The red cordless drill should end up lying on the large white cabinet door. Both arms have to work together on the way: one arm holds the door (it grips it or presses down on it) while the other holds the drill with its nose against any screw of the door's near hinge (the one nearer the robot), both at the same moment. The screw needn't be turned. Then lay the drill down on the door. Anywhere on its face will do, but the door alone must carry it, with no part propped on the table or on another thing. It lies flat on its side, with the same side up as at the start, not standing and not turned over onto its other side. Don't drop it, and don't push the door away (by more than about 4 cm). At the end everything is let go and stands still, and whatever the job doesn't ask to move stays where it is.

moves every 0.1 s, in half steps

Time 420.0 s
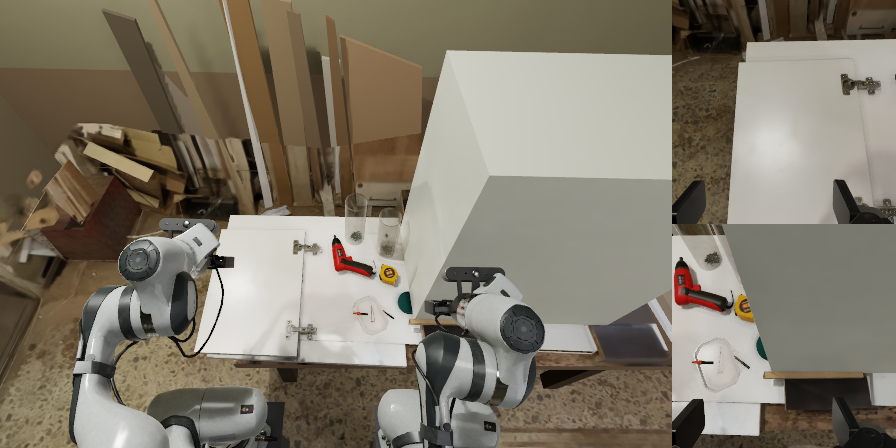C556 R571718337501588547600499498090e546703197 L420716365501588547600500497090e431674215

R470502504500506500493 L502508500498500500460
R441506509500510500493 L504516499494500499460
R415508514500516500493 L504524499492500500460
R427508512502514500500 L504520499492500500460
R425506512502514500500 L506522499492500500460
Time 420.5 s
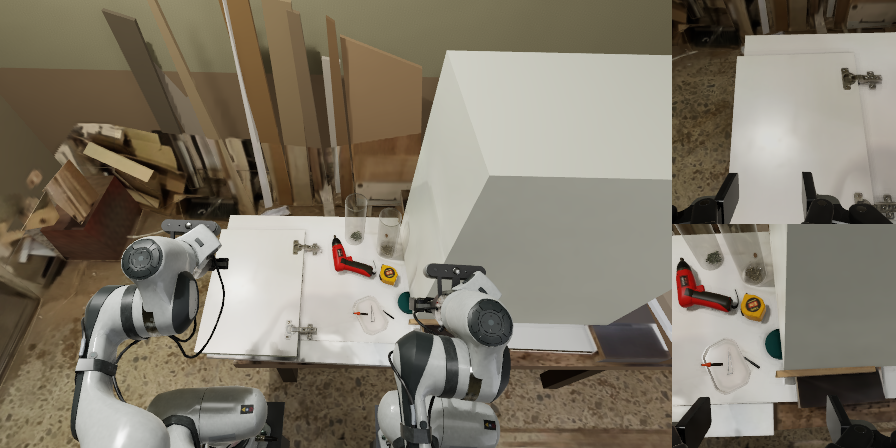C556 R562719339505589545600498492083e545703197 L421719365501589545600500497043e431673216

R418506516504516501500 L506522499492500500460
R406506519505518503500 L508526498490500500464
R425506514504514501500 L508520498492500500481
R426506516502514502500 L508520500490498500492
R418506518503514503500 L510522500490498500500
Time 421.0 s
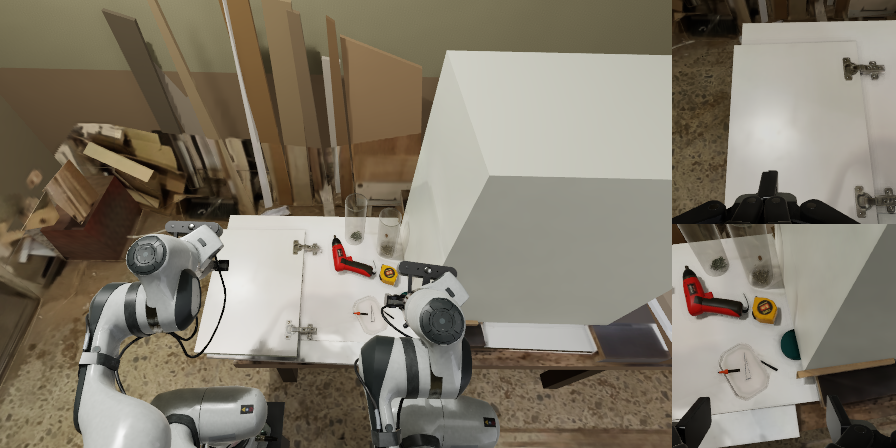C556 R548720341509588546599498483083e545703197 L421723365502591541600500497000e431671218

R404506521501516504500e507458513 L512524499490498500500
R422504519500514502500e511456514 L510520500490498502500
R416502520498514502500 L512520497490498500500
R408502520499514504500 L512522497490498500500
R396502523499516504500 L512524497490498500500
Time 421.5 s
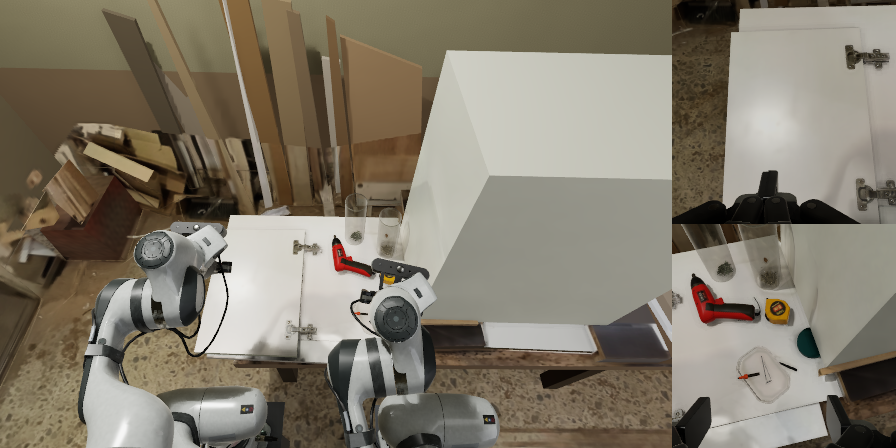C556 R534722343514588546596499474083e545699198 L421727365501593536600500497000e431668220

R416500518499512504500 L512518497492498500500
R418508526498510502500 L512522497490498500500
R417516534498508502500 L514524499490498500500
R418522538498508502500 L514526499490498500500
R430534552498502500500 L514528499488498501500
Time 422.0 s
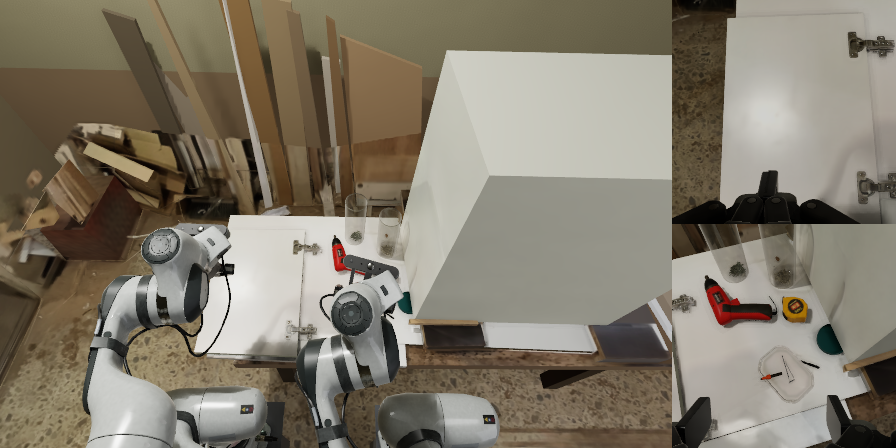C556 R520725347517587546595498469083e542691202 L422732364501595532600500497000e431666223

R443544566498498498500 L514528499487498499500
R454552571496494499500 L514528499487498499500
R463558576496492499500 L514526499487498499500
R468562579496488499500 L516526499488498501500
R470566580495484497500 L516524499490498500500
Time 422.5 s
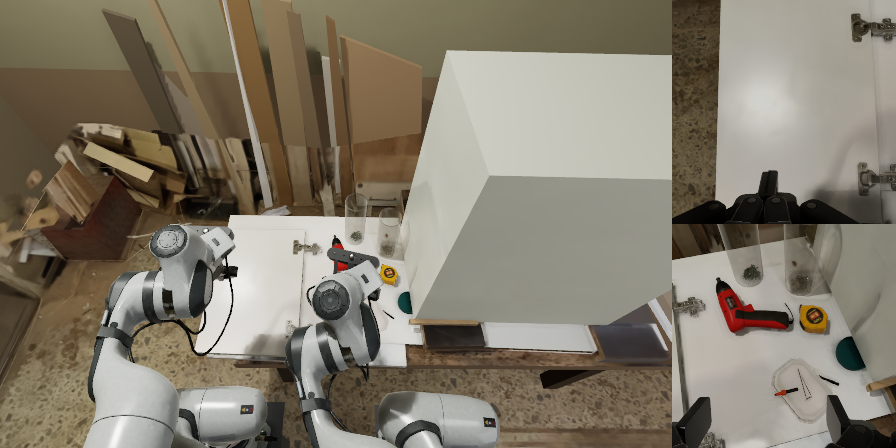C556 R513736360518586548597494475083e535678212 L423738364500597525600500497000e431662227

R477552562496486499500 L515518501492498500500
R479554562495486497500 L515518501492498500500
R477556564497484497500e459442576 L513520501492498500500
R475560571499482496500 L515522501489498498500
R480550560498486498500 L513518501492498500500
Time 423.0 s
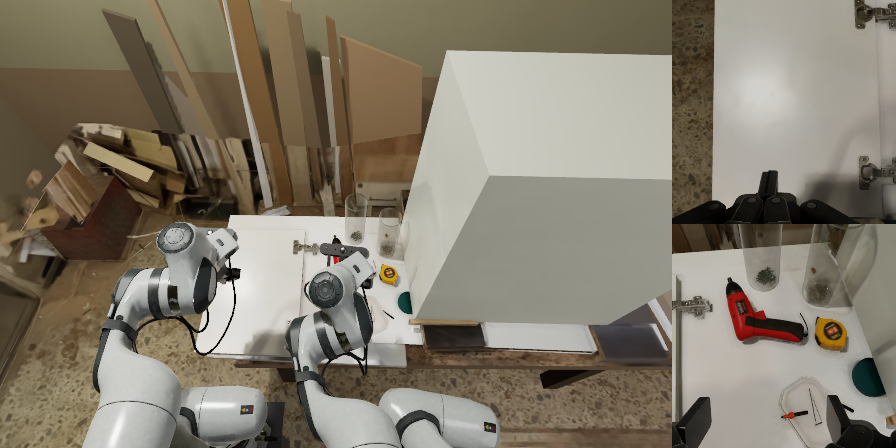C556 R511746369517585549598490483083e530669223 L424742363500598521600501497000e431660230

R479552562496486499500 L515518503492498500500
R476554567496484499500 L515518503492498500500
R472560576497480497500 L515520503492498500500
R475550563498484498500 L513516505492498500500
R476552567495484497500 L513518505491498498500
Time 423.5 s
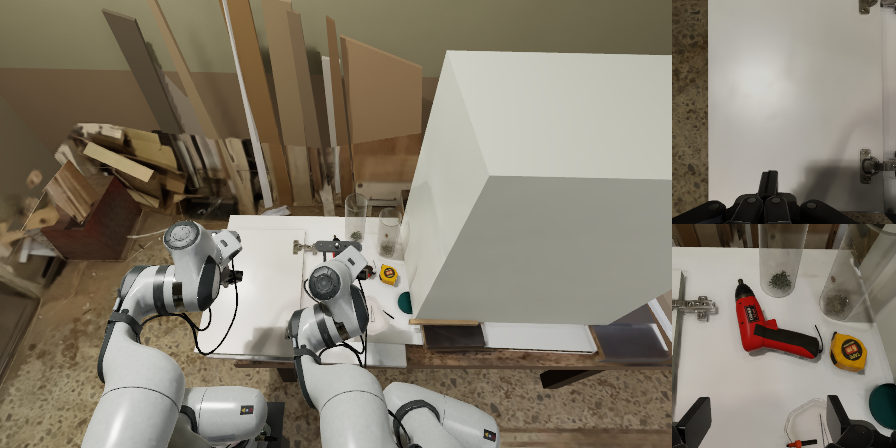C556 R509756379515585550599488491083e523661238 L424746362500599516600501497000e431658234

R475554571497482497500 L514518507491498498500
R474558579497480495500 L516520507491498498500
R477548564497484497500 L516514509494498499500
R476550567497484497500 L517514511494498499500
R475552571497482497500 L517514511492498500500
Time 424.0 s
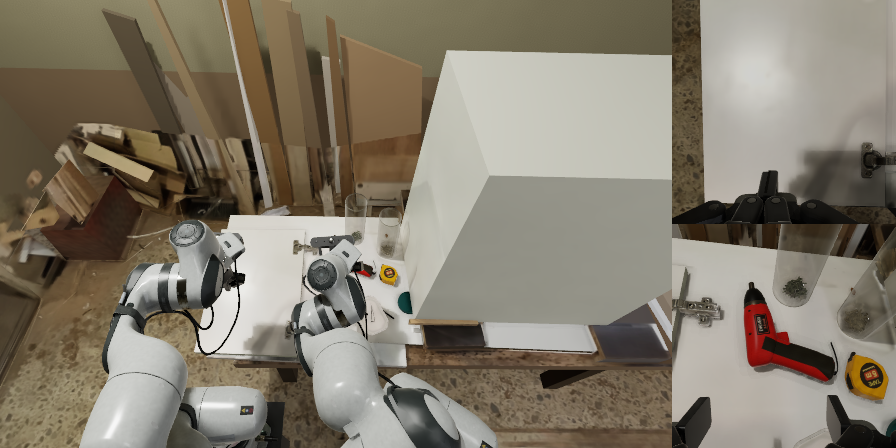C556 R506767390515585551598482501083e518657258 L425751362500599511600501497000e431655238

R472558578499480496500 L515518511491496498500
R477546564498484498500 L515512511494496499500
R478544566498484500500 L515512513493498497500
R474546569500482498500 L515514513491498498500
R473550573500480498500 L517514513491498498500
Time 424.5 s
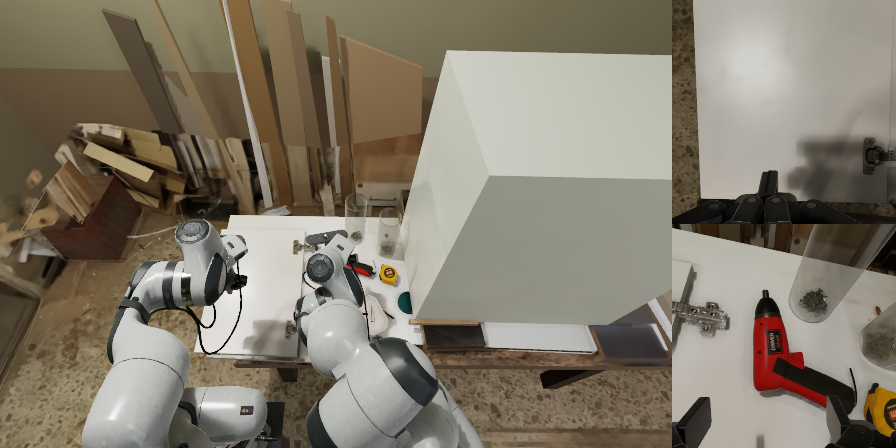C556 R503779401513584552597479510083e513657276 L425755361499600506600501497000e431653242

R477542564500484498500 L517512513493498497500
R482534559500484498500 L518510515494498499500
R481526553502486498500 L518508515496496499500
R482522547502486498500 L515506513496496499500
R485520542501488496500 L515504513
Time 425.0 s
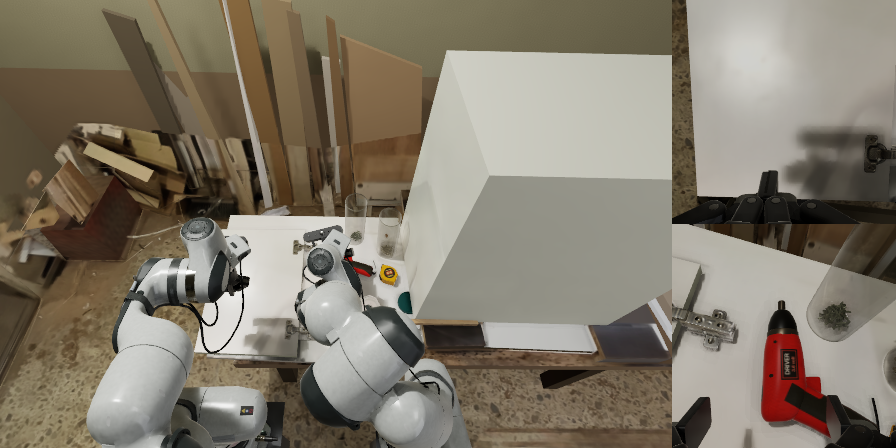C556 R500785408510585552596479516083e511660288 L426757361499600503600501498000e431651245

R490516537503490495500 L515502513495498497500
R494514536503490495500 L515500513
R497514533505492495500 L515500513
R499514533505492493500 L515500513
R499514533505492493500 L515498511
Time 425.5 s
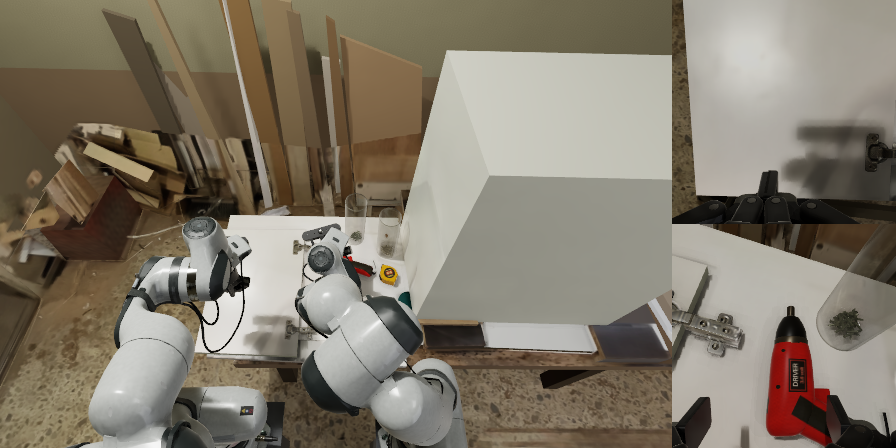C556 R499788411508585552596479520083e511661293 L426759361499600501600501498000e430651247

R498514535505492493500 L515498511
R499512533505494493500 L515498513
R503510530505496493500 L515496513
R504506526505496493500 L515496511
R503506522505496493500 L515496511
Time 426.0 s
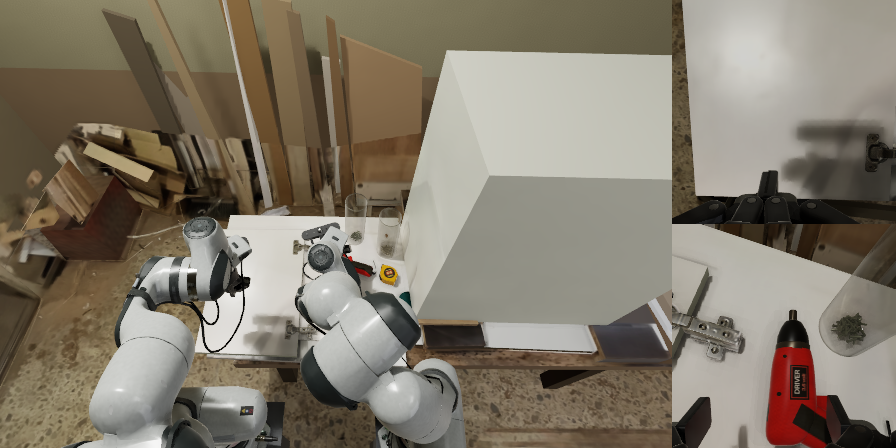C556 R499789413508585552596479521083e511662295 L426759361499600501600501498000e430650248

R500504520505496493500 L515496511
R500504520505496493500 L512496510
R502504520505496495500 L508496508
R503504516 L503498505
R502502508
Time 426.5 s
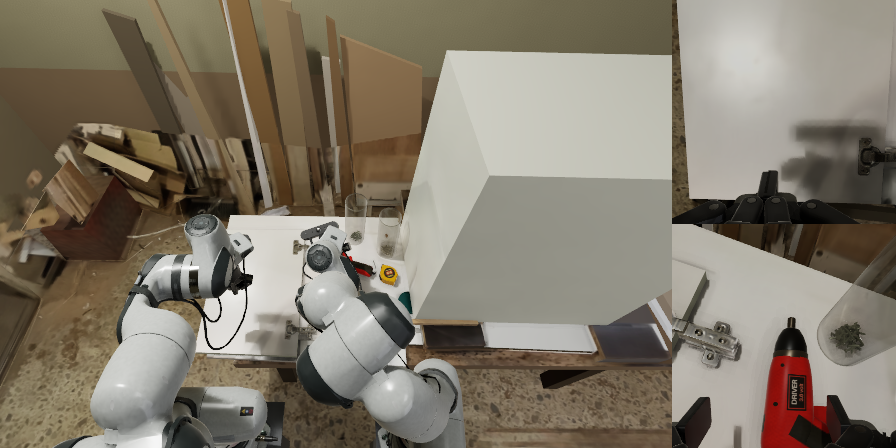C556 R499790415509584554594476522083e509663296 L428759363500600501600500498000e430650249

R500500502
hold
R497496497
R499496496
R499498496
R499498496
R499498496
R499498496
R499498496
R499498496
R499498496
R499498496
R499498496
R499498496
R499498496
R499498496
R501500496
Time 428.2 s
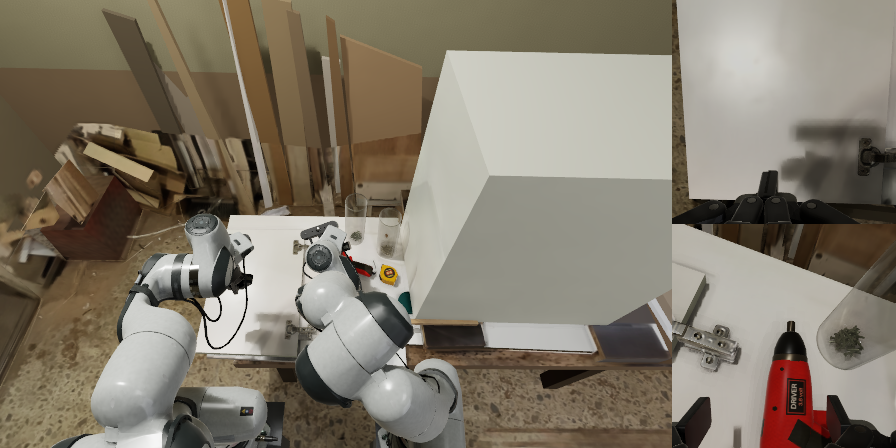C556 R499789416509584554594476522083e509664296 L428759363500600501600500499000e430650250

R501500496
R503502495
R503502495
hold
hold
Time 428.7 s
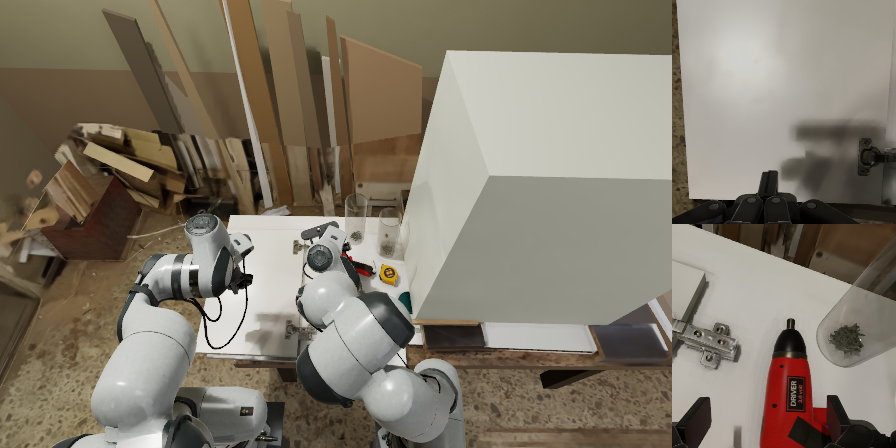C556 R499789415509584554594476522083e509664297 L428759363500600501600500499000e430650250

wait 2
R512522516
R522544528
R525546531
R526552543
R521550549
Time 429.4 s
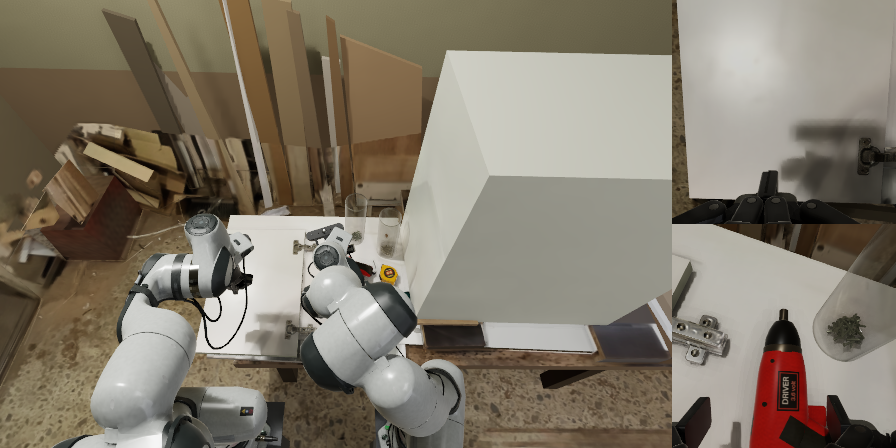C556 R503795416507585552595478521083e511665302 L428758363500600501600500499000e430650249

R513552550503500495500
R508546545503498493500
R503546542505498493500
R501544541505498493500
R502542538505498493500
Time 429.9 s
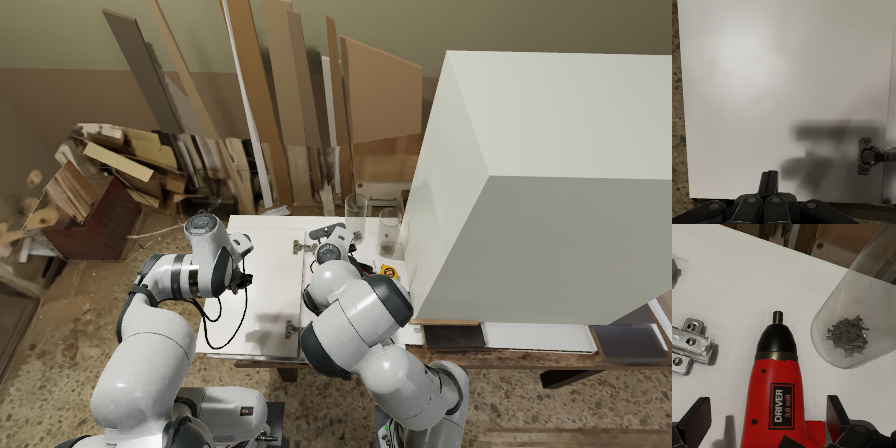C556 R504800420508585552595478521083e510668308 L428758363500600501600500499000e430650249

R502540538503498495500
R504538536503498495500
R504538536
R504538536503498495500
R503534532503498495500
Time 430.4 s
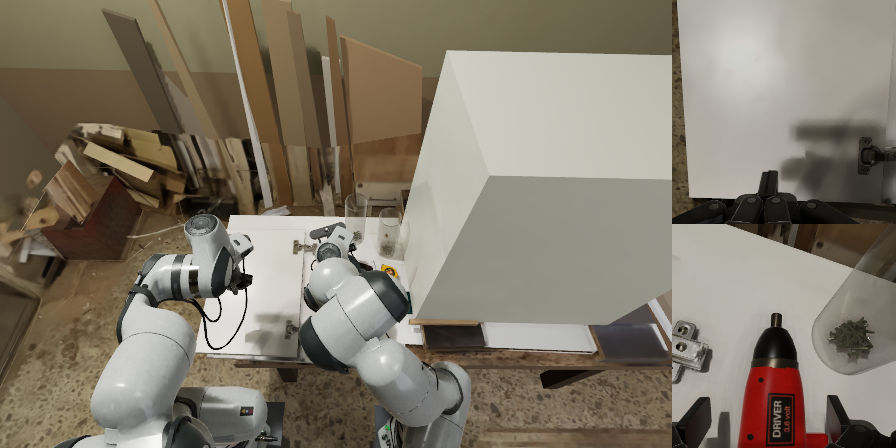C556 R504803423508585552595478521083e509671311 L428759362500600501600500499000e430650249

R502530528503498495500
R501526524503498495500
R501524522503498495500
R502520520
R503516514
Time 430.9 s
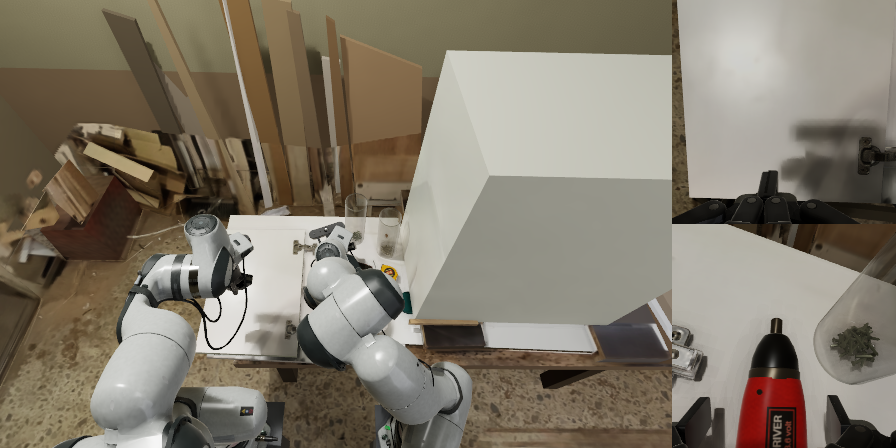C556 R504806425509584553595476522083e508673313 L428759362500600501600500499000e430650249

R502510508
hold
R500496498
R499494496
R499492496
R501494496
R501494496
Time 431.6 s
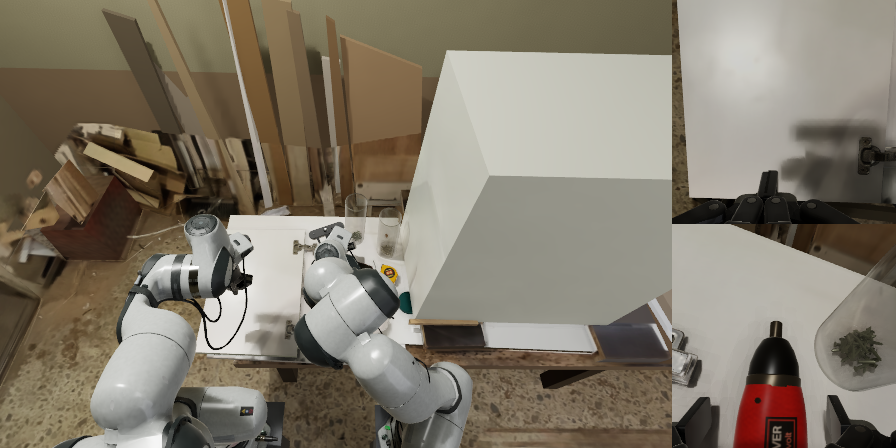C556 R504807426510584553594475522083e506676314 L428759362500600501600500499000e430650249

R499494496
R499494494
R499494494
R499494494
R499496494
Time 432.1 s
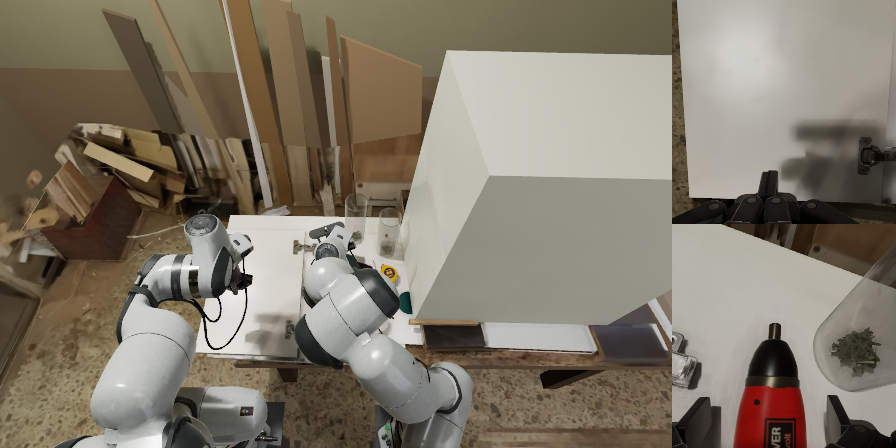C556 R504806427510584554595476521083e506675314 L428759362500600501600500499000e430650249

R501498494
R503500493
R502502491
R503502493
R501502494
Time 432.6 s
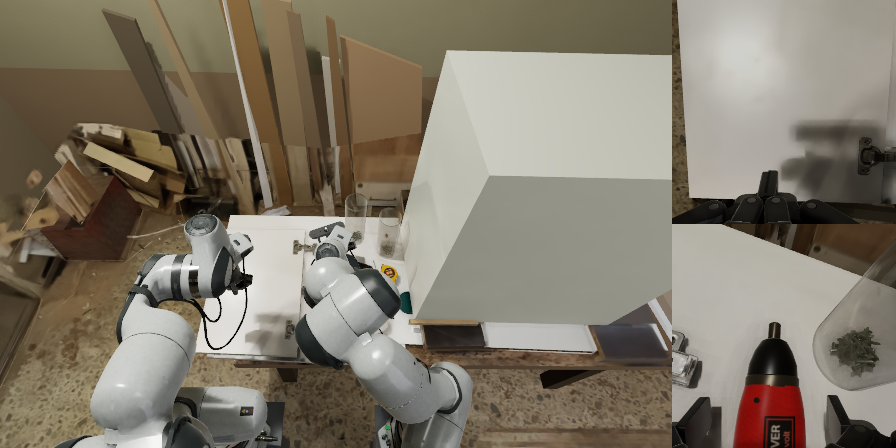C556 R505806426510584553595476521083e507675314 L428759363500600501600500499000e430650249

R499500496
hold
hold
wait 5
R500500502500500500460
R500500502500500500460
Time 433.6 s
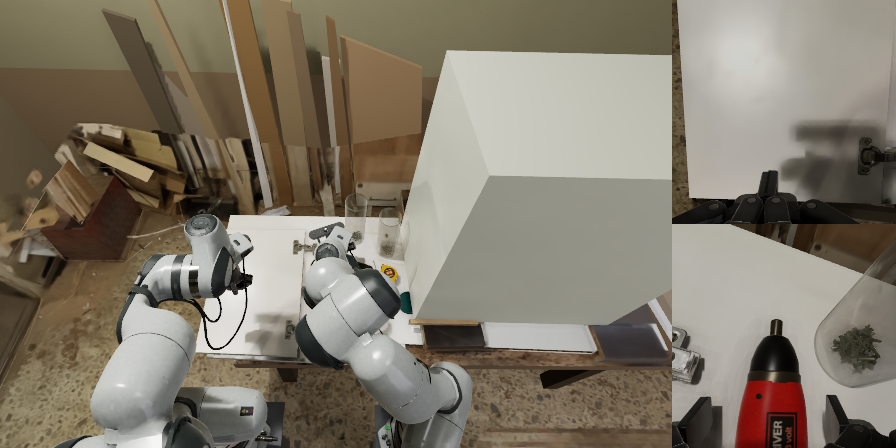C556 R504806426510584553595476521074e507675314 L428759363500600501600500499000e430650249

R500500502500500500460
R500500502500500500460
R500500502500500500460
R500500502500500500460
R500500502500500500460
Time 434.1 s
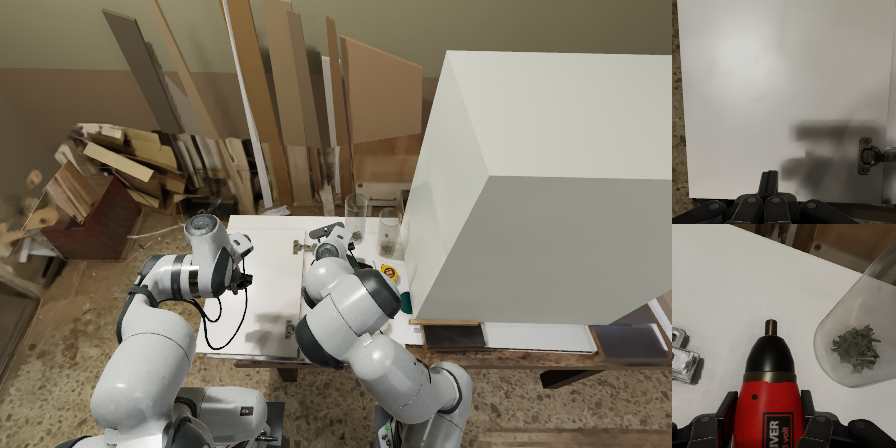C556 R504806426510584553595476521048e507674313 L428759363500600501600500499000e430650249

R500500502500500500460
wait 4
R489474494494502501490 L493516508
R477446489486504503490 L487532515
R473434488484506503490 L485538518
R461414482480506504490 L480552523
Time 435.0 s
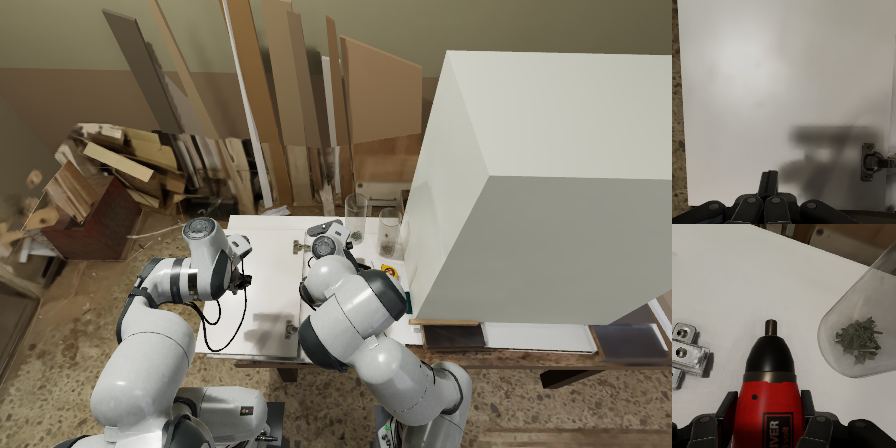C556 R502803423511588546595478520048e510671311 L427761364501600503600499499000e430649250

R456406475475508506490 L478562529494500501500
R465424479479506505490 L479556527492500502500
R461430470475510506490 L478560529493500504500
R461438461470512504490 L475564534493502504500
R468452468476510503490 L478552531493502504500
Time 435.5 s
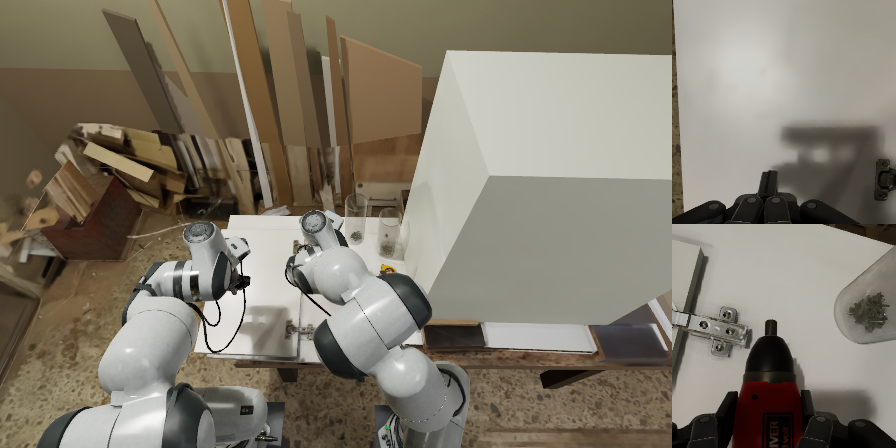C556 R495791415510596527597484518048e517662305 L424770367502600503600498499000e430647260

R460450466474512504490 L474556532493502504500
R454450459470514504490 L473558537493502504500
R462458467474514504490 L475548534495502503500
R455458463472514504490 L473554537493502504500
R453460455466516503490 L472560539493502504500
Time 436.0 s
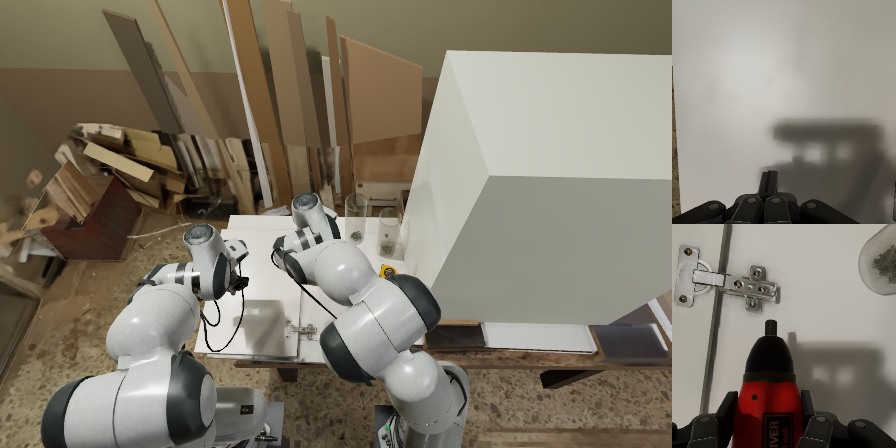C556 R489784405509599505599490514048e520659304 L421778370502600503600498499000e429645270

R462468465474514502490 L475550536495502503500
R461474461472516502490 L473556537493500504500
R461482453468518503490 L474560539493500504500
R470490464474518502490 L479552533495502503500
R469496462471518500490 L479556533495502503500
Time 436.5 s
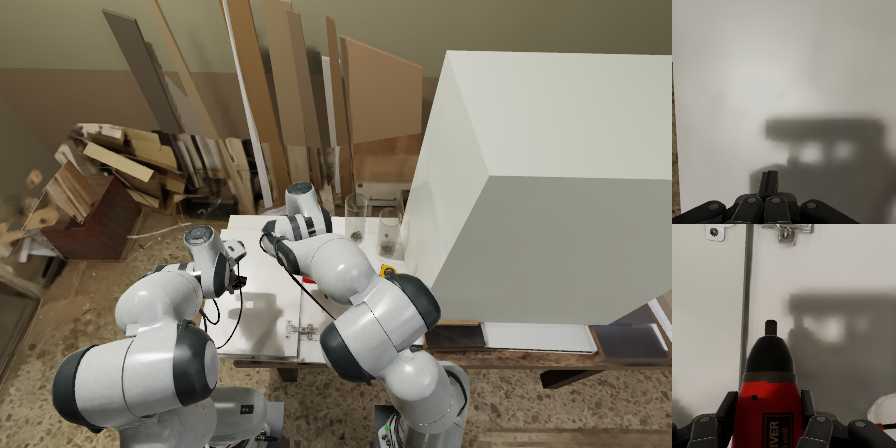C556 R481780392504598483599497510048e520660304 L418786374501600503600499499000e429645281

R466500456467520499490 L481558533495502503500
R472504467472518496490 L484550530495502503500
R470508464470520494490 L486552528494502501500
R466510456466522495490 L486554528494502501500
R470510468472520494490 L487548525
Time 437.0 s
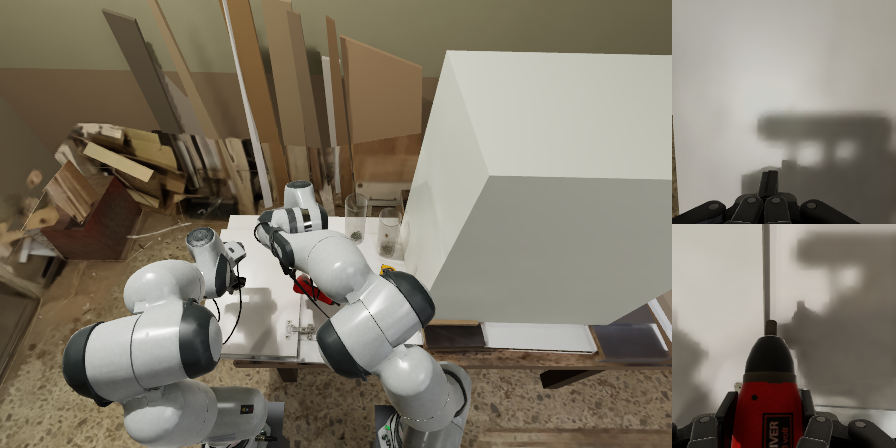C556 R475779378499592461600502502048e518662306 L415792377500600502600500498000e428646290

R470510464470520494490 L491548523
R466508456466520495490 L493546522
R471506463470518494490e462538525 L496540519
R471508459466518493490e460542525 L498540519
R467508454464520494490 L500538516
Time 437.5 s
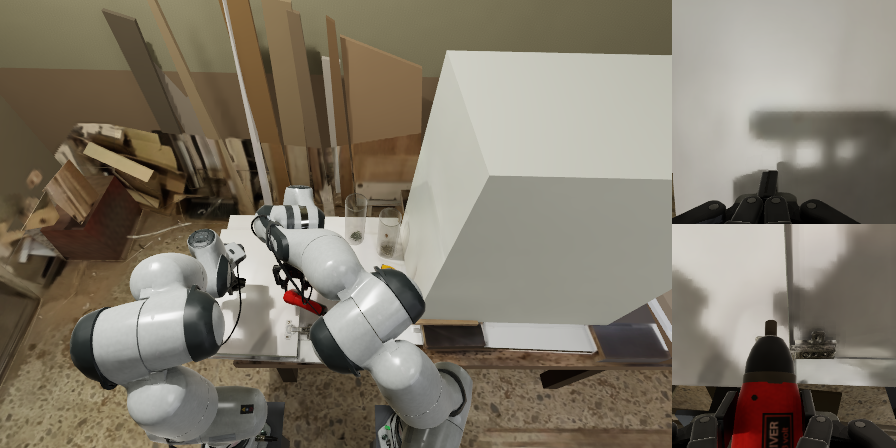C556 R468778365491580440600505493048e514666309 L414797379500600502600500497000e428647297

R474510465469518490490 L500534516
R477514468471516490490 L499534515
R479514470471516490490 L501532514
R479512472474516491490 L501530514
R484512481477514491490e471536519 L501528514
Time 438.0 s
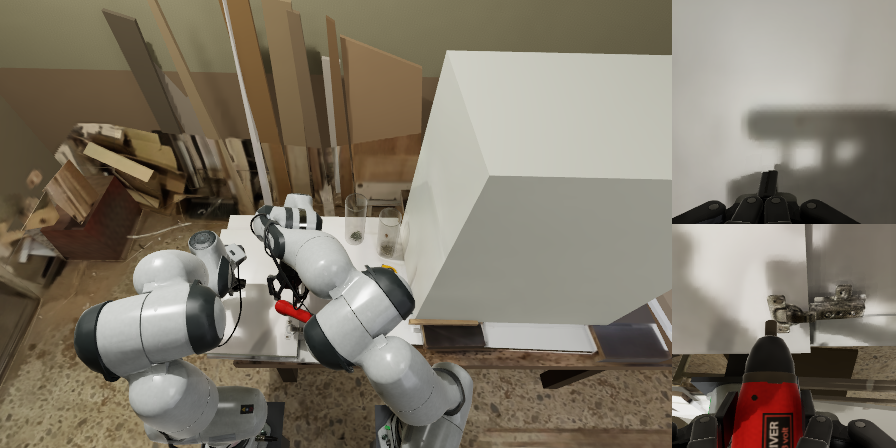C556 R463779356487570429599505487048e511669311 L414799379500600502600500497000e428648299

R487518488481512490490e469538517 L501526512
R491522496485510489490 L503526512
R496526501487508488490 L503526512
R496526501489508488490 L503524512
R498524502489508488490 L503524512
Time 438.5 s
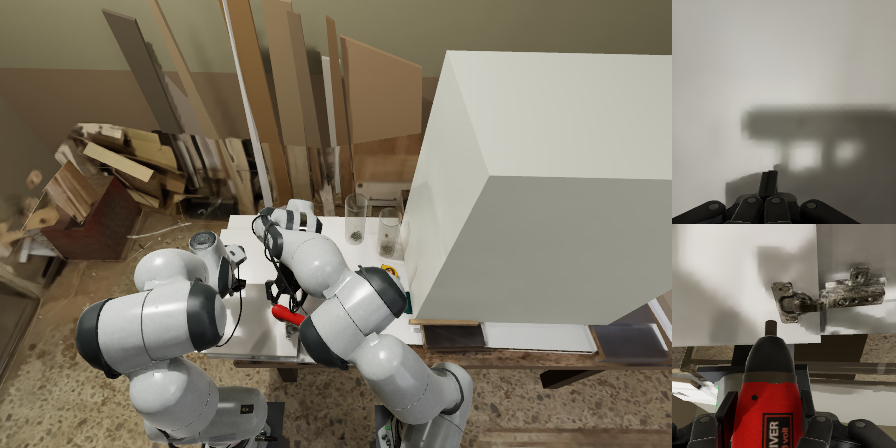C556 R461782353484564424598504483048e509672313 L414800379500600502600500497000e428648301

R498522502490508490490 L503524512
R498522502490508490490 L503524512
R499518506492506490490e474534512 L503522512
R502514508492504490490e478530511 L504518509
R505512511494504489490 L506512507
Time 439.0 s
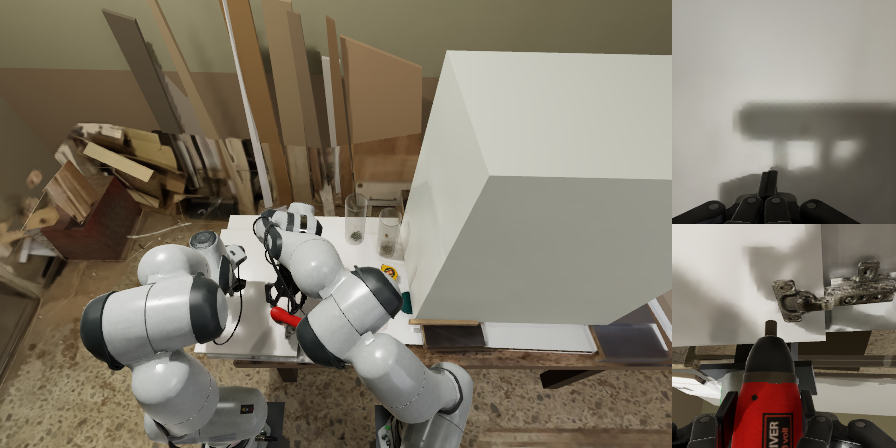C556 R460784351482560422598504481048e507674314 L413803380500600500600500498000e427649304

R505512513497502488490 L507506505
R505510513497502488490 L507504503
R505508511498502490490 L506502501
R505510511498504490490
R502508508498502492490
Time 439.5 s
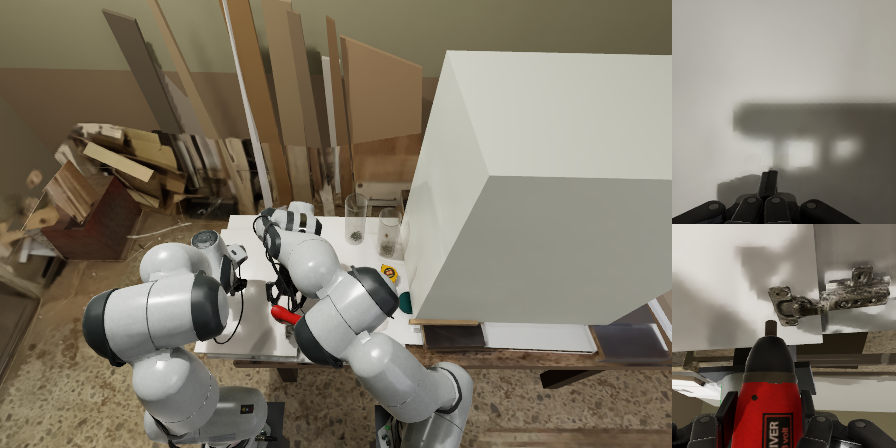C556 R461784352483560422598501480048e506676315 L414803380500600500600500498000e428650305

R500506502499502494490
hold
hold
R500496498
R500494500
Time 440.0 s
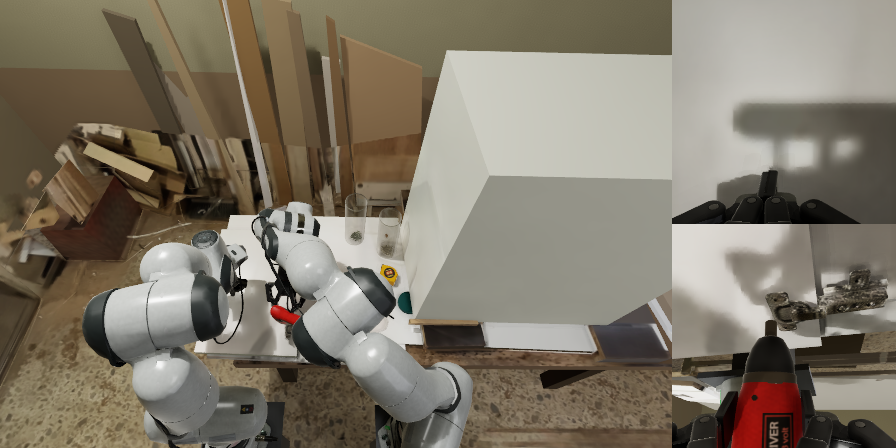C556 R461785353485560422598498480048e505678315 L414803380500600500600500498000e428650305

R502496500
R500496500
R500496498
R500496498
R504502499 L500502500
R506506501
R508512500 L500504500
R509512502 L500504500
R509518502 L500504500
R509524502 L500506502
R508530500 L500506502
R506528501 L501508504
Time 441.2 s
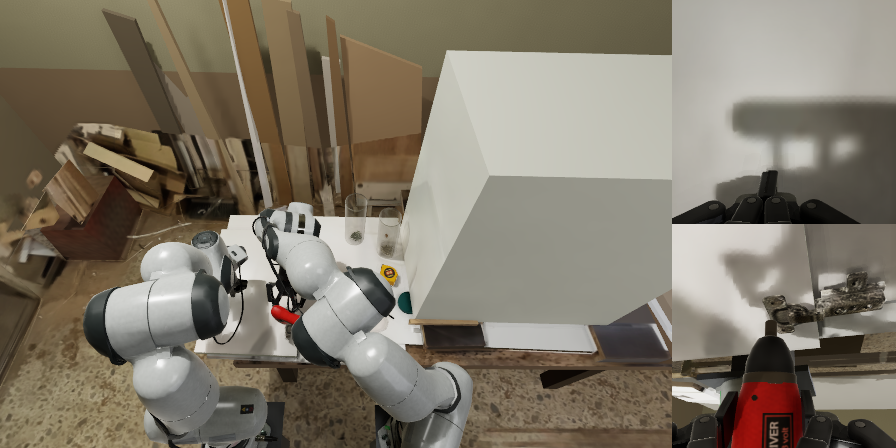C556 R461786353485560421598498479048e505678315 L414804380500600500600500498000e427650306

R505524503 L501508504
R505518503 L501508504
R503516503 L501508504
R503514503 L501508504
R503514503 L499510504
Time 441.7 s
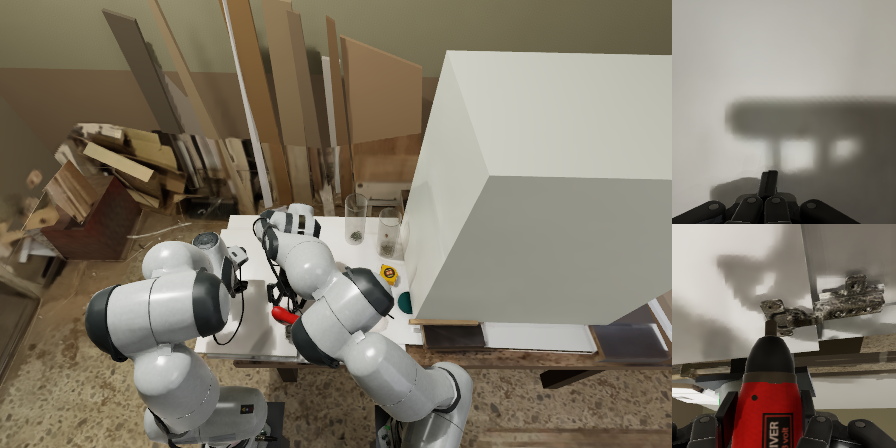C556 R462788353485560421598497479048e504679316 L414806380500600500600500498000e427650307

R503514503 L499510504
R502512502 L499510504
R500508500 L501510504
L501510504
L501512504
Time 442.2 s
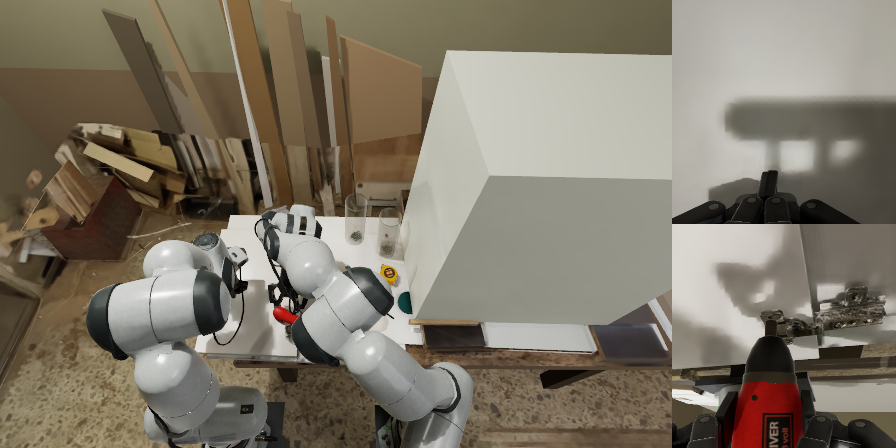C556 R462789353484560421598499479048e504679316 L414806380500600500600500498000e427651308

L501516504
L501518504
L501520504
R500500500 L500500500
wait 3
R502502500 L500504500
R502506500 L500506500
R502508500 L500508500
R502512500 L500512500
R502514500 L500514500
R502516500 L500518500
R502514500 L500518500
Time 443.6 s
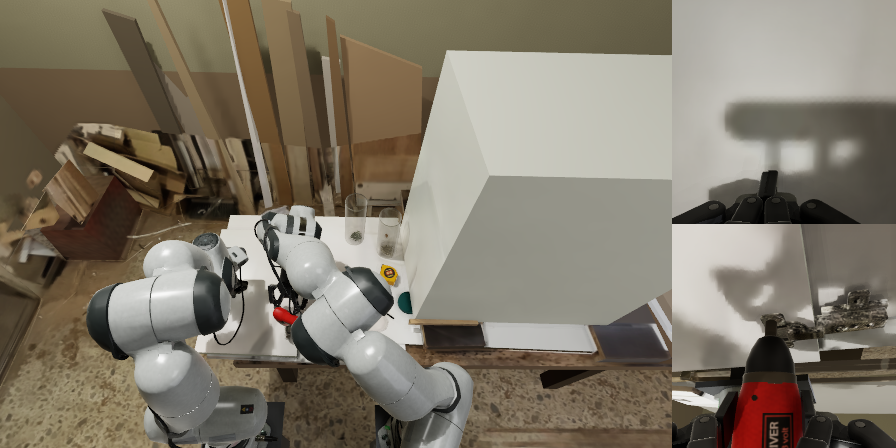C556 R462790353484560422598499479048e504679316 L414806380500600500600500498000e427651307

R502512500 L500518500
R502512500 L500518500
R502512500 L500518500
R502512500 L500518500
R502512500 L500518500
R502512500 L500518500
R502512500 L500518500
R502512500 L500518500
R502512500 L500518500
R498488509514494497490 L494470499502500500500
R492466520528490496490 L488424501504500501500
R486466532538486494490 L475398497508500500500
R484464540543482493490 L461378488510500500500
R488462537539482491490 L450376478513502501500
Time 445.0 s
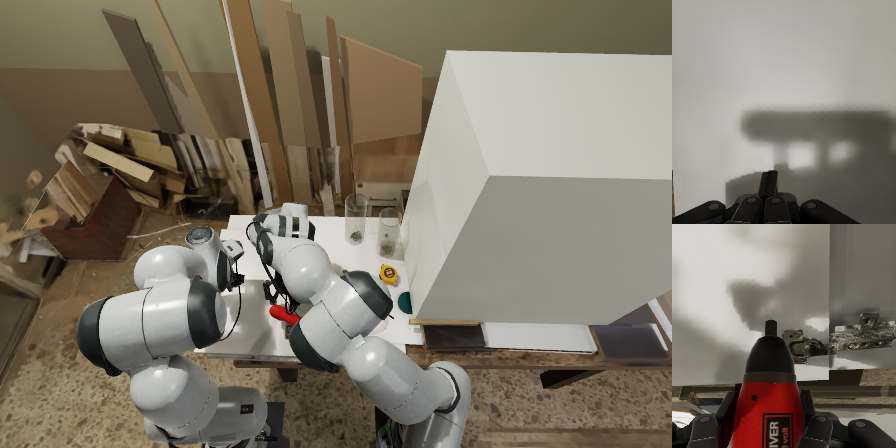C556 R458791358488571431599502484048e503677312 L412796383501600504600499499000e427648300

R490464537535484492490 L437390465513502501500
R492466541535486492490 L428406452513502503500
R491468545535488490490 L423420445513502503500
R498466535527490492490e498480464 L440440450511504504500
R493464534527490492490e496482462 L442442451511504504500
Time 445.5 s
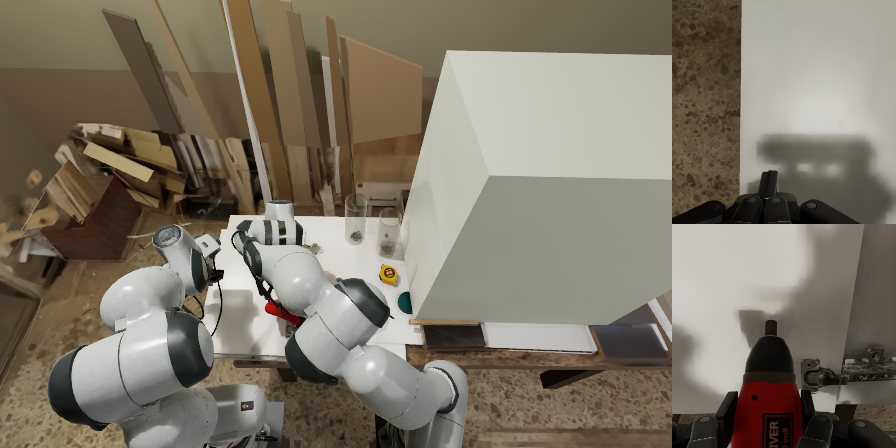C556 R454791364494583445600502491048e501676307 L400782380502599512600498500000e426645282

R492466541529488492490 L440440452511504506500
R490472547533486491490 L430434452513504505500
R494472538529488492490 L441444454511502504500
R492472541529488492490 L440440452511502504500
R491474545531488491490 L440440452513502503500
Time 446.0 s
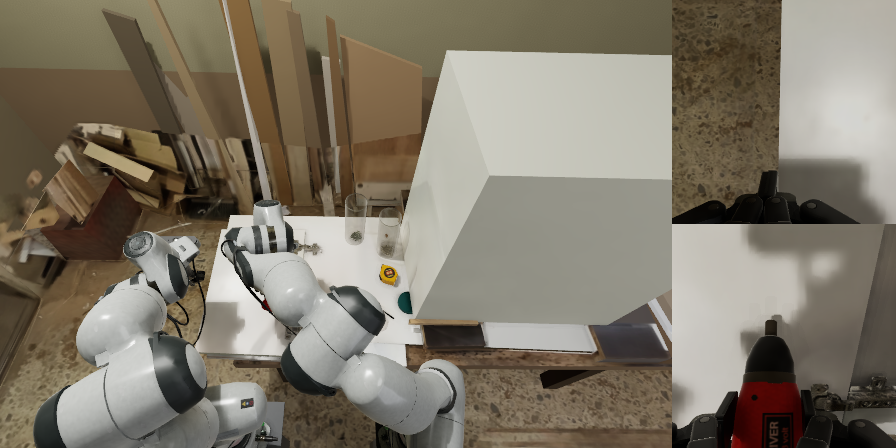C556 R451792370498591458600501498048e499675303 L388773377502598520600498500000e426645272

R491474551533488491490 L432434451513504503500
R493474542529490492490 L445444455511504504500
R489476552535488490490 L467460460507504503500
R484480565543486491490 L487476470
R476482577551484489490 L499488476
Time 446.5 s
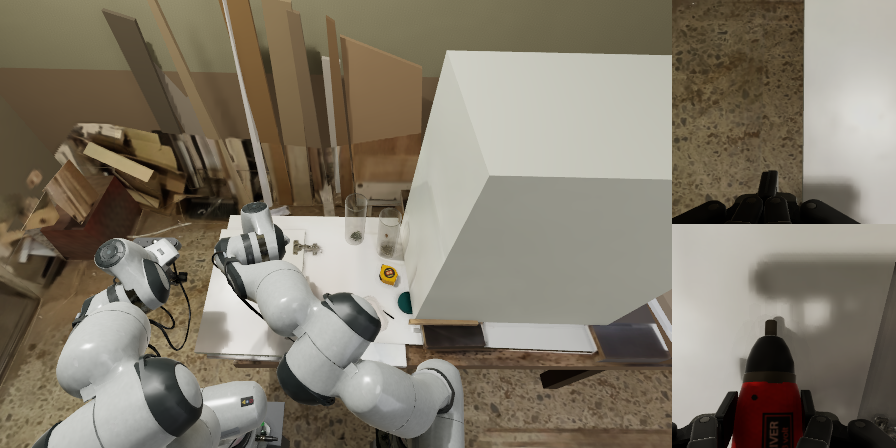C556 R447792379502597477600499505048e497676299 L380766373502597526600498499000e426646263

R473484582555482488490 L501494477
R470484586557482488490e461526445 L501496477
R467482591557482488490e458534448 L501494477
R464480598559482487490 L502494479
R461478605559482487490 L500492484
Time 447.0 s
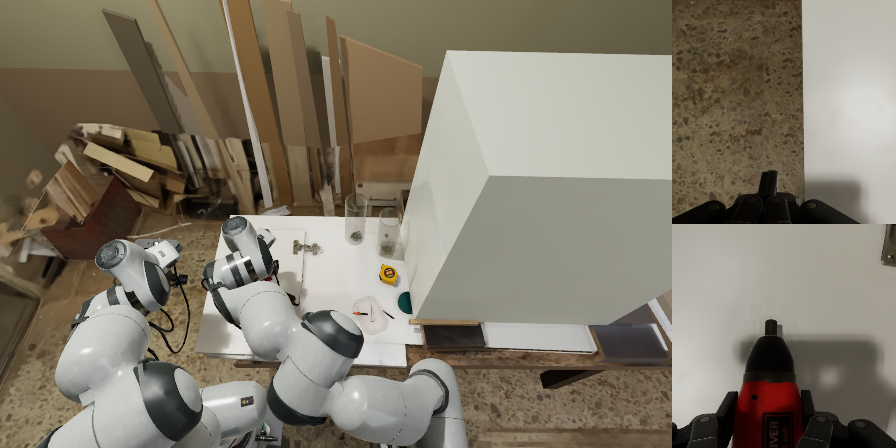C556 R439796394507599512598491516048e490682291 L380766371501597525600500497000e426647261

R471472582543486489490 L500492490
R468468587543486489490 L499496494
R460462597547486490490
R465458583541490493490
R462462580543490493490 L499504504
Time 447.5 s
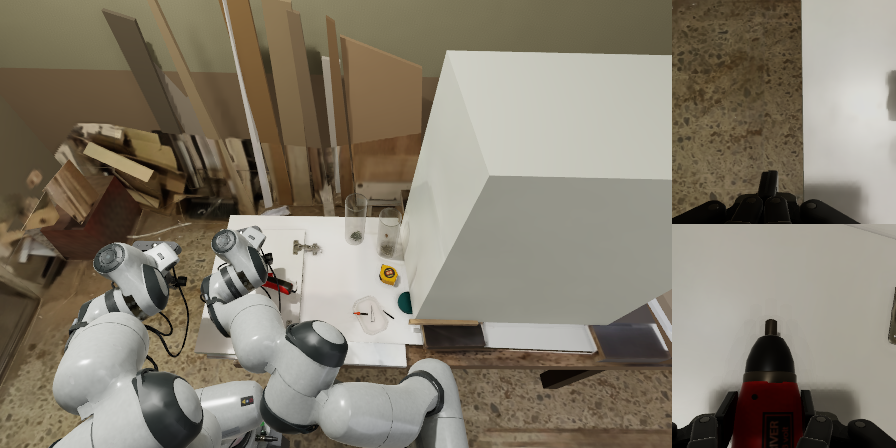C556 R435798404508595530597485521048e485689289 L380765370501597526600500497000e427647258

R461466576543490493490 L499502504
R466462567540492493490 L499502504
R468470558536492494490 L499502504
R472474551534494495490 L499502504
R476468542528496496490e487528487 L499502504e499498506
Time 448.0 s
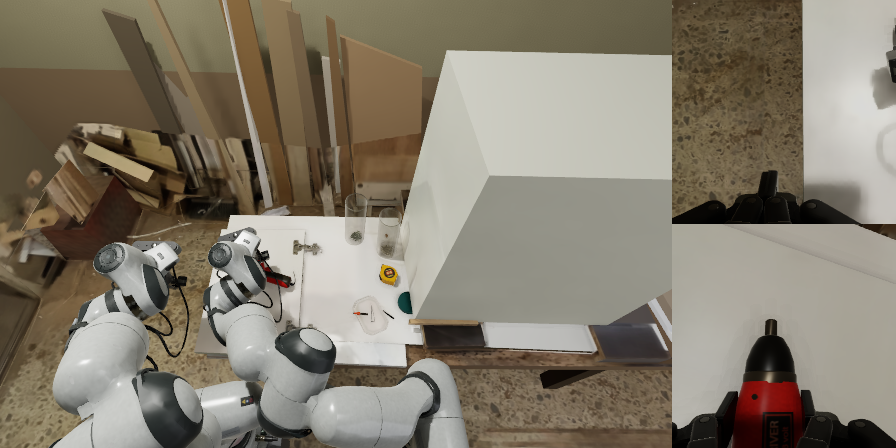C556 R431802411508589544595479524048e481697288 L380765370501597526600499498000e427647258

R479464537524498497490 L499502504
R480454531520500498490e496504493 L499502504e499498506
R483462526516500499490 L499502504
R485468524516500499490 L499502504
R484472522515500501490 L499502504
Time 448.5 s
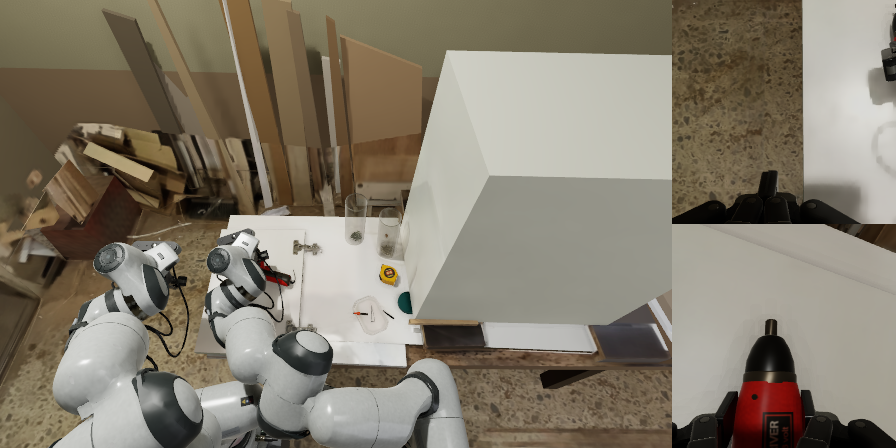C556 R431802413509587548594477524048e480699288 L380765370501597526600499498000e427647259

R484472522515500501490e500500498 L499502504e499498506
R486476519514500499490 L499502504
R486480519512500499490 L497500505
R487484517513500501490 L497500505
R487484517511500502490e501498506 L497498505e498500502
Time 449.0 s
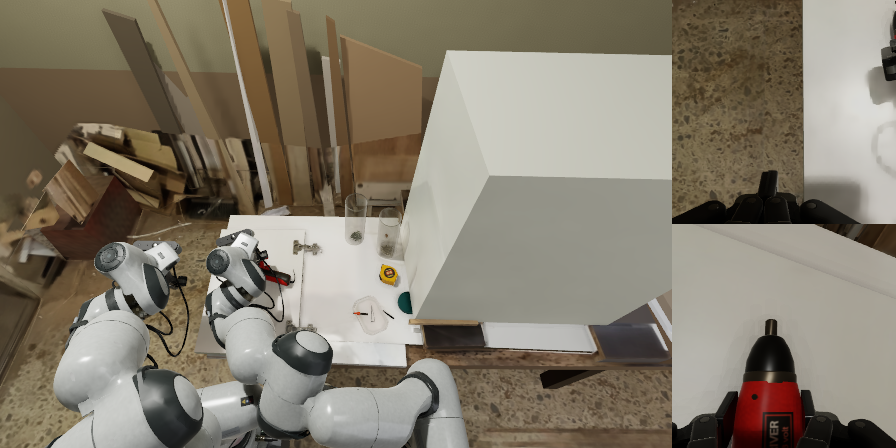C556 R430802413509586549594476524048e480699288 L380765370501597525600500498000e427647259

R487488517511500502490
R489492517511502502490
R489494515509502502490
R489494515509502502490
R489494515509502502490
R489494515509502502490
R489494515509502502490
R489494515509502502490
R489494515508502500490
R489494515508500500490
R489494515508500500490
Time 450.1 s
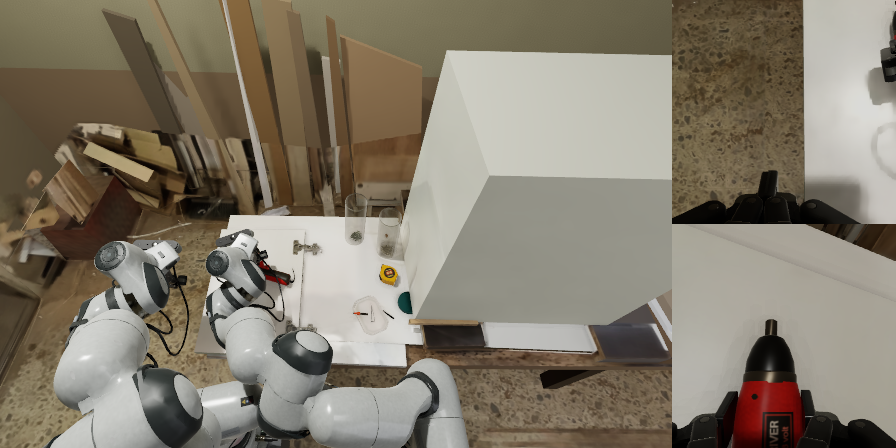C556 R430802414509586550594476524048e480699288 L380765371501597525600500498000e427647260

R489492515509500502490
R489490515509502502490
R489488515509502502535
R491484514509502502535
R491480514508502500535
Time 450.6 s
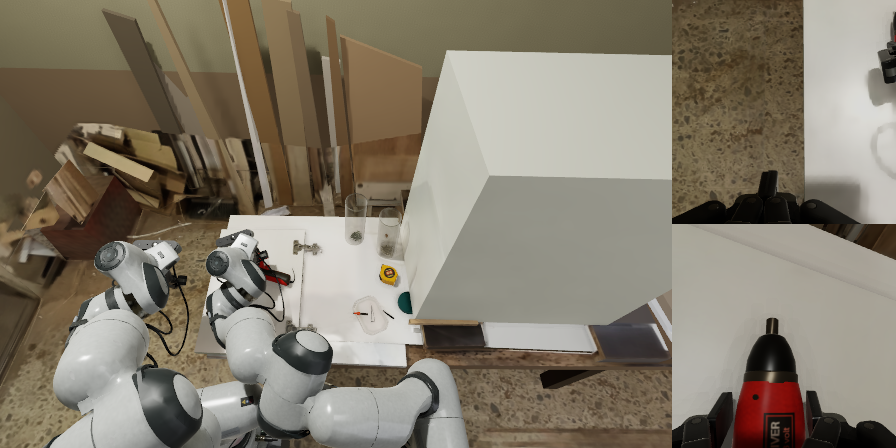C556 R430803414509586550594476524062e480699288 L380765371501597525600500498000e427647260

R489474515508500500527
R486434503509500502514
R483398489509500502500
R482366475509500502500
R485344460506502501500
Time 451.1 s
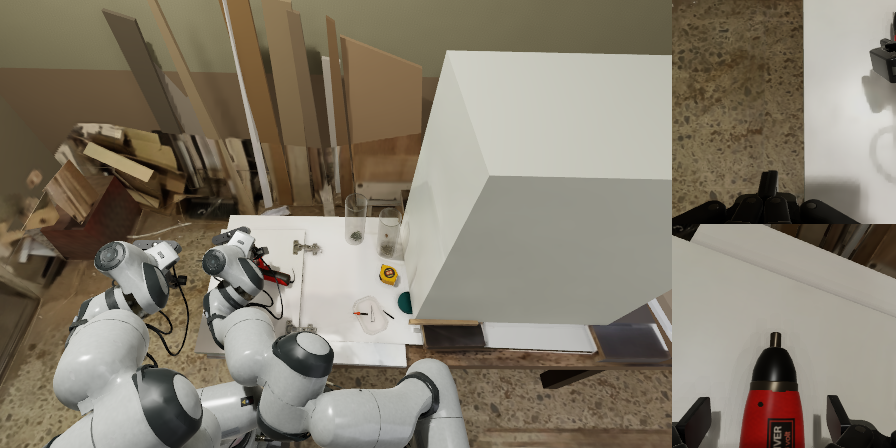C556 R427792413508585553594475525083e482696285 L380765371501597525600500498000e427647260

R493342448
R500344445
R509386457
R514426472
R519458486
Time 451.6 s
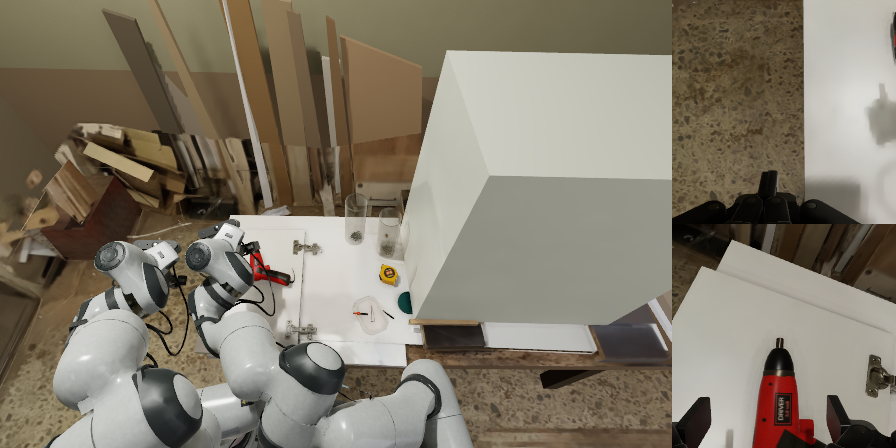C556 R425776407508585552594476525083e485687279 L380765371501597525600500498000e427647260

R520472496504506499500
R516474499504504499500
R510470498504504501500
R507470494e507488484
R505476493e505490485
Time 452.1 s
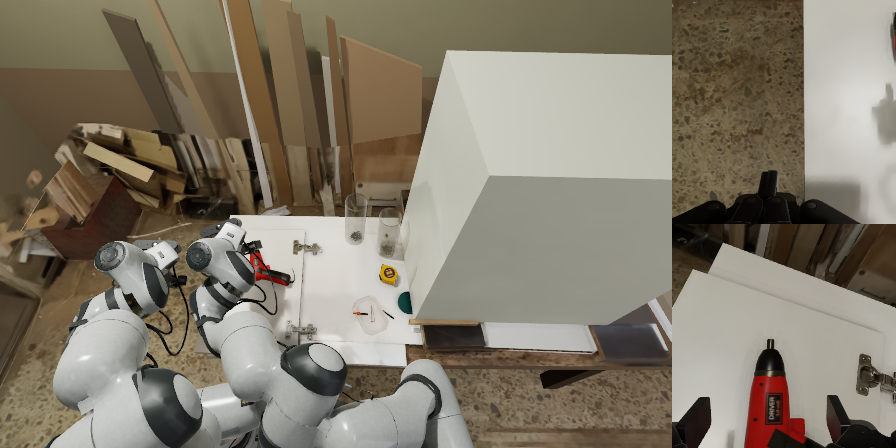C556 R427774407509584553594475523083e486685278 L380765371501597525600500498000e427647260

R503486493
R501498494
R500504498
R498504502
R498504502
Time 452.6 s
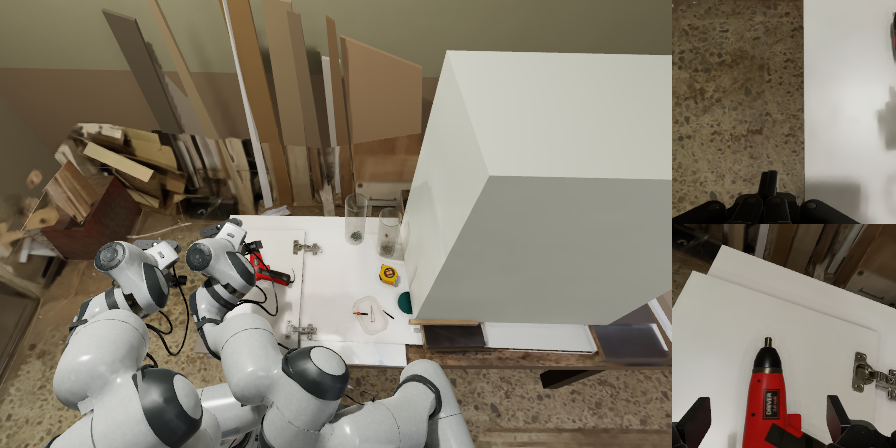C556 R428773406509584553594476523083e486684277 L380765371501597525600500498000e427647260

R497502503
R497502503
R497502503
R497502503
R497502505
R499502504
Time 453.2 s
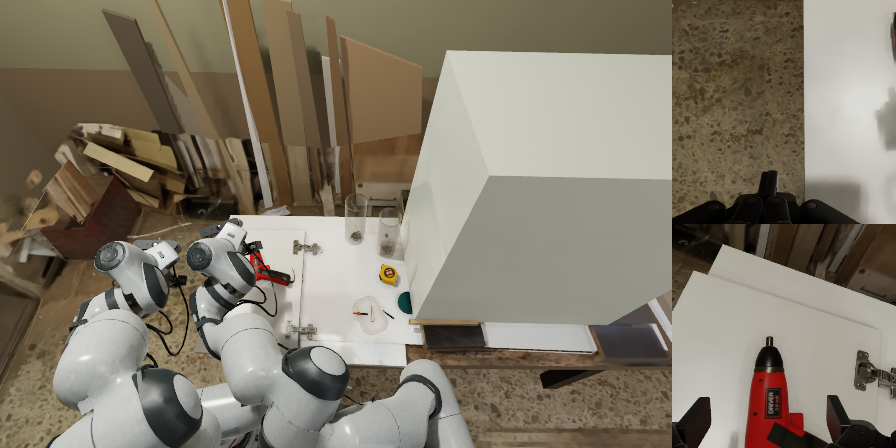C556 R427773406508585553595477522083e486684277 L380765371501597525600500498000e427647260

R499502504
R499502504
R499502504
R499502504
R499502504
R499502504
R499500504
R499500504
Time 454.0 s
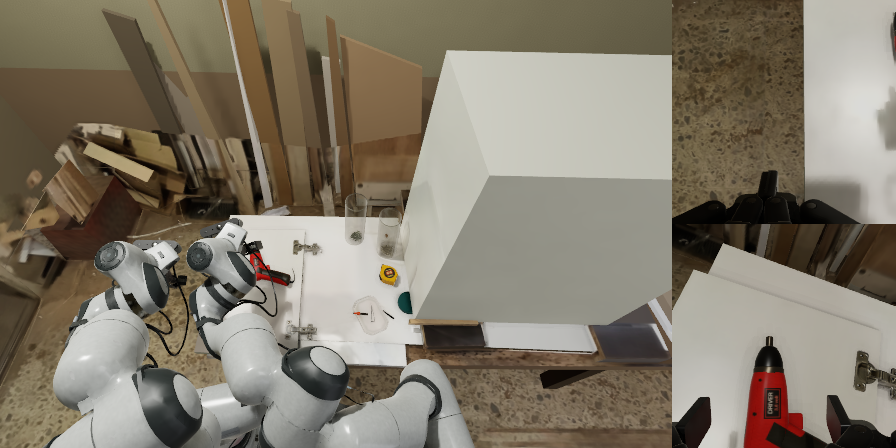C556 R428773406509585553594476523083e486684277 L380765371501597525600500498000e427647260

R497500505
R497500503
hold
hold
hold
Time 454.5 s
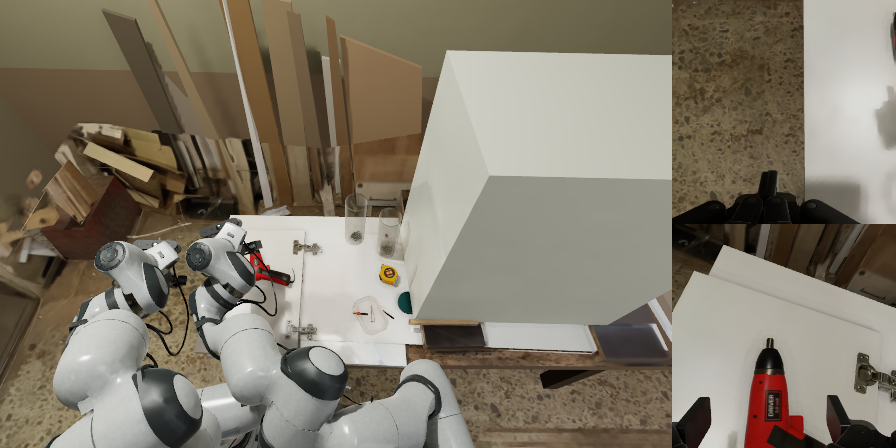C556 R427773406509584553594476523083e486685277 L380765371501597525600500498000e427647260

hold
hold
hold
hold
hold
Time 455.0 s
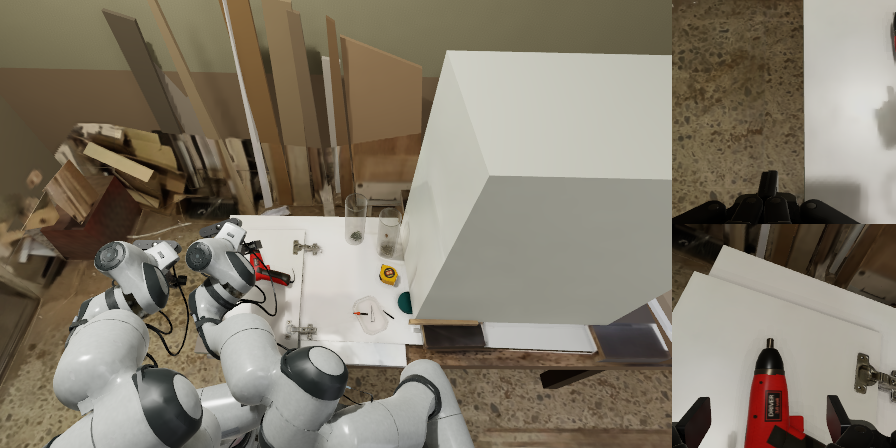C556 R427773406509584553594476523083e486685277 L380765371501597525600500498000e427647260

done
